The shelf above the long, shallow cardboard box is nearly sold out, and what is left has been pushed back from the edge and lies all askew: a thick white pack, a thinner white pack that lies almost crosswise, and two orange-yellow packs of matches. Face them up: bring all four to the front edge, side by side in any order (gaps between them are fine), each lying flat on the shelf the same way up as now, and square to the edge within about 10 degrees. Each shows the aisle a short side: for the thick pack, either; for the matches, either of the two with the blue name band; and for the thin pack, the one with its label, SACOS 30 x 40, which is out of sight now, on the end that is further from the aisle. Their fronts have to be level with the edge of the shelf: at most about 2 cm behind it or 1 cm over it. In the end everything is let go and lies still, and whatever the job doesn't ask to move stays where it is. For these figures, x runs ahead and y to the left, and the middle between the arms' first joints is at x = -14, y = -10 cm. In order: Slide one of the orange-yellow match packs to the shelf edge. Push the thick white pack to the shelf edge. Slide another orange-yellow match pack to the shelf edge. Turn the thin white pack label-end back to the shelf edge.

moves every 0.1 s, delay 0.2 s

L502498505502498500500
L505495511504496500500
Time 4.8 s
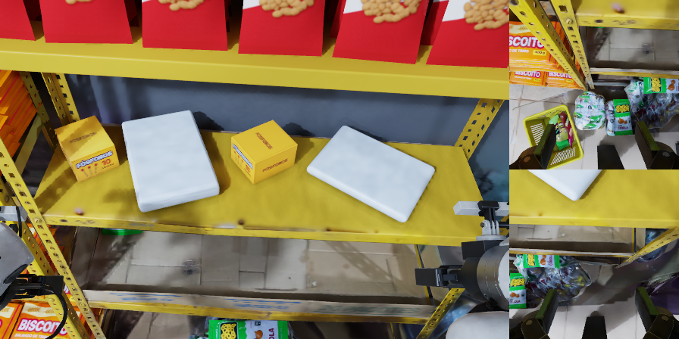C548 R593671344497587549600500505090e588629193 L415672335497588547600500505091e440628187

L510491521507493501500
L513489529510490502500
L509493522507493502500
L508494520507492502500
L509488525509490502500
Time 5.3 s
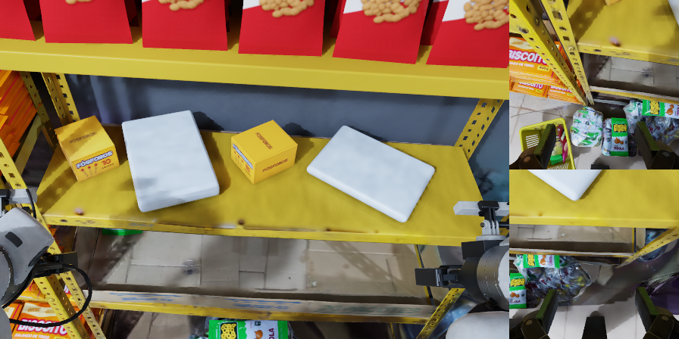C548 R593671344497587549600500505090e588629193 L419667344490582556599501516091e442625190

L510490524508492504500
L506492522508490504500
L505488522511488505500
L506490521512486508500
L501494518511486508500
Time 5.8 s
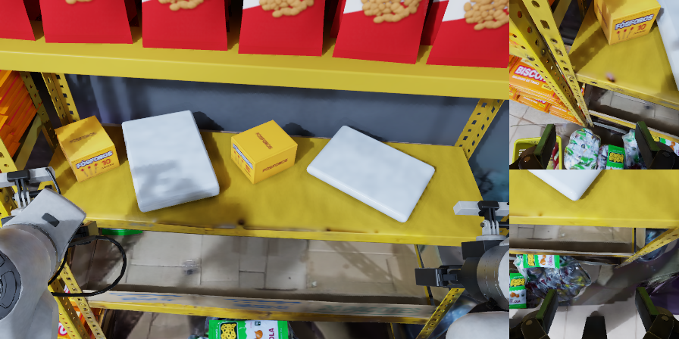C548 R593671344497587549600500505090e588629193 L424662355476572566595502532091e452622196

L499492515511486509500
L501493513510486509500
L500492513509485510500
L500491514509485510500
L500491516509486511500
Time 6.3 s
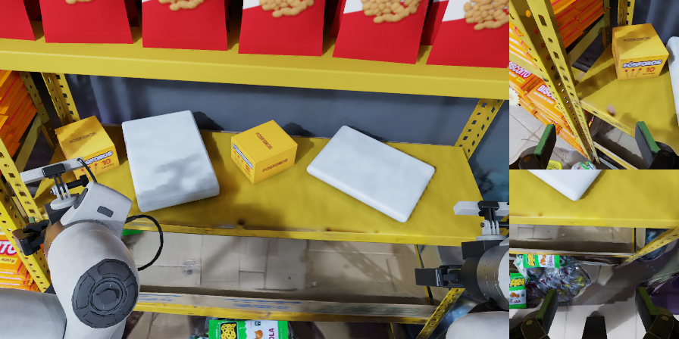C548 R593671344497587549600500505090e588629193 L425658364450553568583507556091e476627205

L500493515508486511500
L498494516506485511500
L499493519504485511500
L498494521503484512500
L496495522503484512500
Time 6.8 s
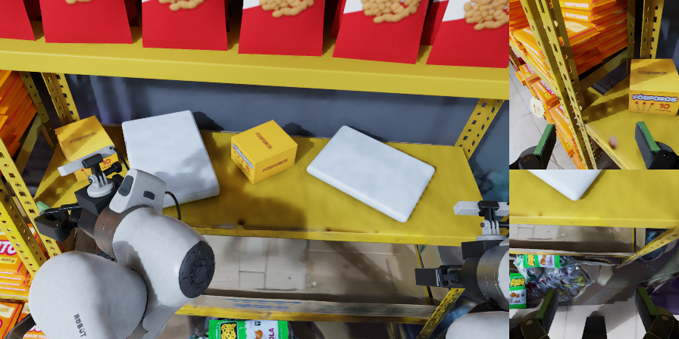C548 R593671344497587549600500505090e588629193 L424654371425532558564513576091e498642221

L496495522502484512500
L497494522501485511500
L497494523501484510500
L496495525500484511500
L495497530498486508500
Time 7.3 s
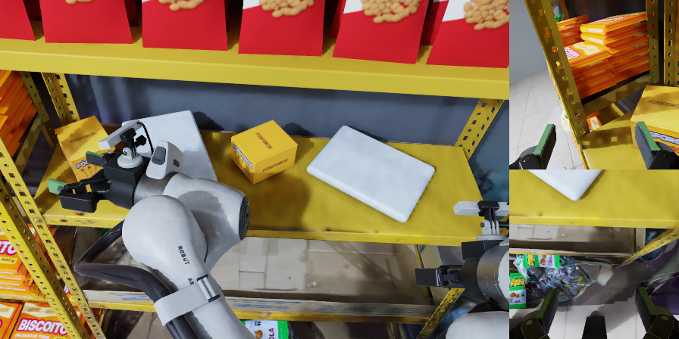C548 R593671344497587549600500505090e588629193 L422651383406511531533521592091e510657248

L494498535497488505500
L494497528498491502500
L495499528497493501500
L495502530496494500500
L493502535496493499500
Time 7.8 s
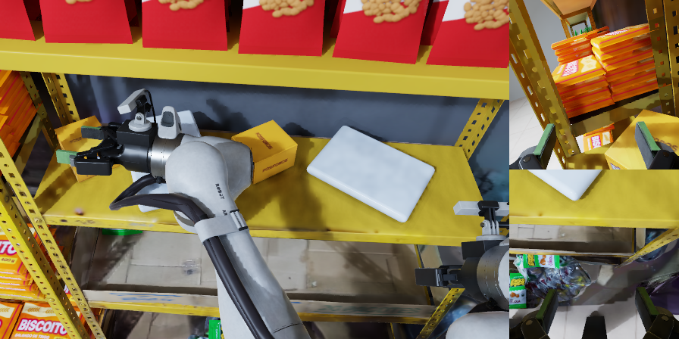C548 R593671344497587549600500505090e588629193 L418650397401502513513528595091e508663272

L494501526497495499500
L496501521497496499500
L500502517497497499500
L498502520497497498500
L494502520497497499500
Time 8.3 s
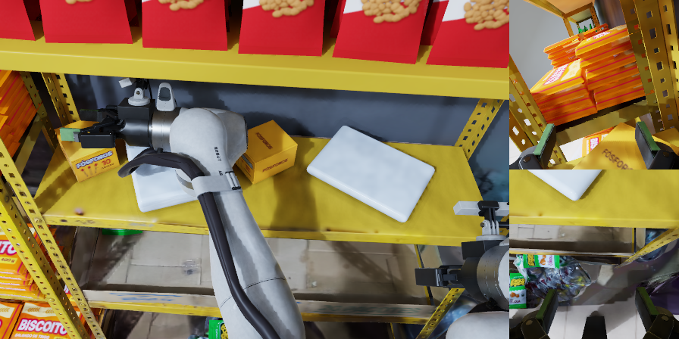C548 R593671344497587549600500505090e588629193 L415651410400503504505534594091e500663289

L497501514498498499500
L502501509
L501501507499499499500
L498501507
L498502509499498499500
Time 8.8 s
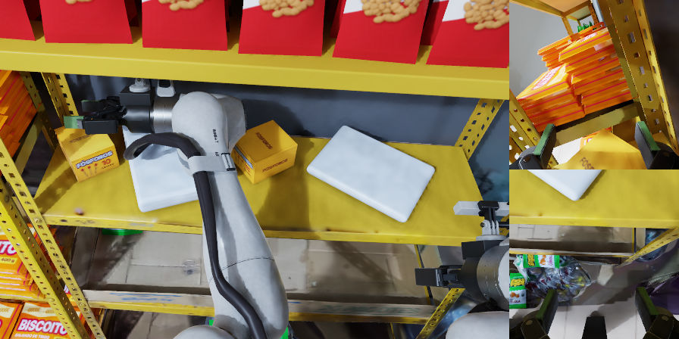C548 R593671344497587549600500505090e588629193 L414651418400504501502537593091e493664299

L498502508
L500501507498499499500
L499501505
hold
hold
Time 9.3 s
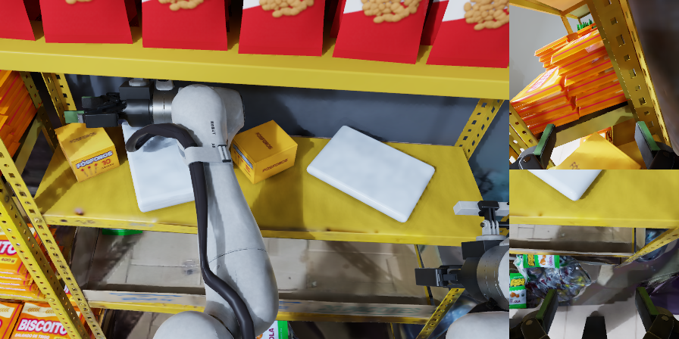C548 R593671344497587549600500505090e588629193 L413652422400505499501539592091e489664303

hold
hold
L500503500499499497500
L498505501498500495500
L496510503496501491500
L494515503494501487500
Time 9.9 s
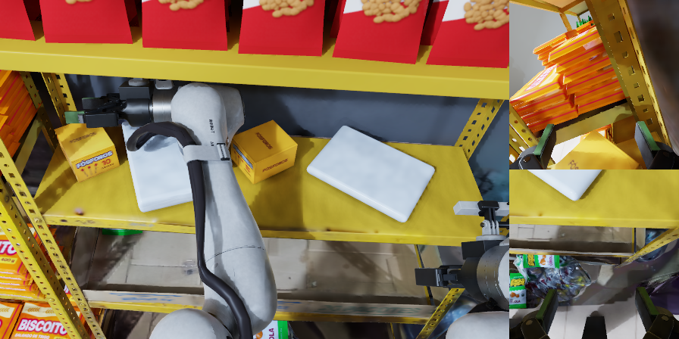C548 R593671344497587549600500505090e588629193 L413653422400508498501540592091e488663304

L494515502495501487500
L495512502496501489500
L499508497497500494500
L503504493499498497500
L509501487500494499500
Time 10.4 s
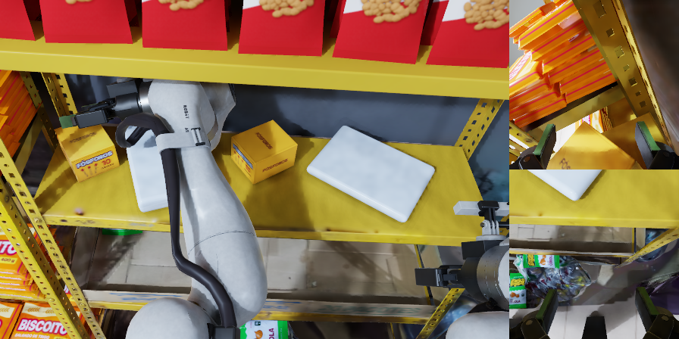C548 R593671344497587549600500505090e588629193 L410659422404528498512546588091e485657305

L512501485501491500500
L515500485503489501500
L515502486504488501500
L513501484504489501500
L511500482504491501500
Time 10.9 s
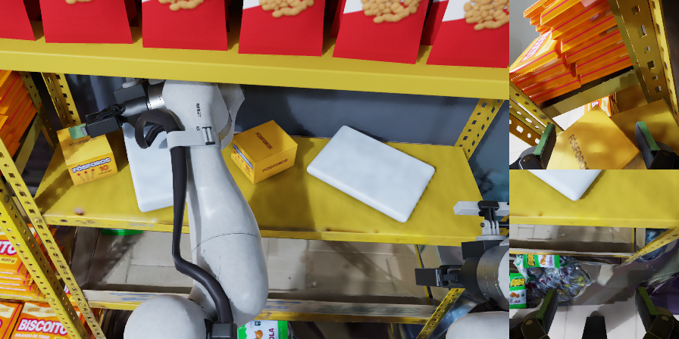C548 R593671344497587549600500505090e588629193 L416660415405529486500544590091e484658306

L505501478505495501500
L502502473505497501500
L500502471504500501500
L499502475503501501500
L498501485
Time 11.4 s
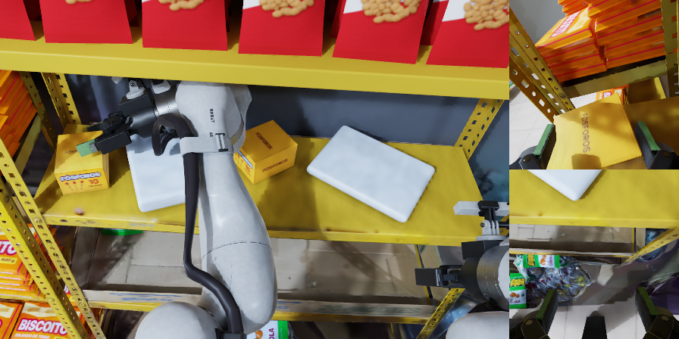C548 R593671344497587549600500505090e588629193 L420661403407529477488536593091e489659302

L498500489502504501500
L499499491502508501500
L501499486501508500500
L501500489500505500500
L498499495500505501500
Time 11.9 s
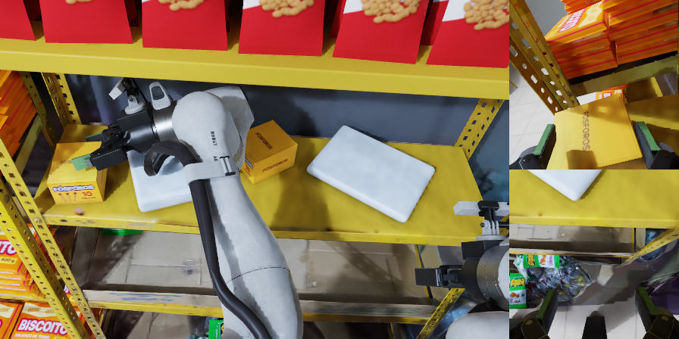C548 R593671344497587549600500505090e588629193 L420661397406529485495533594091e498657290

L497499497500508501500
L500499492501510500500
L502499490501508500500
L499499493500506500500
L497499497500505501500
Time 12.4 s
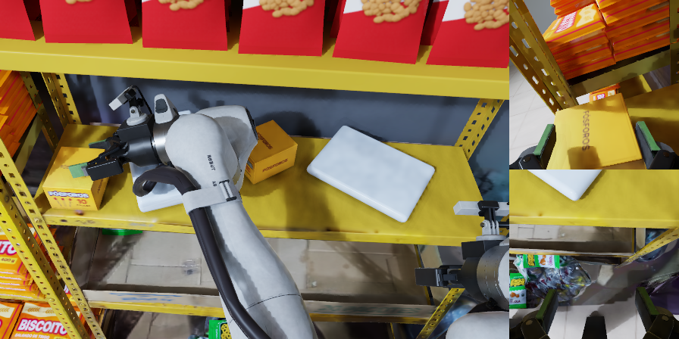C548 R593671344497587549600500505090e588629193 L422661394405530498508532594091e504656278

L498499498500503501500
L500499497
hold
hold
hold
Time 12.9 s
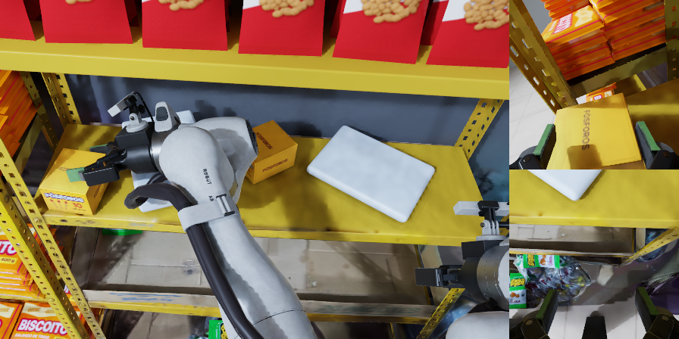C548 R593671344497587549600500505090e588629193 L421661393404529503513533594091e506655272

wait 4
L502495501503500500500
L504491503505499501500
L508485506508500501469
L511484507510501501469
L513489508508508498473
L514495507506514495484
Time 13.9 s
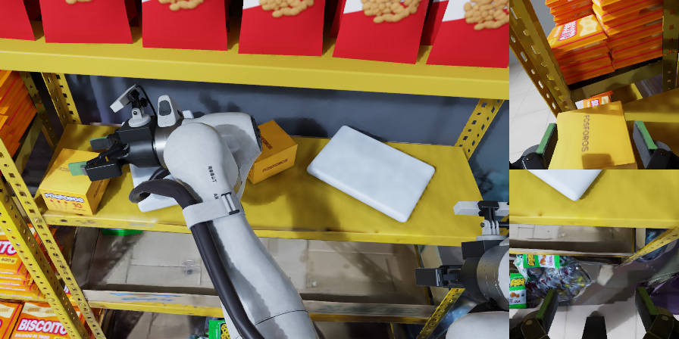C548 R593671344497587549600500505090e588629193 L423656394404527505512524596082e506655272

L513501504504518493494
L513501503503518493500
L513502505502518494500
L512502506502518494500
L513503506501518493500
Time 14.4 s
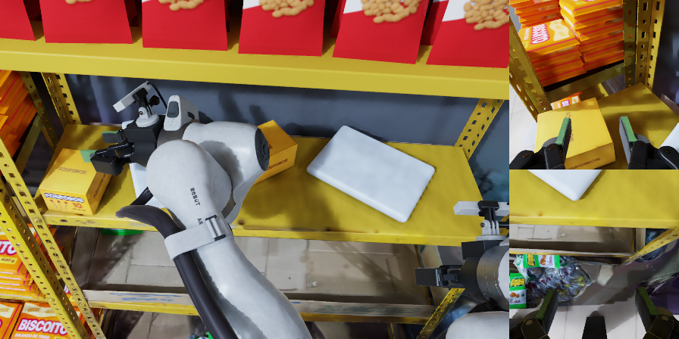C548 R593671344497587549600500505090e588629193 L431654398412534533539513591060e507649260

L513503506500518493500
L513503509499518493500
L512504511499518493500
L512506513498518494500
L512506514497518494500
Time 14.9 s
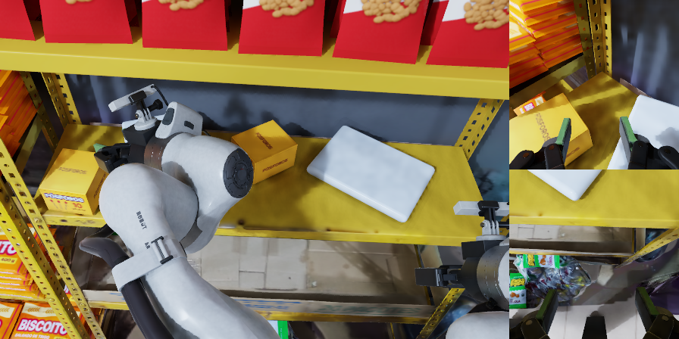C548 R593671344497587549600500505090e588629193 L438654403431543559567506574060e500637249

L513506514497518494500
L513504514496519494500
L513505514496519495500
L513506515495518496500
L513507520496518497500
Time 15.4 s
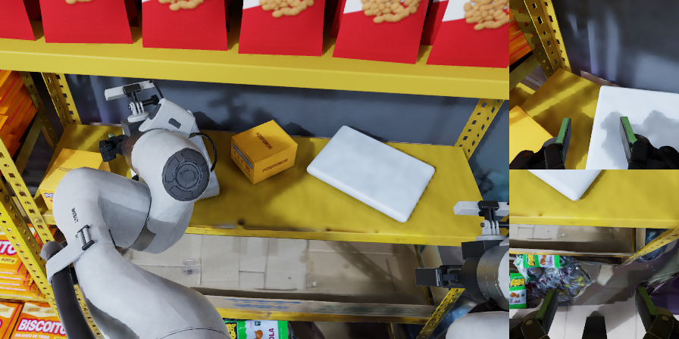C548 R593671344497587549600500505090e588629193 L445657411459552574588502547060e483619250

L514506525496518497500
L513508530496518498500
L511508533497516499500
L508505525499511499500
L507505521499508499500
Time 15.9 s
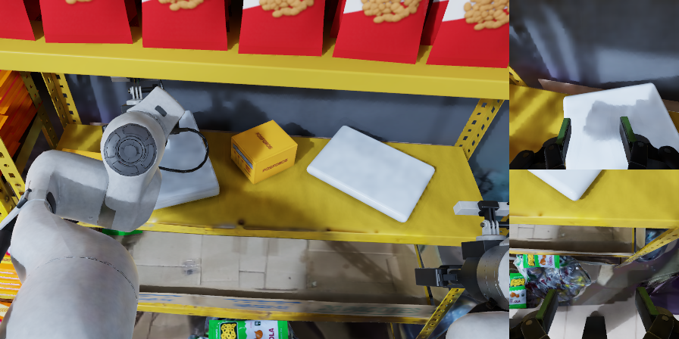C548 R593671344497587549600500505090e588629193 L451660423486560579599501517060e459606260

L508506518498506500500
L506502514499504500500
L504502512499504499500
L507504511499505499500
L503504513499504499500
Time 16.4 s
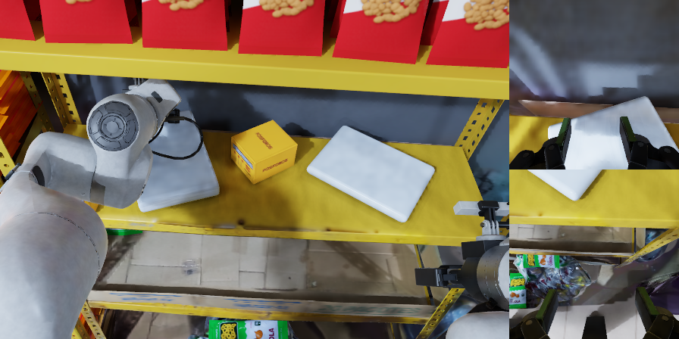C548 R593671344497587549600500505090e588629193 L452662433496562578600501505060e448606271

L503502508
L505502506499502500500
L503502506
L501502508500502500500
L503503508
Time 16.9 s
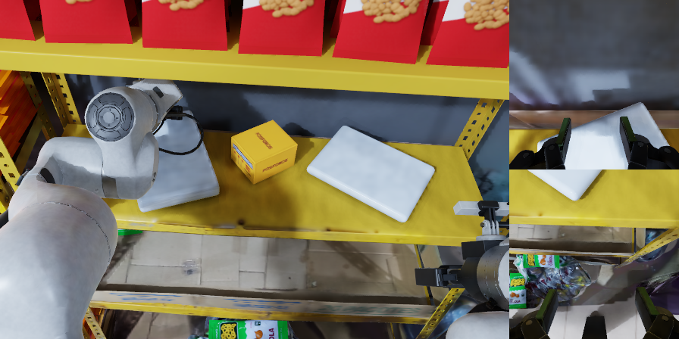C548 R593671344497587549600500505090e588629193 L454663437500563577600500500060e448607275

L502503508500502499500
L501501506
L502501502
L502501500
L502501500
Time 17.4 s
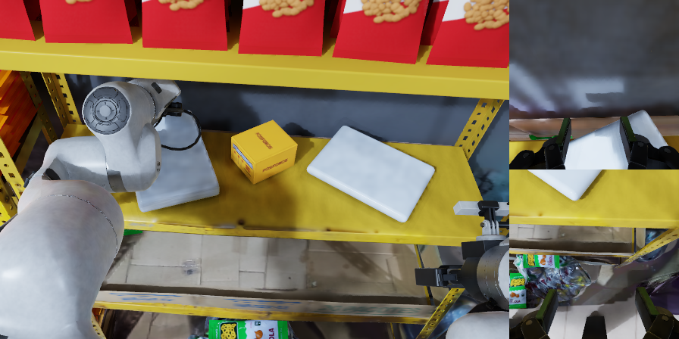C548 R593671344497587549600500505090e588629193 L454664441502563577600500497060e449609279

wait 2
L501505503498500500500
L501508506496500500500
L500514513493500501500
L500518517491500501500
L500517517492500500500
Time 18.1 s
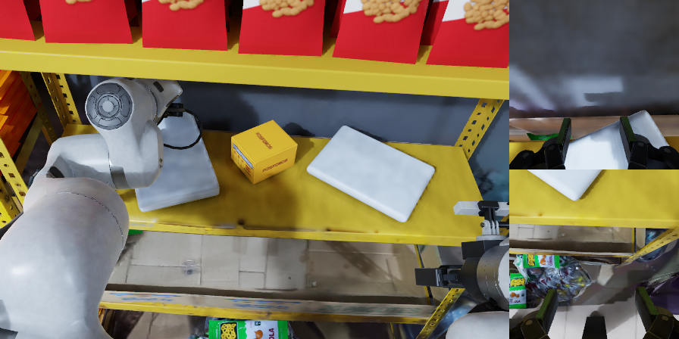C548 R593671344497587549600500505090e588629193 L454668443502568573600500497060e451611282

L501513513494500500500
L501504504
L502500499
L505498494
L507499492501500500500
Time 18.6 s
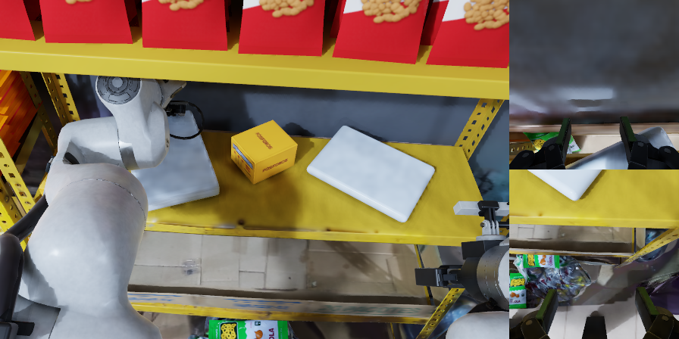C548 R593671344497587549600500505090e588629193 L455673448502574567600500497060e455615288

L511498491
L513499491501500500500
L515500491
L515501491
L514502490500500500500
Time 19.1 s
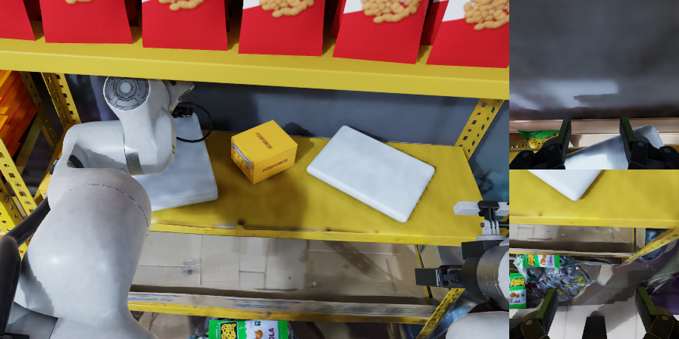C548 R593671344497587549600500505090e588629193 L459672445502573568600500497060e456614286

L514502489
L514502488501501500500
L514502487
L512502487
L512502487500500501500
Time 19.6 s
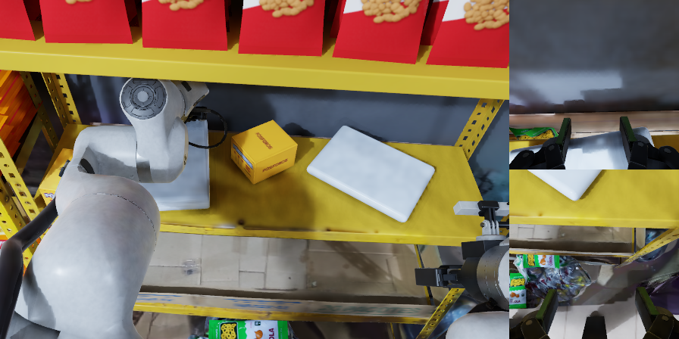C548 R593671344497587549600500505090e588629193 L467671441503571570600499497060e457612282

L510502486
L508502485
L503502485500500500500
L500501487
L499495493503500500500
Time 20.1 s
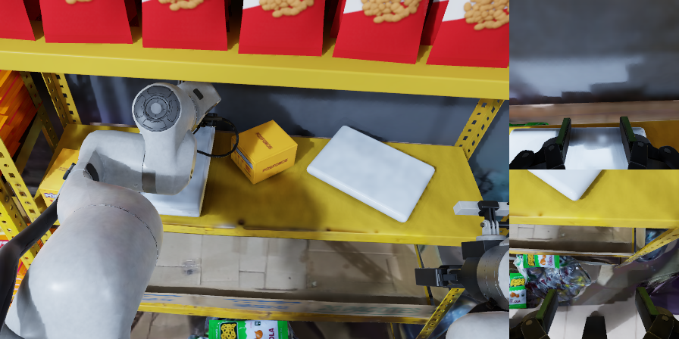C548 R593671344497587549600500505090e588629193 L472670436502570571600500496060e457610277

L499490497504500500500
L500488500504500499500
L500489500503500499500
L499493500
hold
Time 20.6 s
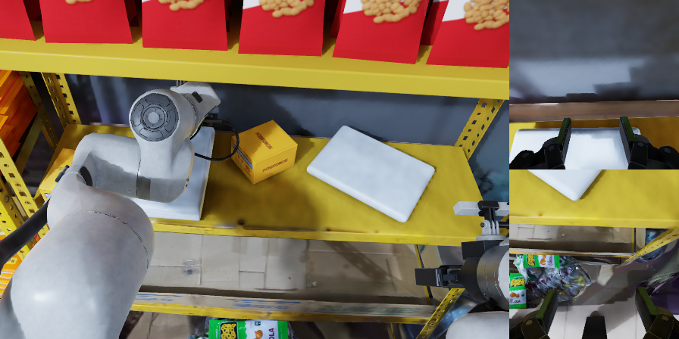C548 R593671344497587549600500505090e588629193 L472665434503567575600500496060e455609274

hold
hold
hold
hold
hold
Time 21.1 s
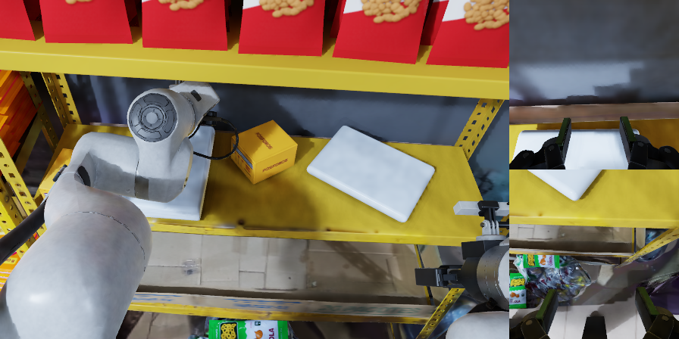C548 R593671344497587549600500505090e588629193 L472664434503566575600500496060e455608273

hold
R498499502502498500460 L499499492500500500531
R496497503504496500460 L498498484500500500531
R493496505506494501460 L496497474499500500527
R495498503504496501460 L495498482499499500517
R494498504505496501460 L496497485500499500507
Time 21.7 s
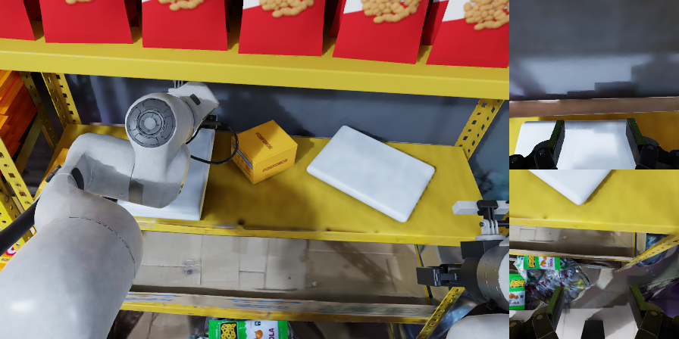C548 R592670345496585552600500509073e589630192 L471664430503566575600500496079e452606270

R497498503503497500460 L496498486500500501500
R495498503505496501460 L498500479
R497498502503497501461 L496500485
R494497504505495502471 L494495478499499500500
R492496506506493501481 L493495469498499501500
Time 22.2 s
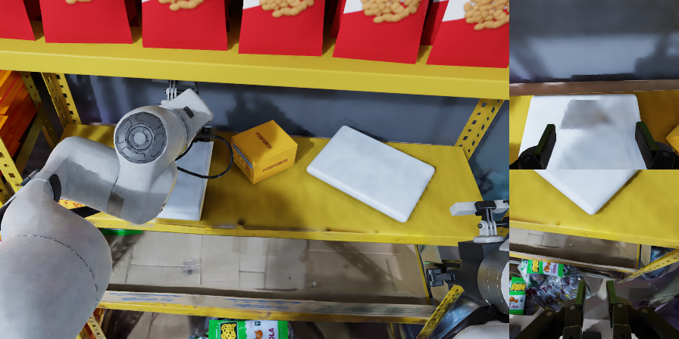C548 R590669346491581558599500515023e593632191 L470664421503567575600499496091e447603262

R490494507509492502491 L491495462497500500500
R493497504506495501500 L495497476
R494497504505494502500 L493498478498501500500
R493495506506493502500 L493498473
R490494508508491503500 L492496462498500500500
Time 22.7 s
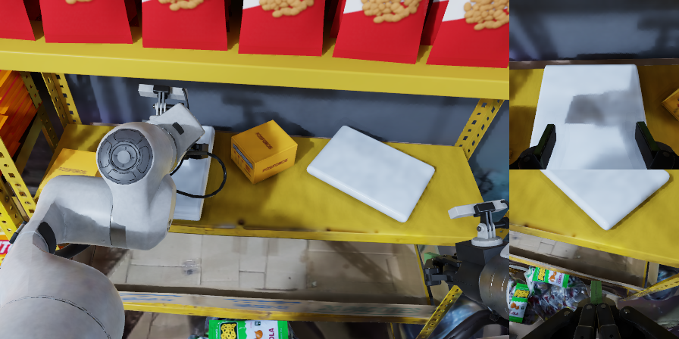C548 R586667349483574565597500526000e599635189 L467663407502569572600500497091e453603247

R493497504506494502500 L496497474
R494497504506495502500 L494497478498500500500
R493495505507494502500 L492498474497500500500
R490495507508492504500 L491496462
R493497505505494503500 L496496474
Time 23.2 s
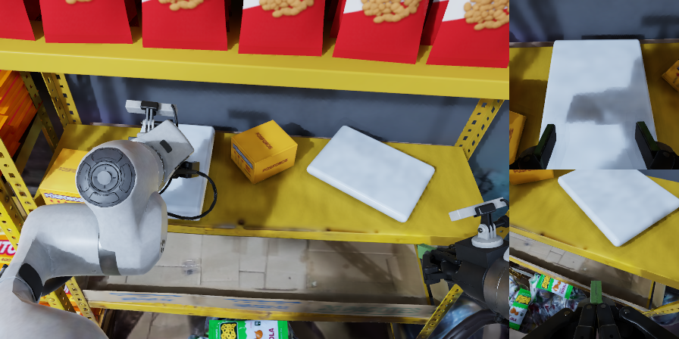C548 R582664352472566570593499537000e606637190 L463663393502572569600500497091e455605234

R493496507504495503500 L493499478498501500500
R491495509505494502500 L488500475497501500500
R488495513507493503500 L485496465497500500500
R492497509504496502500 L493497476
R491498514502498502500 L491499480498501500500
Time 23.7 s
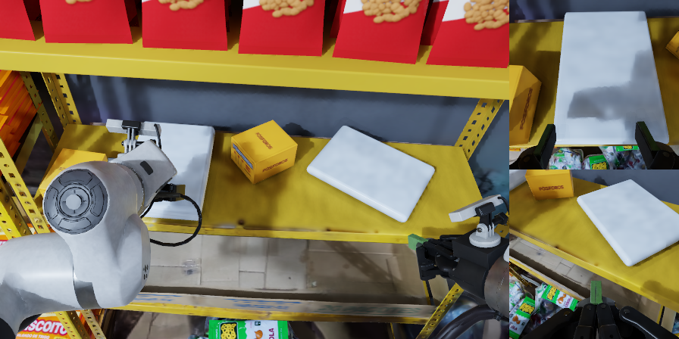C548 R578661355461557573588500548000e616637194 L458662378502575566600500497091e455609220

R489498520502498501500 L485500478497501499500
R482497527503497501500 L480499468497500499500
R487498518 L490498478
R490497518501499501500 L488500482498501500500
R488497523 L481501480497501500500
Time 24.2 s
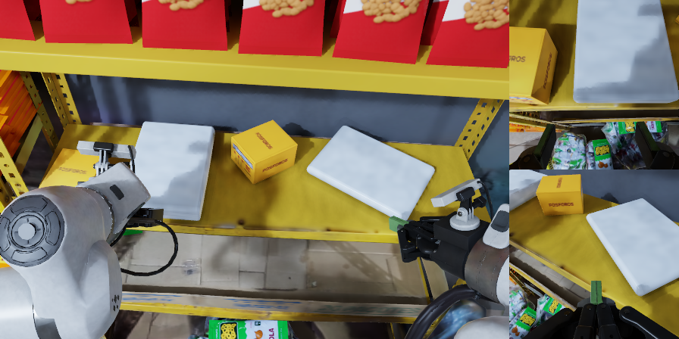C548 R571660364455552573585500552000e623630205 L451662365502578563600500498091e454615206

R479497532501499501500 L475499472
R486498523 L487498480499500501500
R490498519501499501500 L485501485
R488497521 L477500485498500500500
R479497531502499501500 L469500478
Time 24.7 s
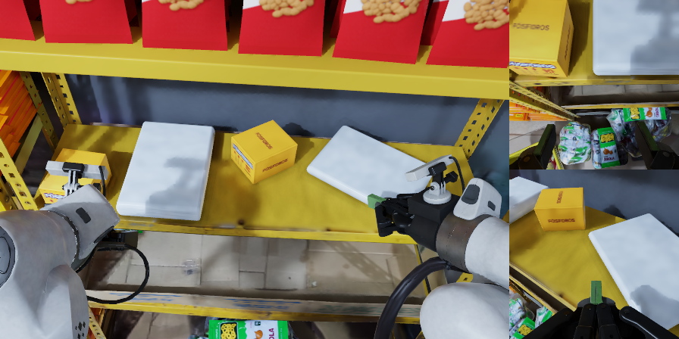C548 R563659375454550573585500553000e625619221 L442664355502580560600500497091e454621197

R486499523 L483499484
R489499520 L484500487499501501500
R487497523501499501500 L478501486
R479497533 L470500481498500500500
R487500522 L484499487
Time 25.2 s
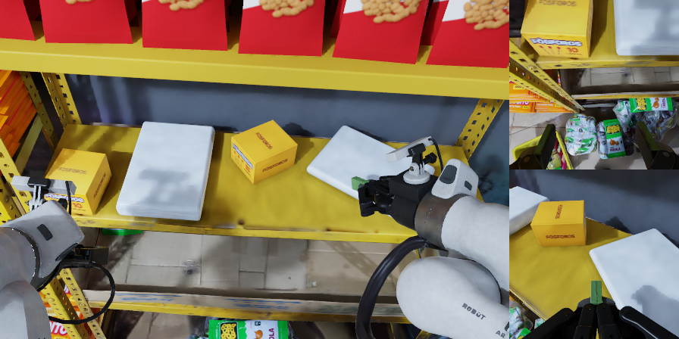C548 R556658386453548574584500554000e624614235 L430665347502582557600500497091e454625193

R491499519501499500500 L493498493
R488498522 L493498495
R479498533 L489499492
R479499535 L493498494
R482500532 L498497498e507501501
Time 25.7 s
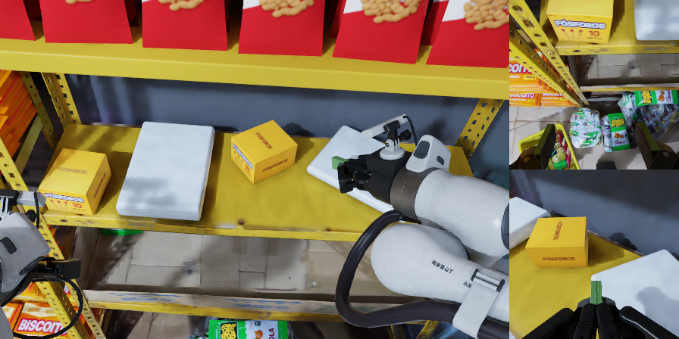C548 R547657398451547573583500556000e622609251 L423666341502583556600500497091e454627191

R483500531 L500497500e507500503
R482500532 L500497500
R481500533 L501497500
R482500531 L502497500
R490500520
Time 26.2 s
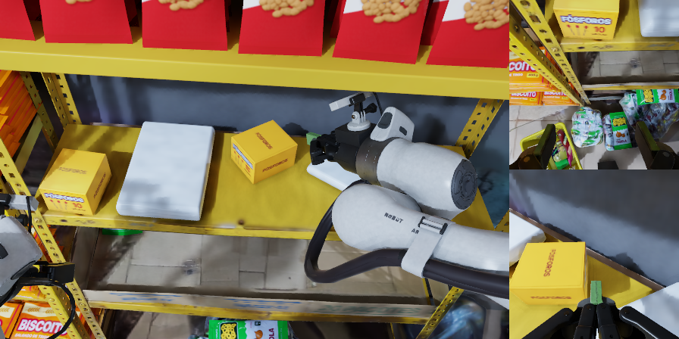C548 R537657414451547573583500556000e612607269 L421666340502583556600500497091e456628190

R492500517
R493501517
R489500519
R491499515
R494500512
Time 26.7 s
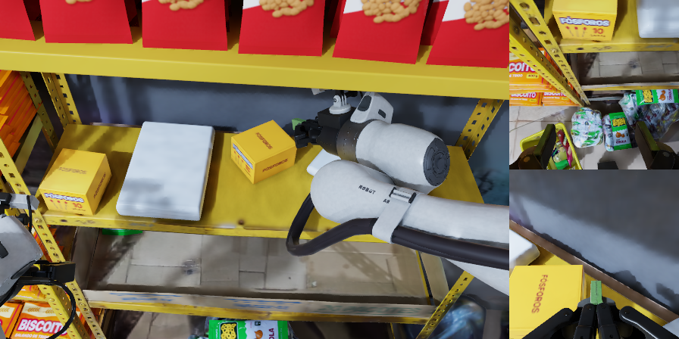C548 R530657424451547573583500556000e606607279 L421665340502583556600500497091e456629190

R496500509500501500500
R496500507
R497500507
R497500507
R497500507
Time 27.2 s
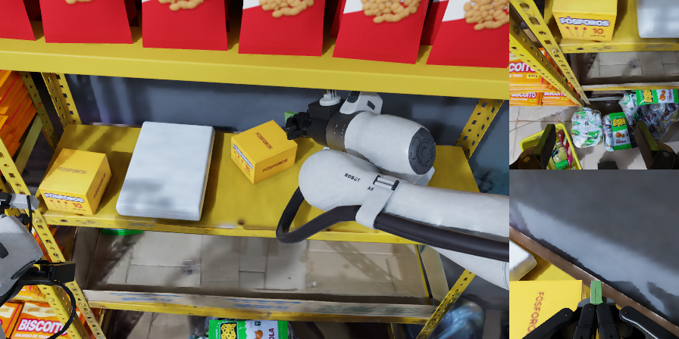C548 R527657429451547573583500555000e602608284 L422665340502583556600500497091e456629190

R496500506
R498499504
hold
hold
hold
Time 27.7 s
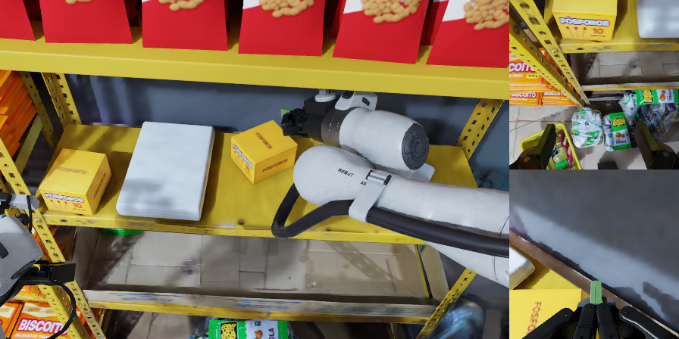C548 R525657432451547574583500555000e600609286 L422665340502583556600500497091e456629190

hold
hold
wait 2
R498504502
R497509504
R495513506499500500500
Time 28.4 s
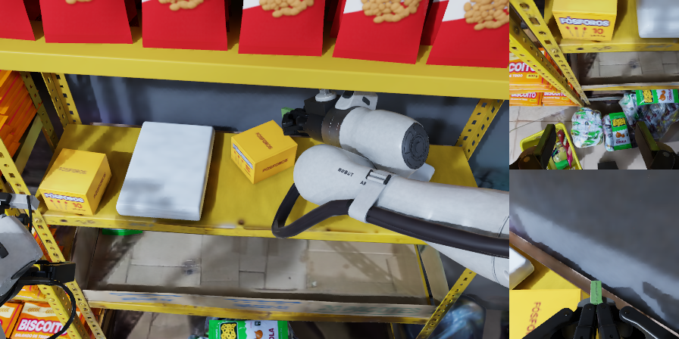C548 R526657432452547574584500555000e600609286 L422665340502583556600500497091e456629190

R494515508
R492511505
R490506501500498500500
R486501498500492499500
R484500498500487500500
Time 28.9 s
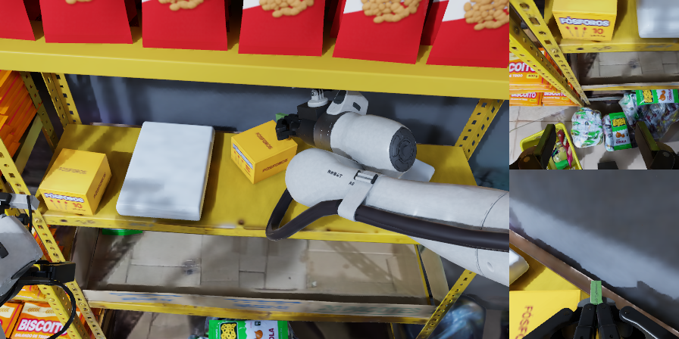C548 R523663434452548573583500555000e599611291 L422665340502583556600500497091e456629190

R482500498500483501500
R483500498501482501500
R480499495500481501500
R480499494500481501500
R482500493500481500500
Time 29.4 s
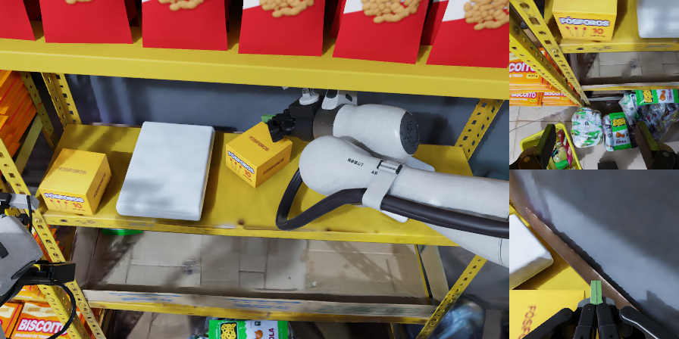C548 R514664432435549558567500575000e609618298 L422665340502583556600500497091e456629190

R482499493500482500500
R482499492500482501500
R483499491500481501500
R485500488500482501500
R487499486500484500500
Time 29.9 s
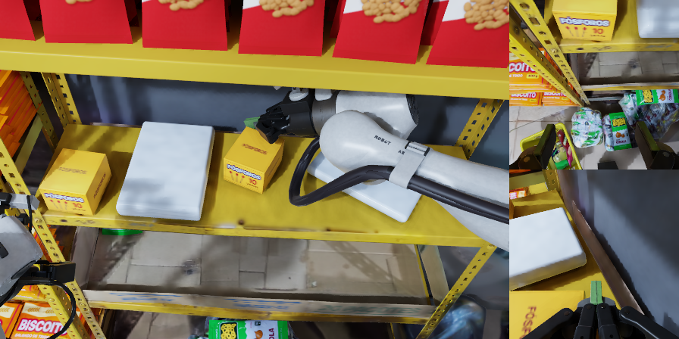C548 R505663428419549533538500593000e617628306 L422665340502583556600500497091e456629190

R491499479501487500500
R494500475500490501500
R499501472500492501500
R500501469500492500500
R501500469500493500500
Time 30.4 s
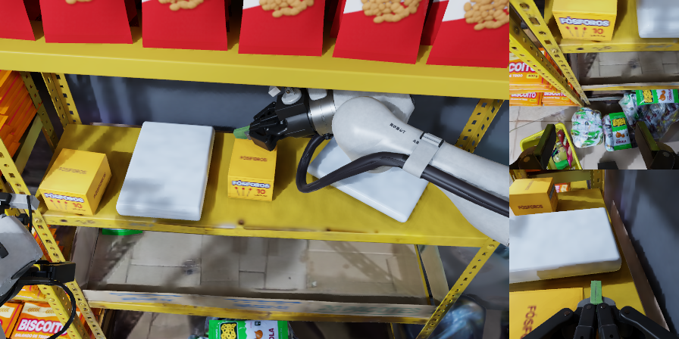C548 R500663418413549512514500599000e621634310 L422665340502583556600500497091e456629190

R502500473501494501500
R502501483501497501500
R503499488
R502498487500499501500
R502500490
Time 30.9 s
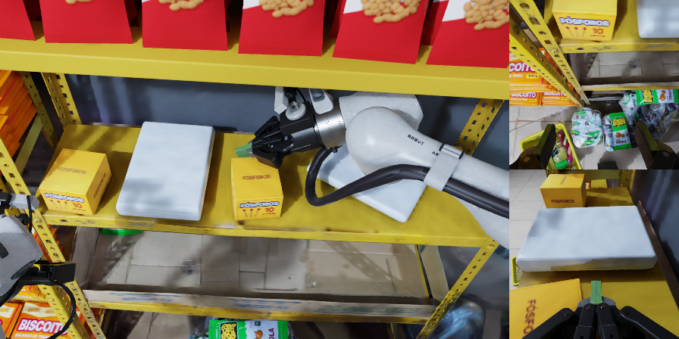C548 R501663405412548504505500600000e627635306 L422665340502583556600500497091e456629190

R505493497500500504500
R506486501501500506500
R507485501501500506500
R506489501500499505500
R501494500500499503500
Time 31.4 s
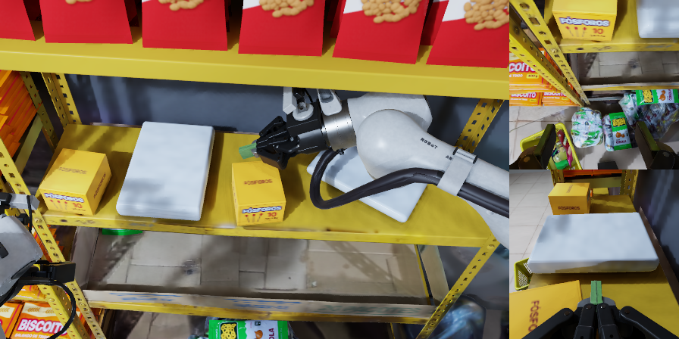C548 R503659403410544504504500600000e631636304 L422665340502583556600500497091e456629190

R500497501
hold
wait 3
R506501502
R512502503
R522508505500500497500
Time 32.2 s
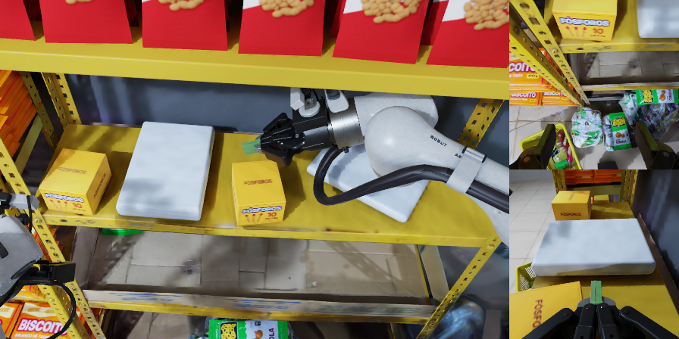C548 R505657403409541503504500600000e633638304 L422665340502583556600500497091e456629190

R527512505500500495500
R520515503500500495500
R511517501500500495500
R503513496500500496500
R502506493
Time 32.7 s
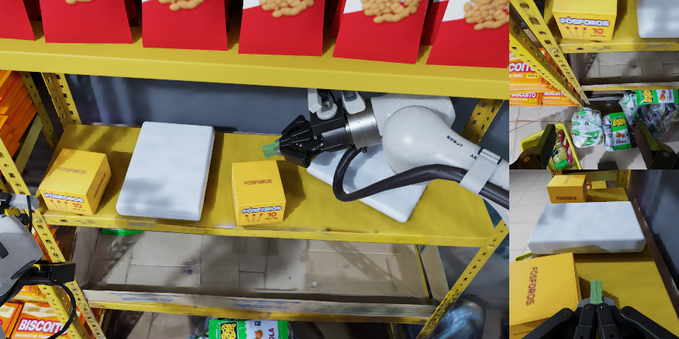C548 R515662406411546504504500600000e635638301 L422665340502583556600500497091e456629190

R504502490
R507502490
R506501491
R505500493
R503498495
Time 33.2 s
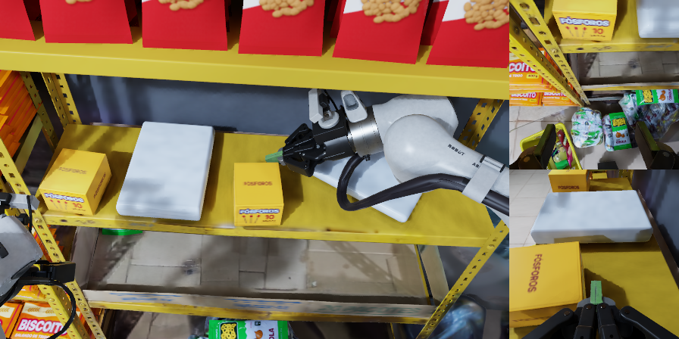C548 R517665402413548504504500600000e637637299 L422665340502583556600500497091e456629190

R502497497500499501500
R505489500500499504500
R507483502500500506500
R508484502500500505500
R505488500500500503500
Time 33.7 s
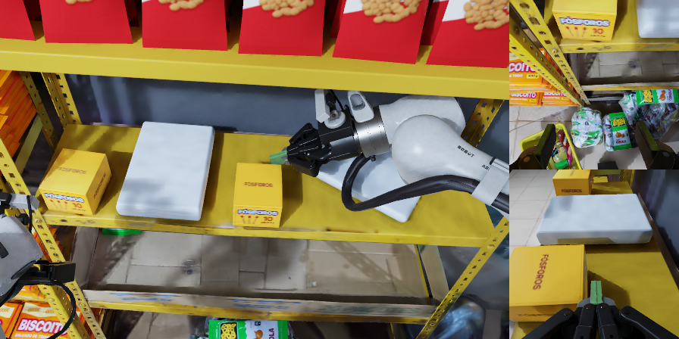C548 R519662402411546504504500600000e639638297 L422665340502583556600500497091e456629190

R501493500
R501498500
hold
hold
hold
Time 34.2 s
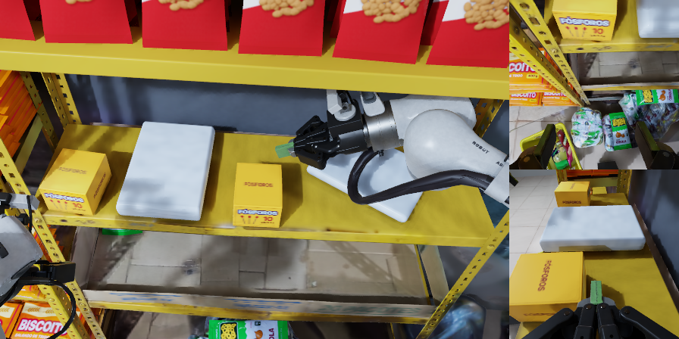C548 R521658402409542504505500600000e640639297 L422665340502583556600500497091e456629190

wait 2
R501500501500502499500
R503501502500505499500
R506502504499511498500
R509503504499516497500
R510504505500518496500
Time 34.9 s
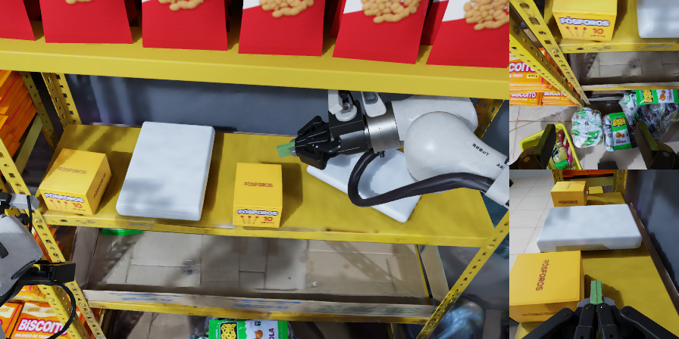C548 R522658403410542509510500600000e640638295 L422665340502583556600500497091e456629190

R510504505499519496500
R510504506499519497500
R510503506499519497500
R510504506498519497500
R511503507498518497500
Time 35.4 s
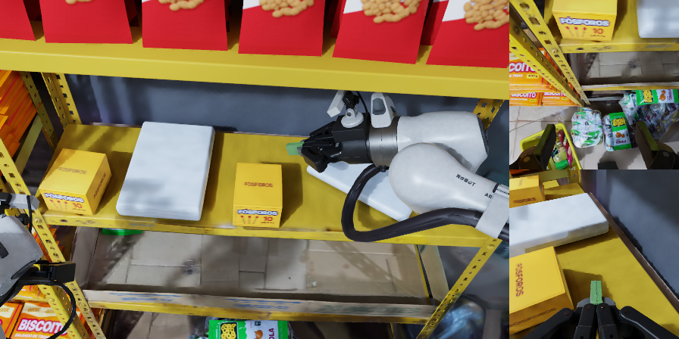C548 R527660407420548536541500591000e637626283 L422665340502583556600500497091e456629190

R513503509498518497500
R515504510498519497500
R516505512498519497500
R515504513498519497500
R517503514498518497500
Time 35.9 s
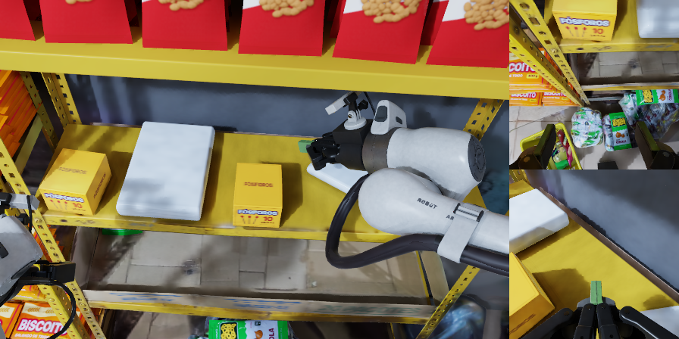C548 R535662412439553559570501572000e623613274 L422665340502583556600500497091e456629190

R517504514497519497500
R517504514497519498500
R518503515497519498500
R524503516497517499500
R530503517497517498500
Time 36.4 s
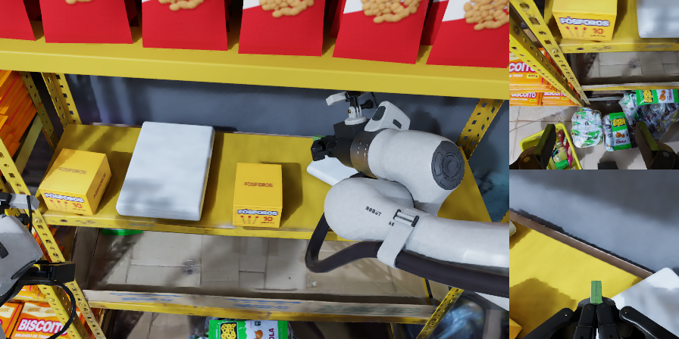C548 R544664419464559573590500544000e601604269 L422665340502583556600500497091e456629190

R521501511498511499500
R520502511497509499500
R524501513497510500500
R533502517497512498500
R516502510498507499500
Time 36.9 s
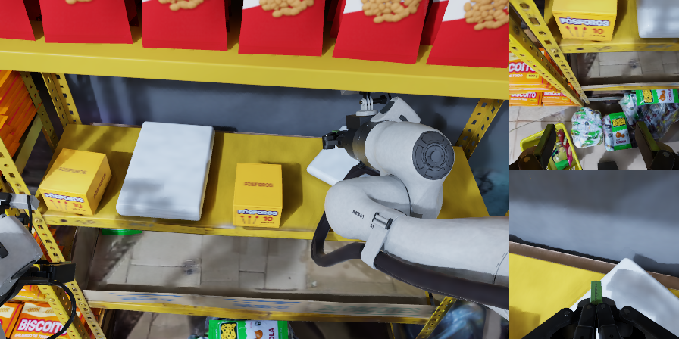C548 R556666426483563576598501521000e589602270 L422665340502583556600500497091e456629190

R512501508498506500500
R515500509498507500500
R520501511499507499500
R512501508499505500500
R510501507499504500500
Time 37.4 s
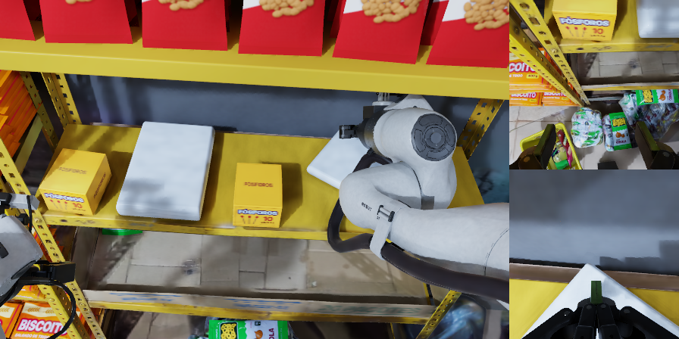C548 R568667431495566575600500507000e585603273 L422665340502583556600500497091e456629190

R509500506499504499500
R506500505500503499500
R505500504500503500500
R507500504500503500500
R507500505499503500500
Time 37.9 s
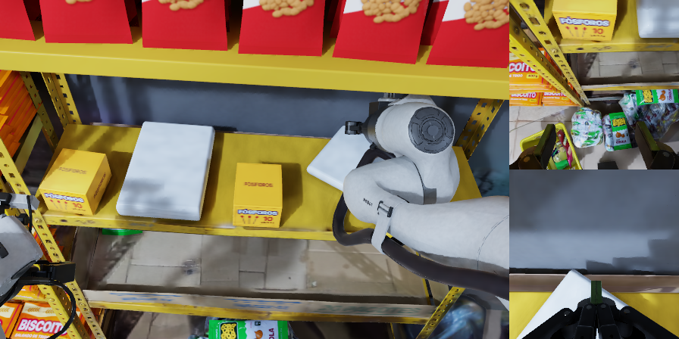C548 R572668434500567574600500500000e584604276 L422665340502583556600500497091e456629190

R506500505
R503499504
hold
hold
hold
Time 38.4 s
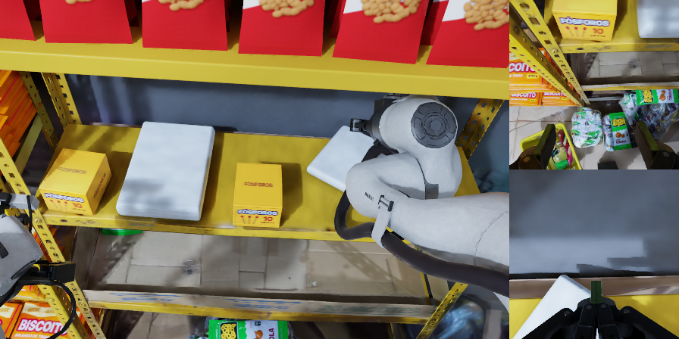C548 R575668435502568573600500497000e582604277 L422665340502583556600500497091e456629190

hold
R500503505498501500500
R500507508497501500500
R500513515493500500500
R501517519491500500500
R500513517492500501500
R499508512495500501500
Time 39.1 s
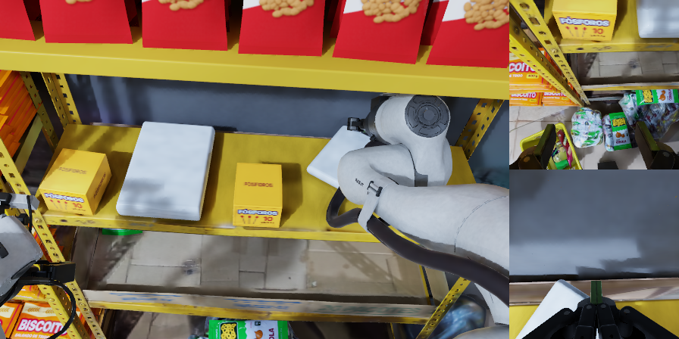C548 R575673439503573568600500496000e579606281 L422665340502583556600500497091e456629190

R498503501
R497500495
R492499489501499499500
R491498485
R489499484
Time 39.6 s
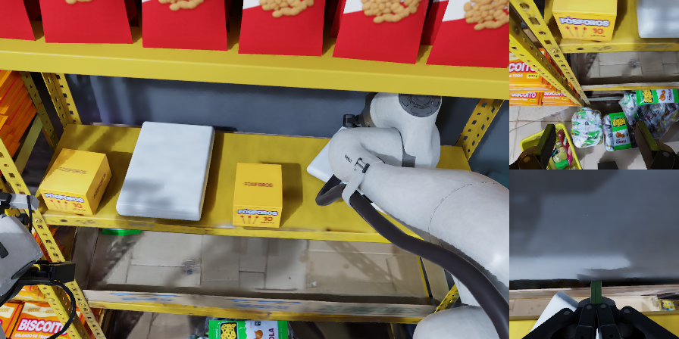C548 R574676442503577563600500496000e575608287 L422665340502583556600500497091e456629190

R488500485
R486501488
R484501489
R484501490
R484501490
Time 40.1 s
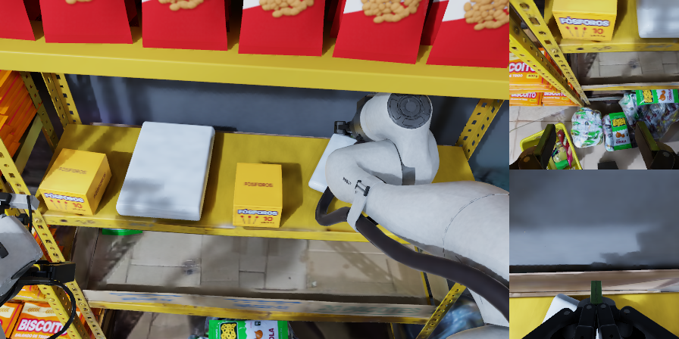C548 R568675436503577564600499497000e577606281 L422665340502583556600500497091e456629190

R485501489500501500500
R484501489
R485501489501500500500
R486500489
R485500488
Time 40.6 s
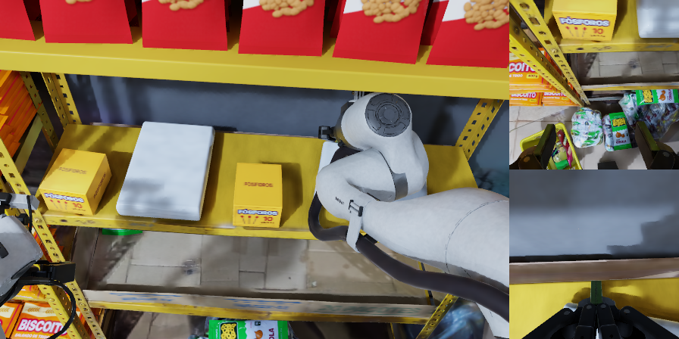C548 R559675431503576565600499496000e578605278 L422665340502583556600500497091e456629190

R485501487
R486501486
R488501485
R490501482498500500500
R492501481
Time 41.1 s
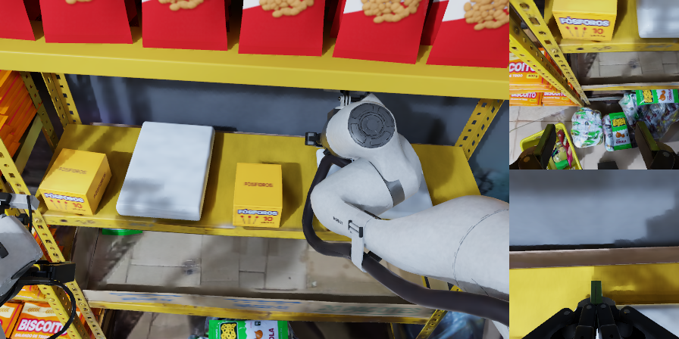C548 R551674426503576565600499496000e581604275 L422665340502583556600500497091e456629190

R493501480496500500500
R494501480496500500500
R496501478494500501500
R497502477494500501500
R501501475494500500500
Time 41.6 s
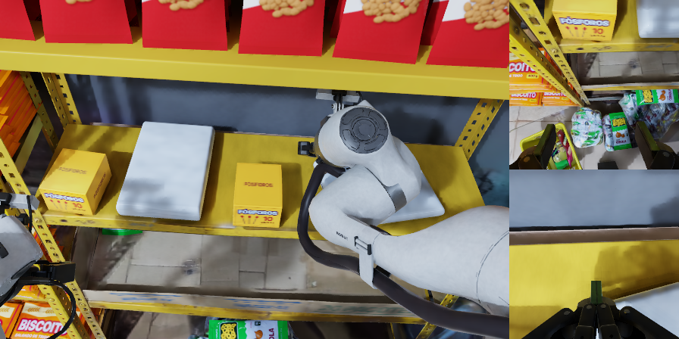C548 R547674417503579561600499496000e586602270 L422665340502583556600500497091e456629190

R502501477494500500500
R503501483495500500500
R503502487496500500500
R503502488497500500500
R504501487497500500500
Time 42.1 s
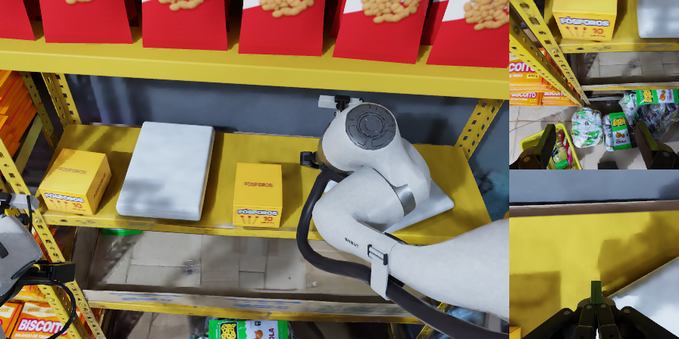C548 R548674408502584554600499496000e591602265 L422665340502583556600500497091e456629190

R504500489497500501500
R503501491
R502501494498500500500
R503501493
R504501492497500500500
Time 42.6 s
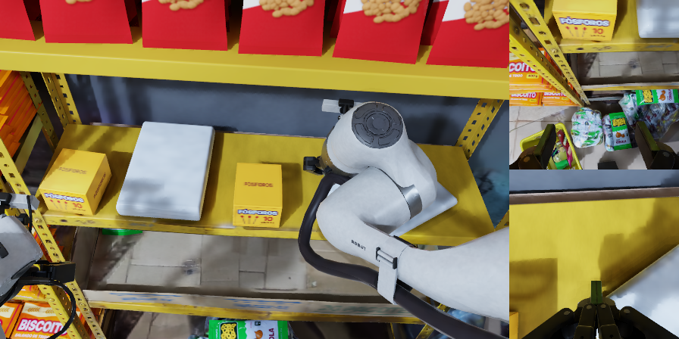C548 R549674403502586550600500496000e594602263 L422665340502583556600500497091e456629190

R504501492
R502500495
R501500498
hold
hold
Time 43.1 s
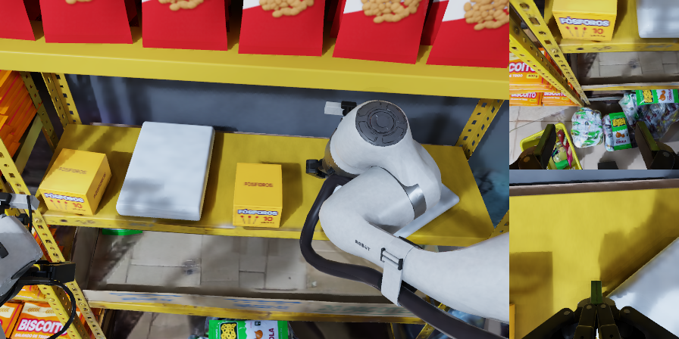C548 R550674401502588548600500496000e595602262 L422665340502583556600500497091e456629190

hold
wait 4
R500501496
R500501492
R503501485
R505501480499500500500
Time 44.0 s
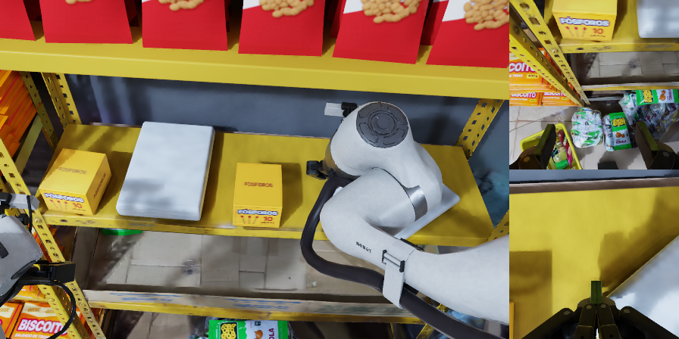C548 R550675400502588548600500496000e596602260 L422665340502583556600500497091e456629190

R509502476
R510502476
R513502478
R513501478
R515500480
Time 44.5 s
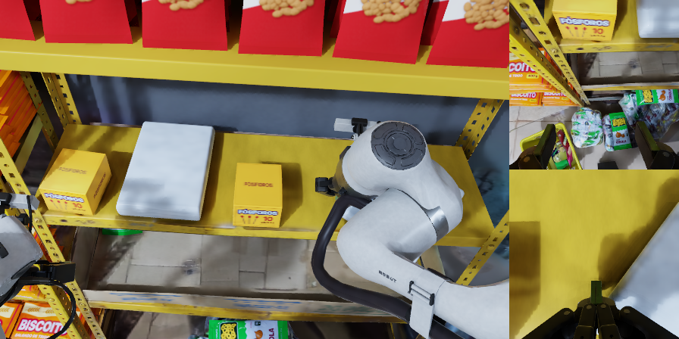C548 R554675389502588547600500496000e604603252 L422665340502583556600500497091e456629190

R515500480
R516500482
R516500482
R512500482
R507500482
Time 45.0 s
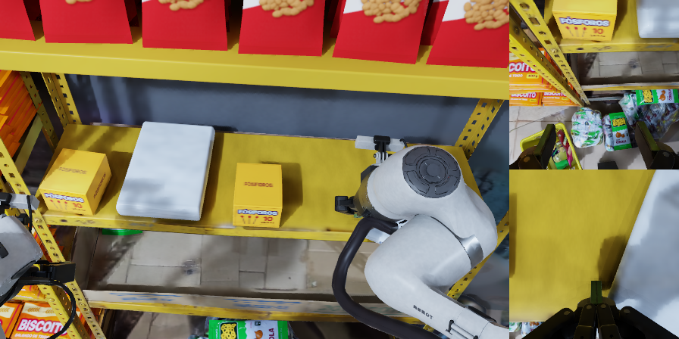C548 R563675379502588547600500496000e613607241 L422665340502583556600500497091e456629190

R501500475499500500500
R498500468
R497500475
R499500476499500501500
R499501472498501500500
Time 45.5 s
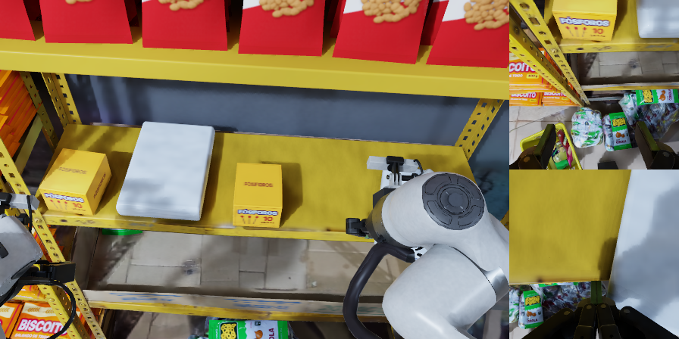C548 R565676366502589546600499496000e619612230 L422665340502583556600500497091e456629190

R499500471
R512500477499503501540
R524502483499505501540
R519500488499504501540
R517500493500503500540
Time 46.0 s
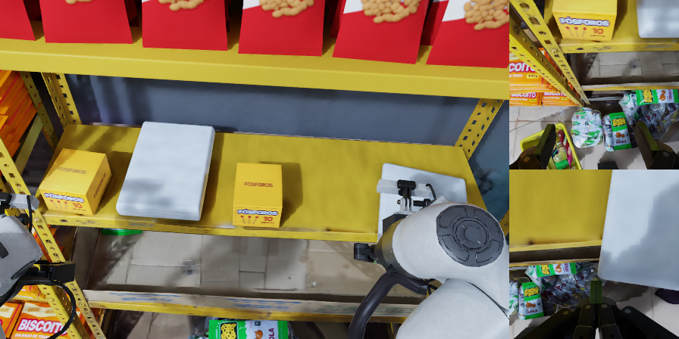C548 R569676354504590544600499493006e623619220 L422665340502583556600500497091e456629190

R518501499500504500540
R521501500500504500540
R516501499500503501530
R511501499500502501521
R509499500501501500512
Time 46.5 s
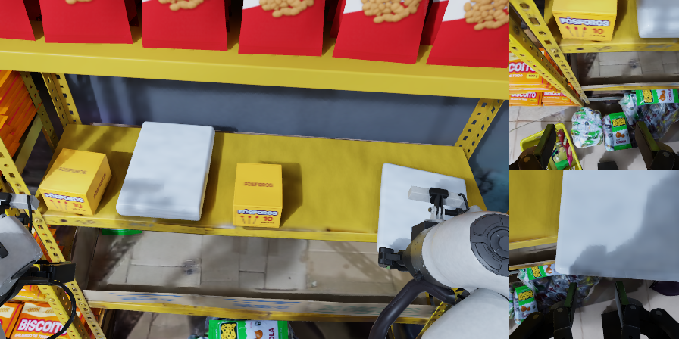C548 R580677351507590543599499485058e623623212 L422665340502583556600500497091e456629190

R507500499500501500500
R507500500
R506500500500501501500
R506499501500502501500
R507499500
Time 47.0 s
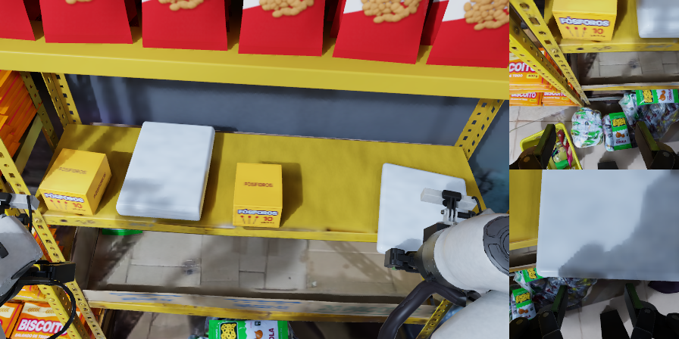C548 R584677350509590543598499482070e623624211 L422665340502583556600500497091e456629190

R505500500
hold
hold
hold
hold
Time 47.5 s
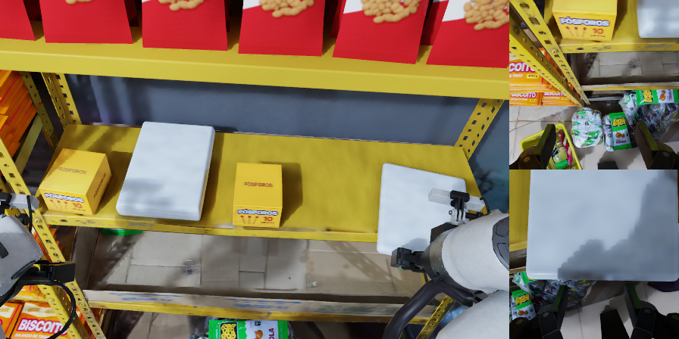C548 R587677350509590543598500481070e622625209 L422665340502583556600500497091e456629190

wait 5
R502500499500502500500
R505500498500503500500
R509500499500503499500
R511499501501503499500
R512500507500499500500
R512500511500496500500
R512501515500494500500
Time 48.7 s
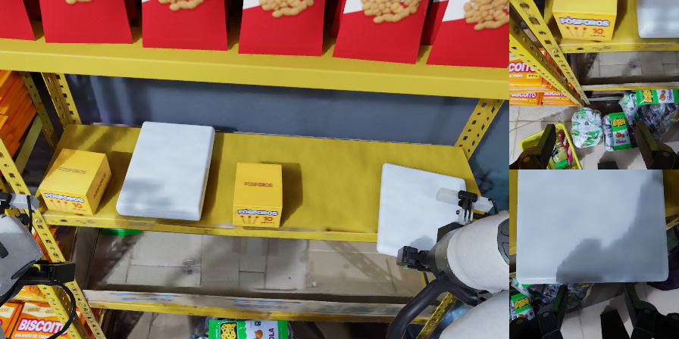C548 R590677350510590543597499478070e622625209 L422665340502583556600500497091e456629190

R510500516500493500500
R510501516500493500500
R511500517500493500500
R508500517500494500500
R507500515500495500500
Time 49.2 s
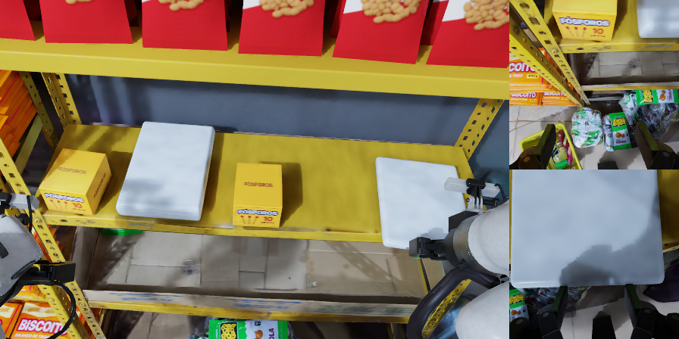C548 R596677357505590544599500489070e624623213 L422665340502583556600500497091e456629190

R504500511
R503500509
R502500509
R501500510500499500500
R500500509
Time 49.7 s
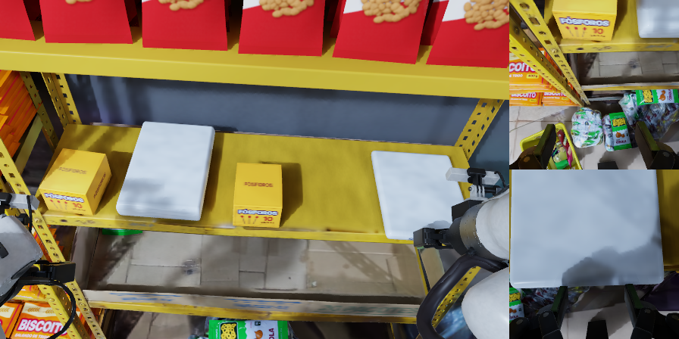C548 R598677363502590544600500495070e625621218 L422665340502583556600500497091e456629190

R501500506
R501500506
R500500506
R500501505
R499500503
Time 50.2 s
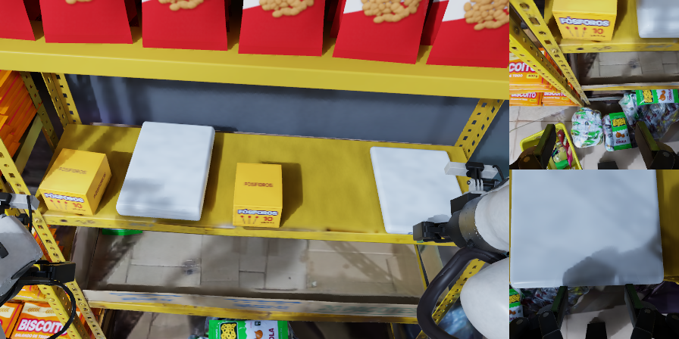C548 R599677366502590544600500496070e625619221 L422665340502583556600500497091e456629190

R500500501
hold
R499499496
R499498491
R498493477499500500521
R497490468500500500521
R497491474500500500518
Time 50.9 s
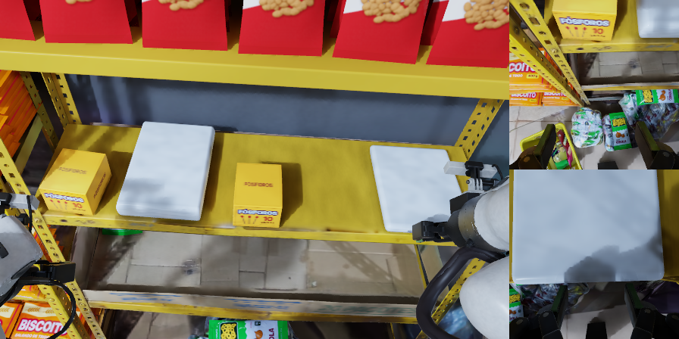C548 R598676365502590544600500496071e625620220 L422665340502583556600500497091e456629190

R497494479500500500509
R496494483
R496491481
R498494483
R498496487
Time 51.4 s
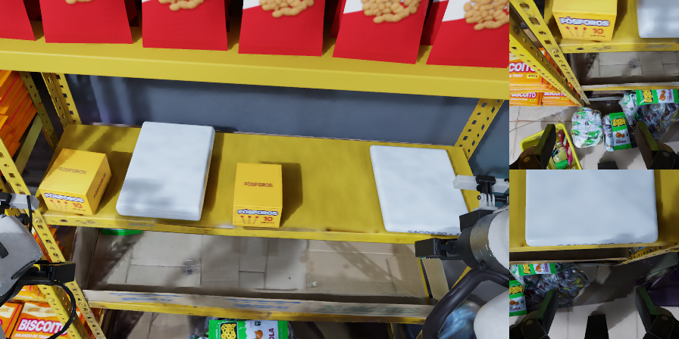C548 R597671353501590544600500497090e626628209 L422665340502583556600500497091e456629190

R498497490
R499497491
R499498492
R499498492
R499498492
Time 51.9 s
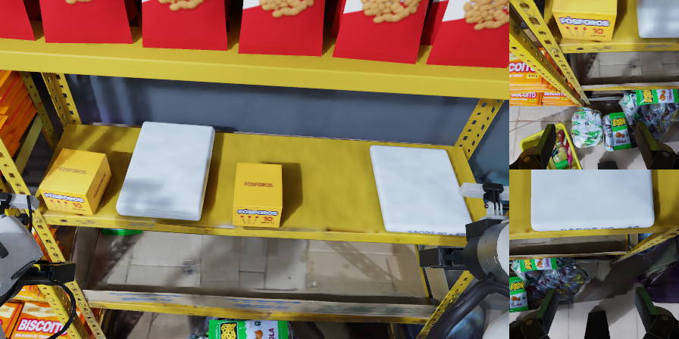C548 R596669348501590544600500497090e626632205 L422665340502583556600500497091e456629190

R499498492
R499499495
R500500497
hold
hold
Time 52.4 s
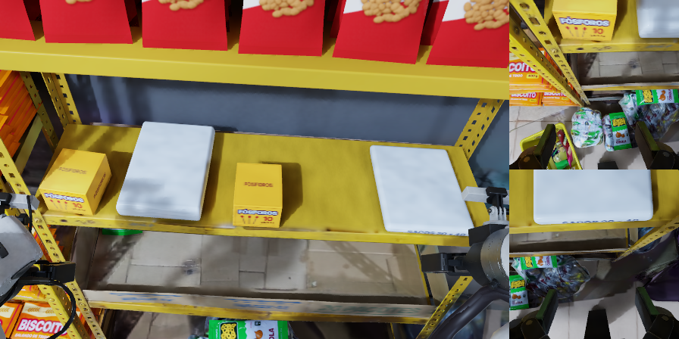C548 R596668345501590544600500497090e626634203 L422665340502583556600500497091e456629190

hold
hold
hold
hold
hold
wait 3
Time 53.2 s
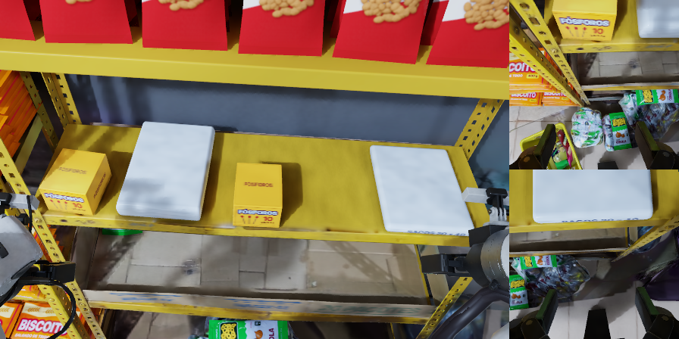C548 R596668345502590544600500496090e626634202 L422665340502583556600500497091e456629190

hold
hold
hold
hold
hold
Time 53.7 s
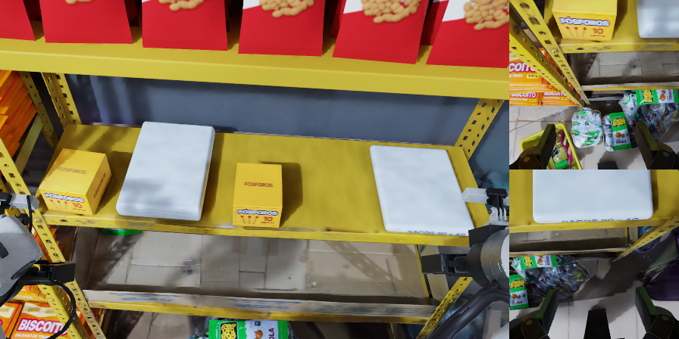C548 R596668345502590544600500496090e626634202 L422665340502583556600500497091e456629190

done
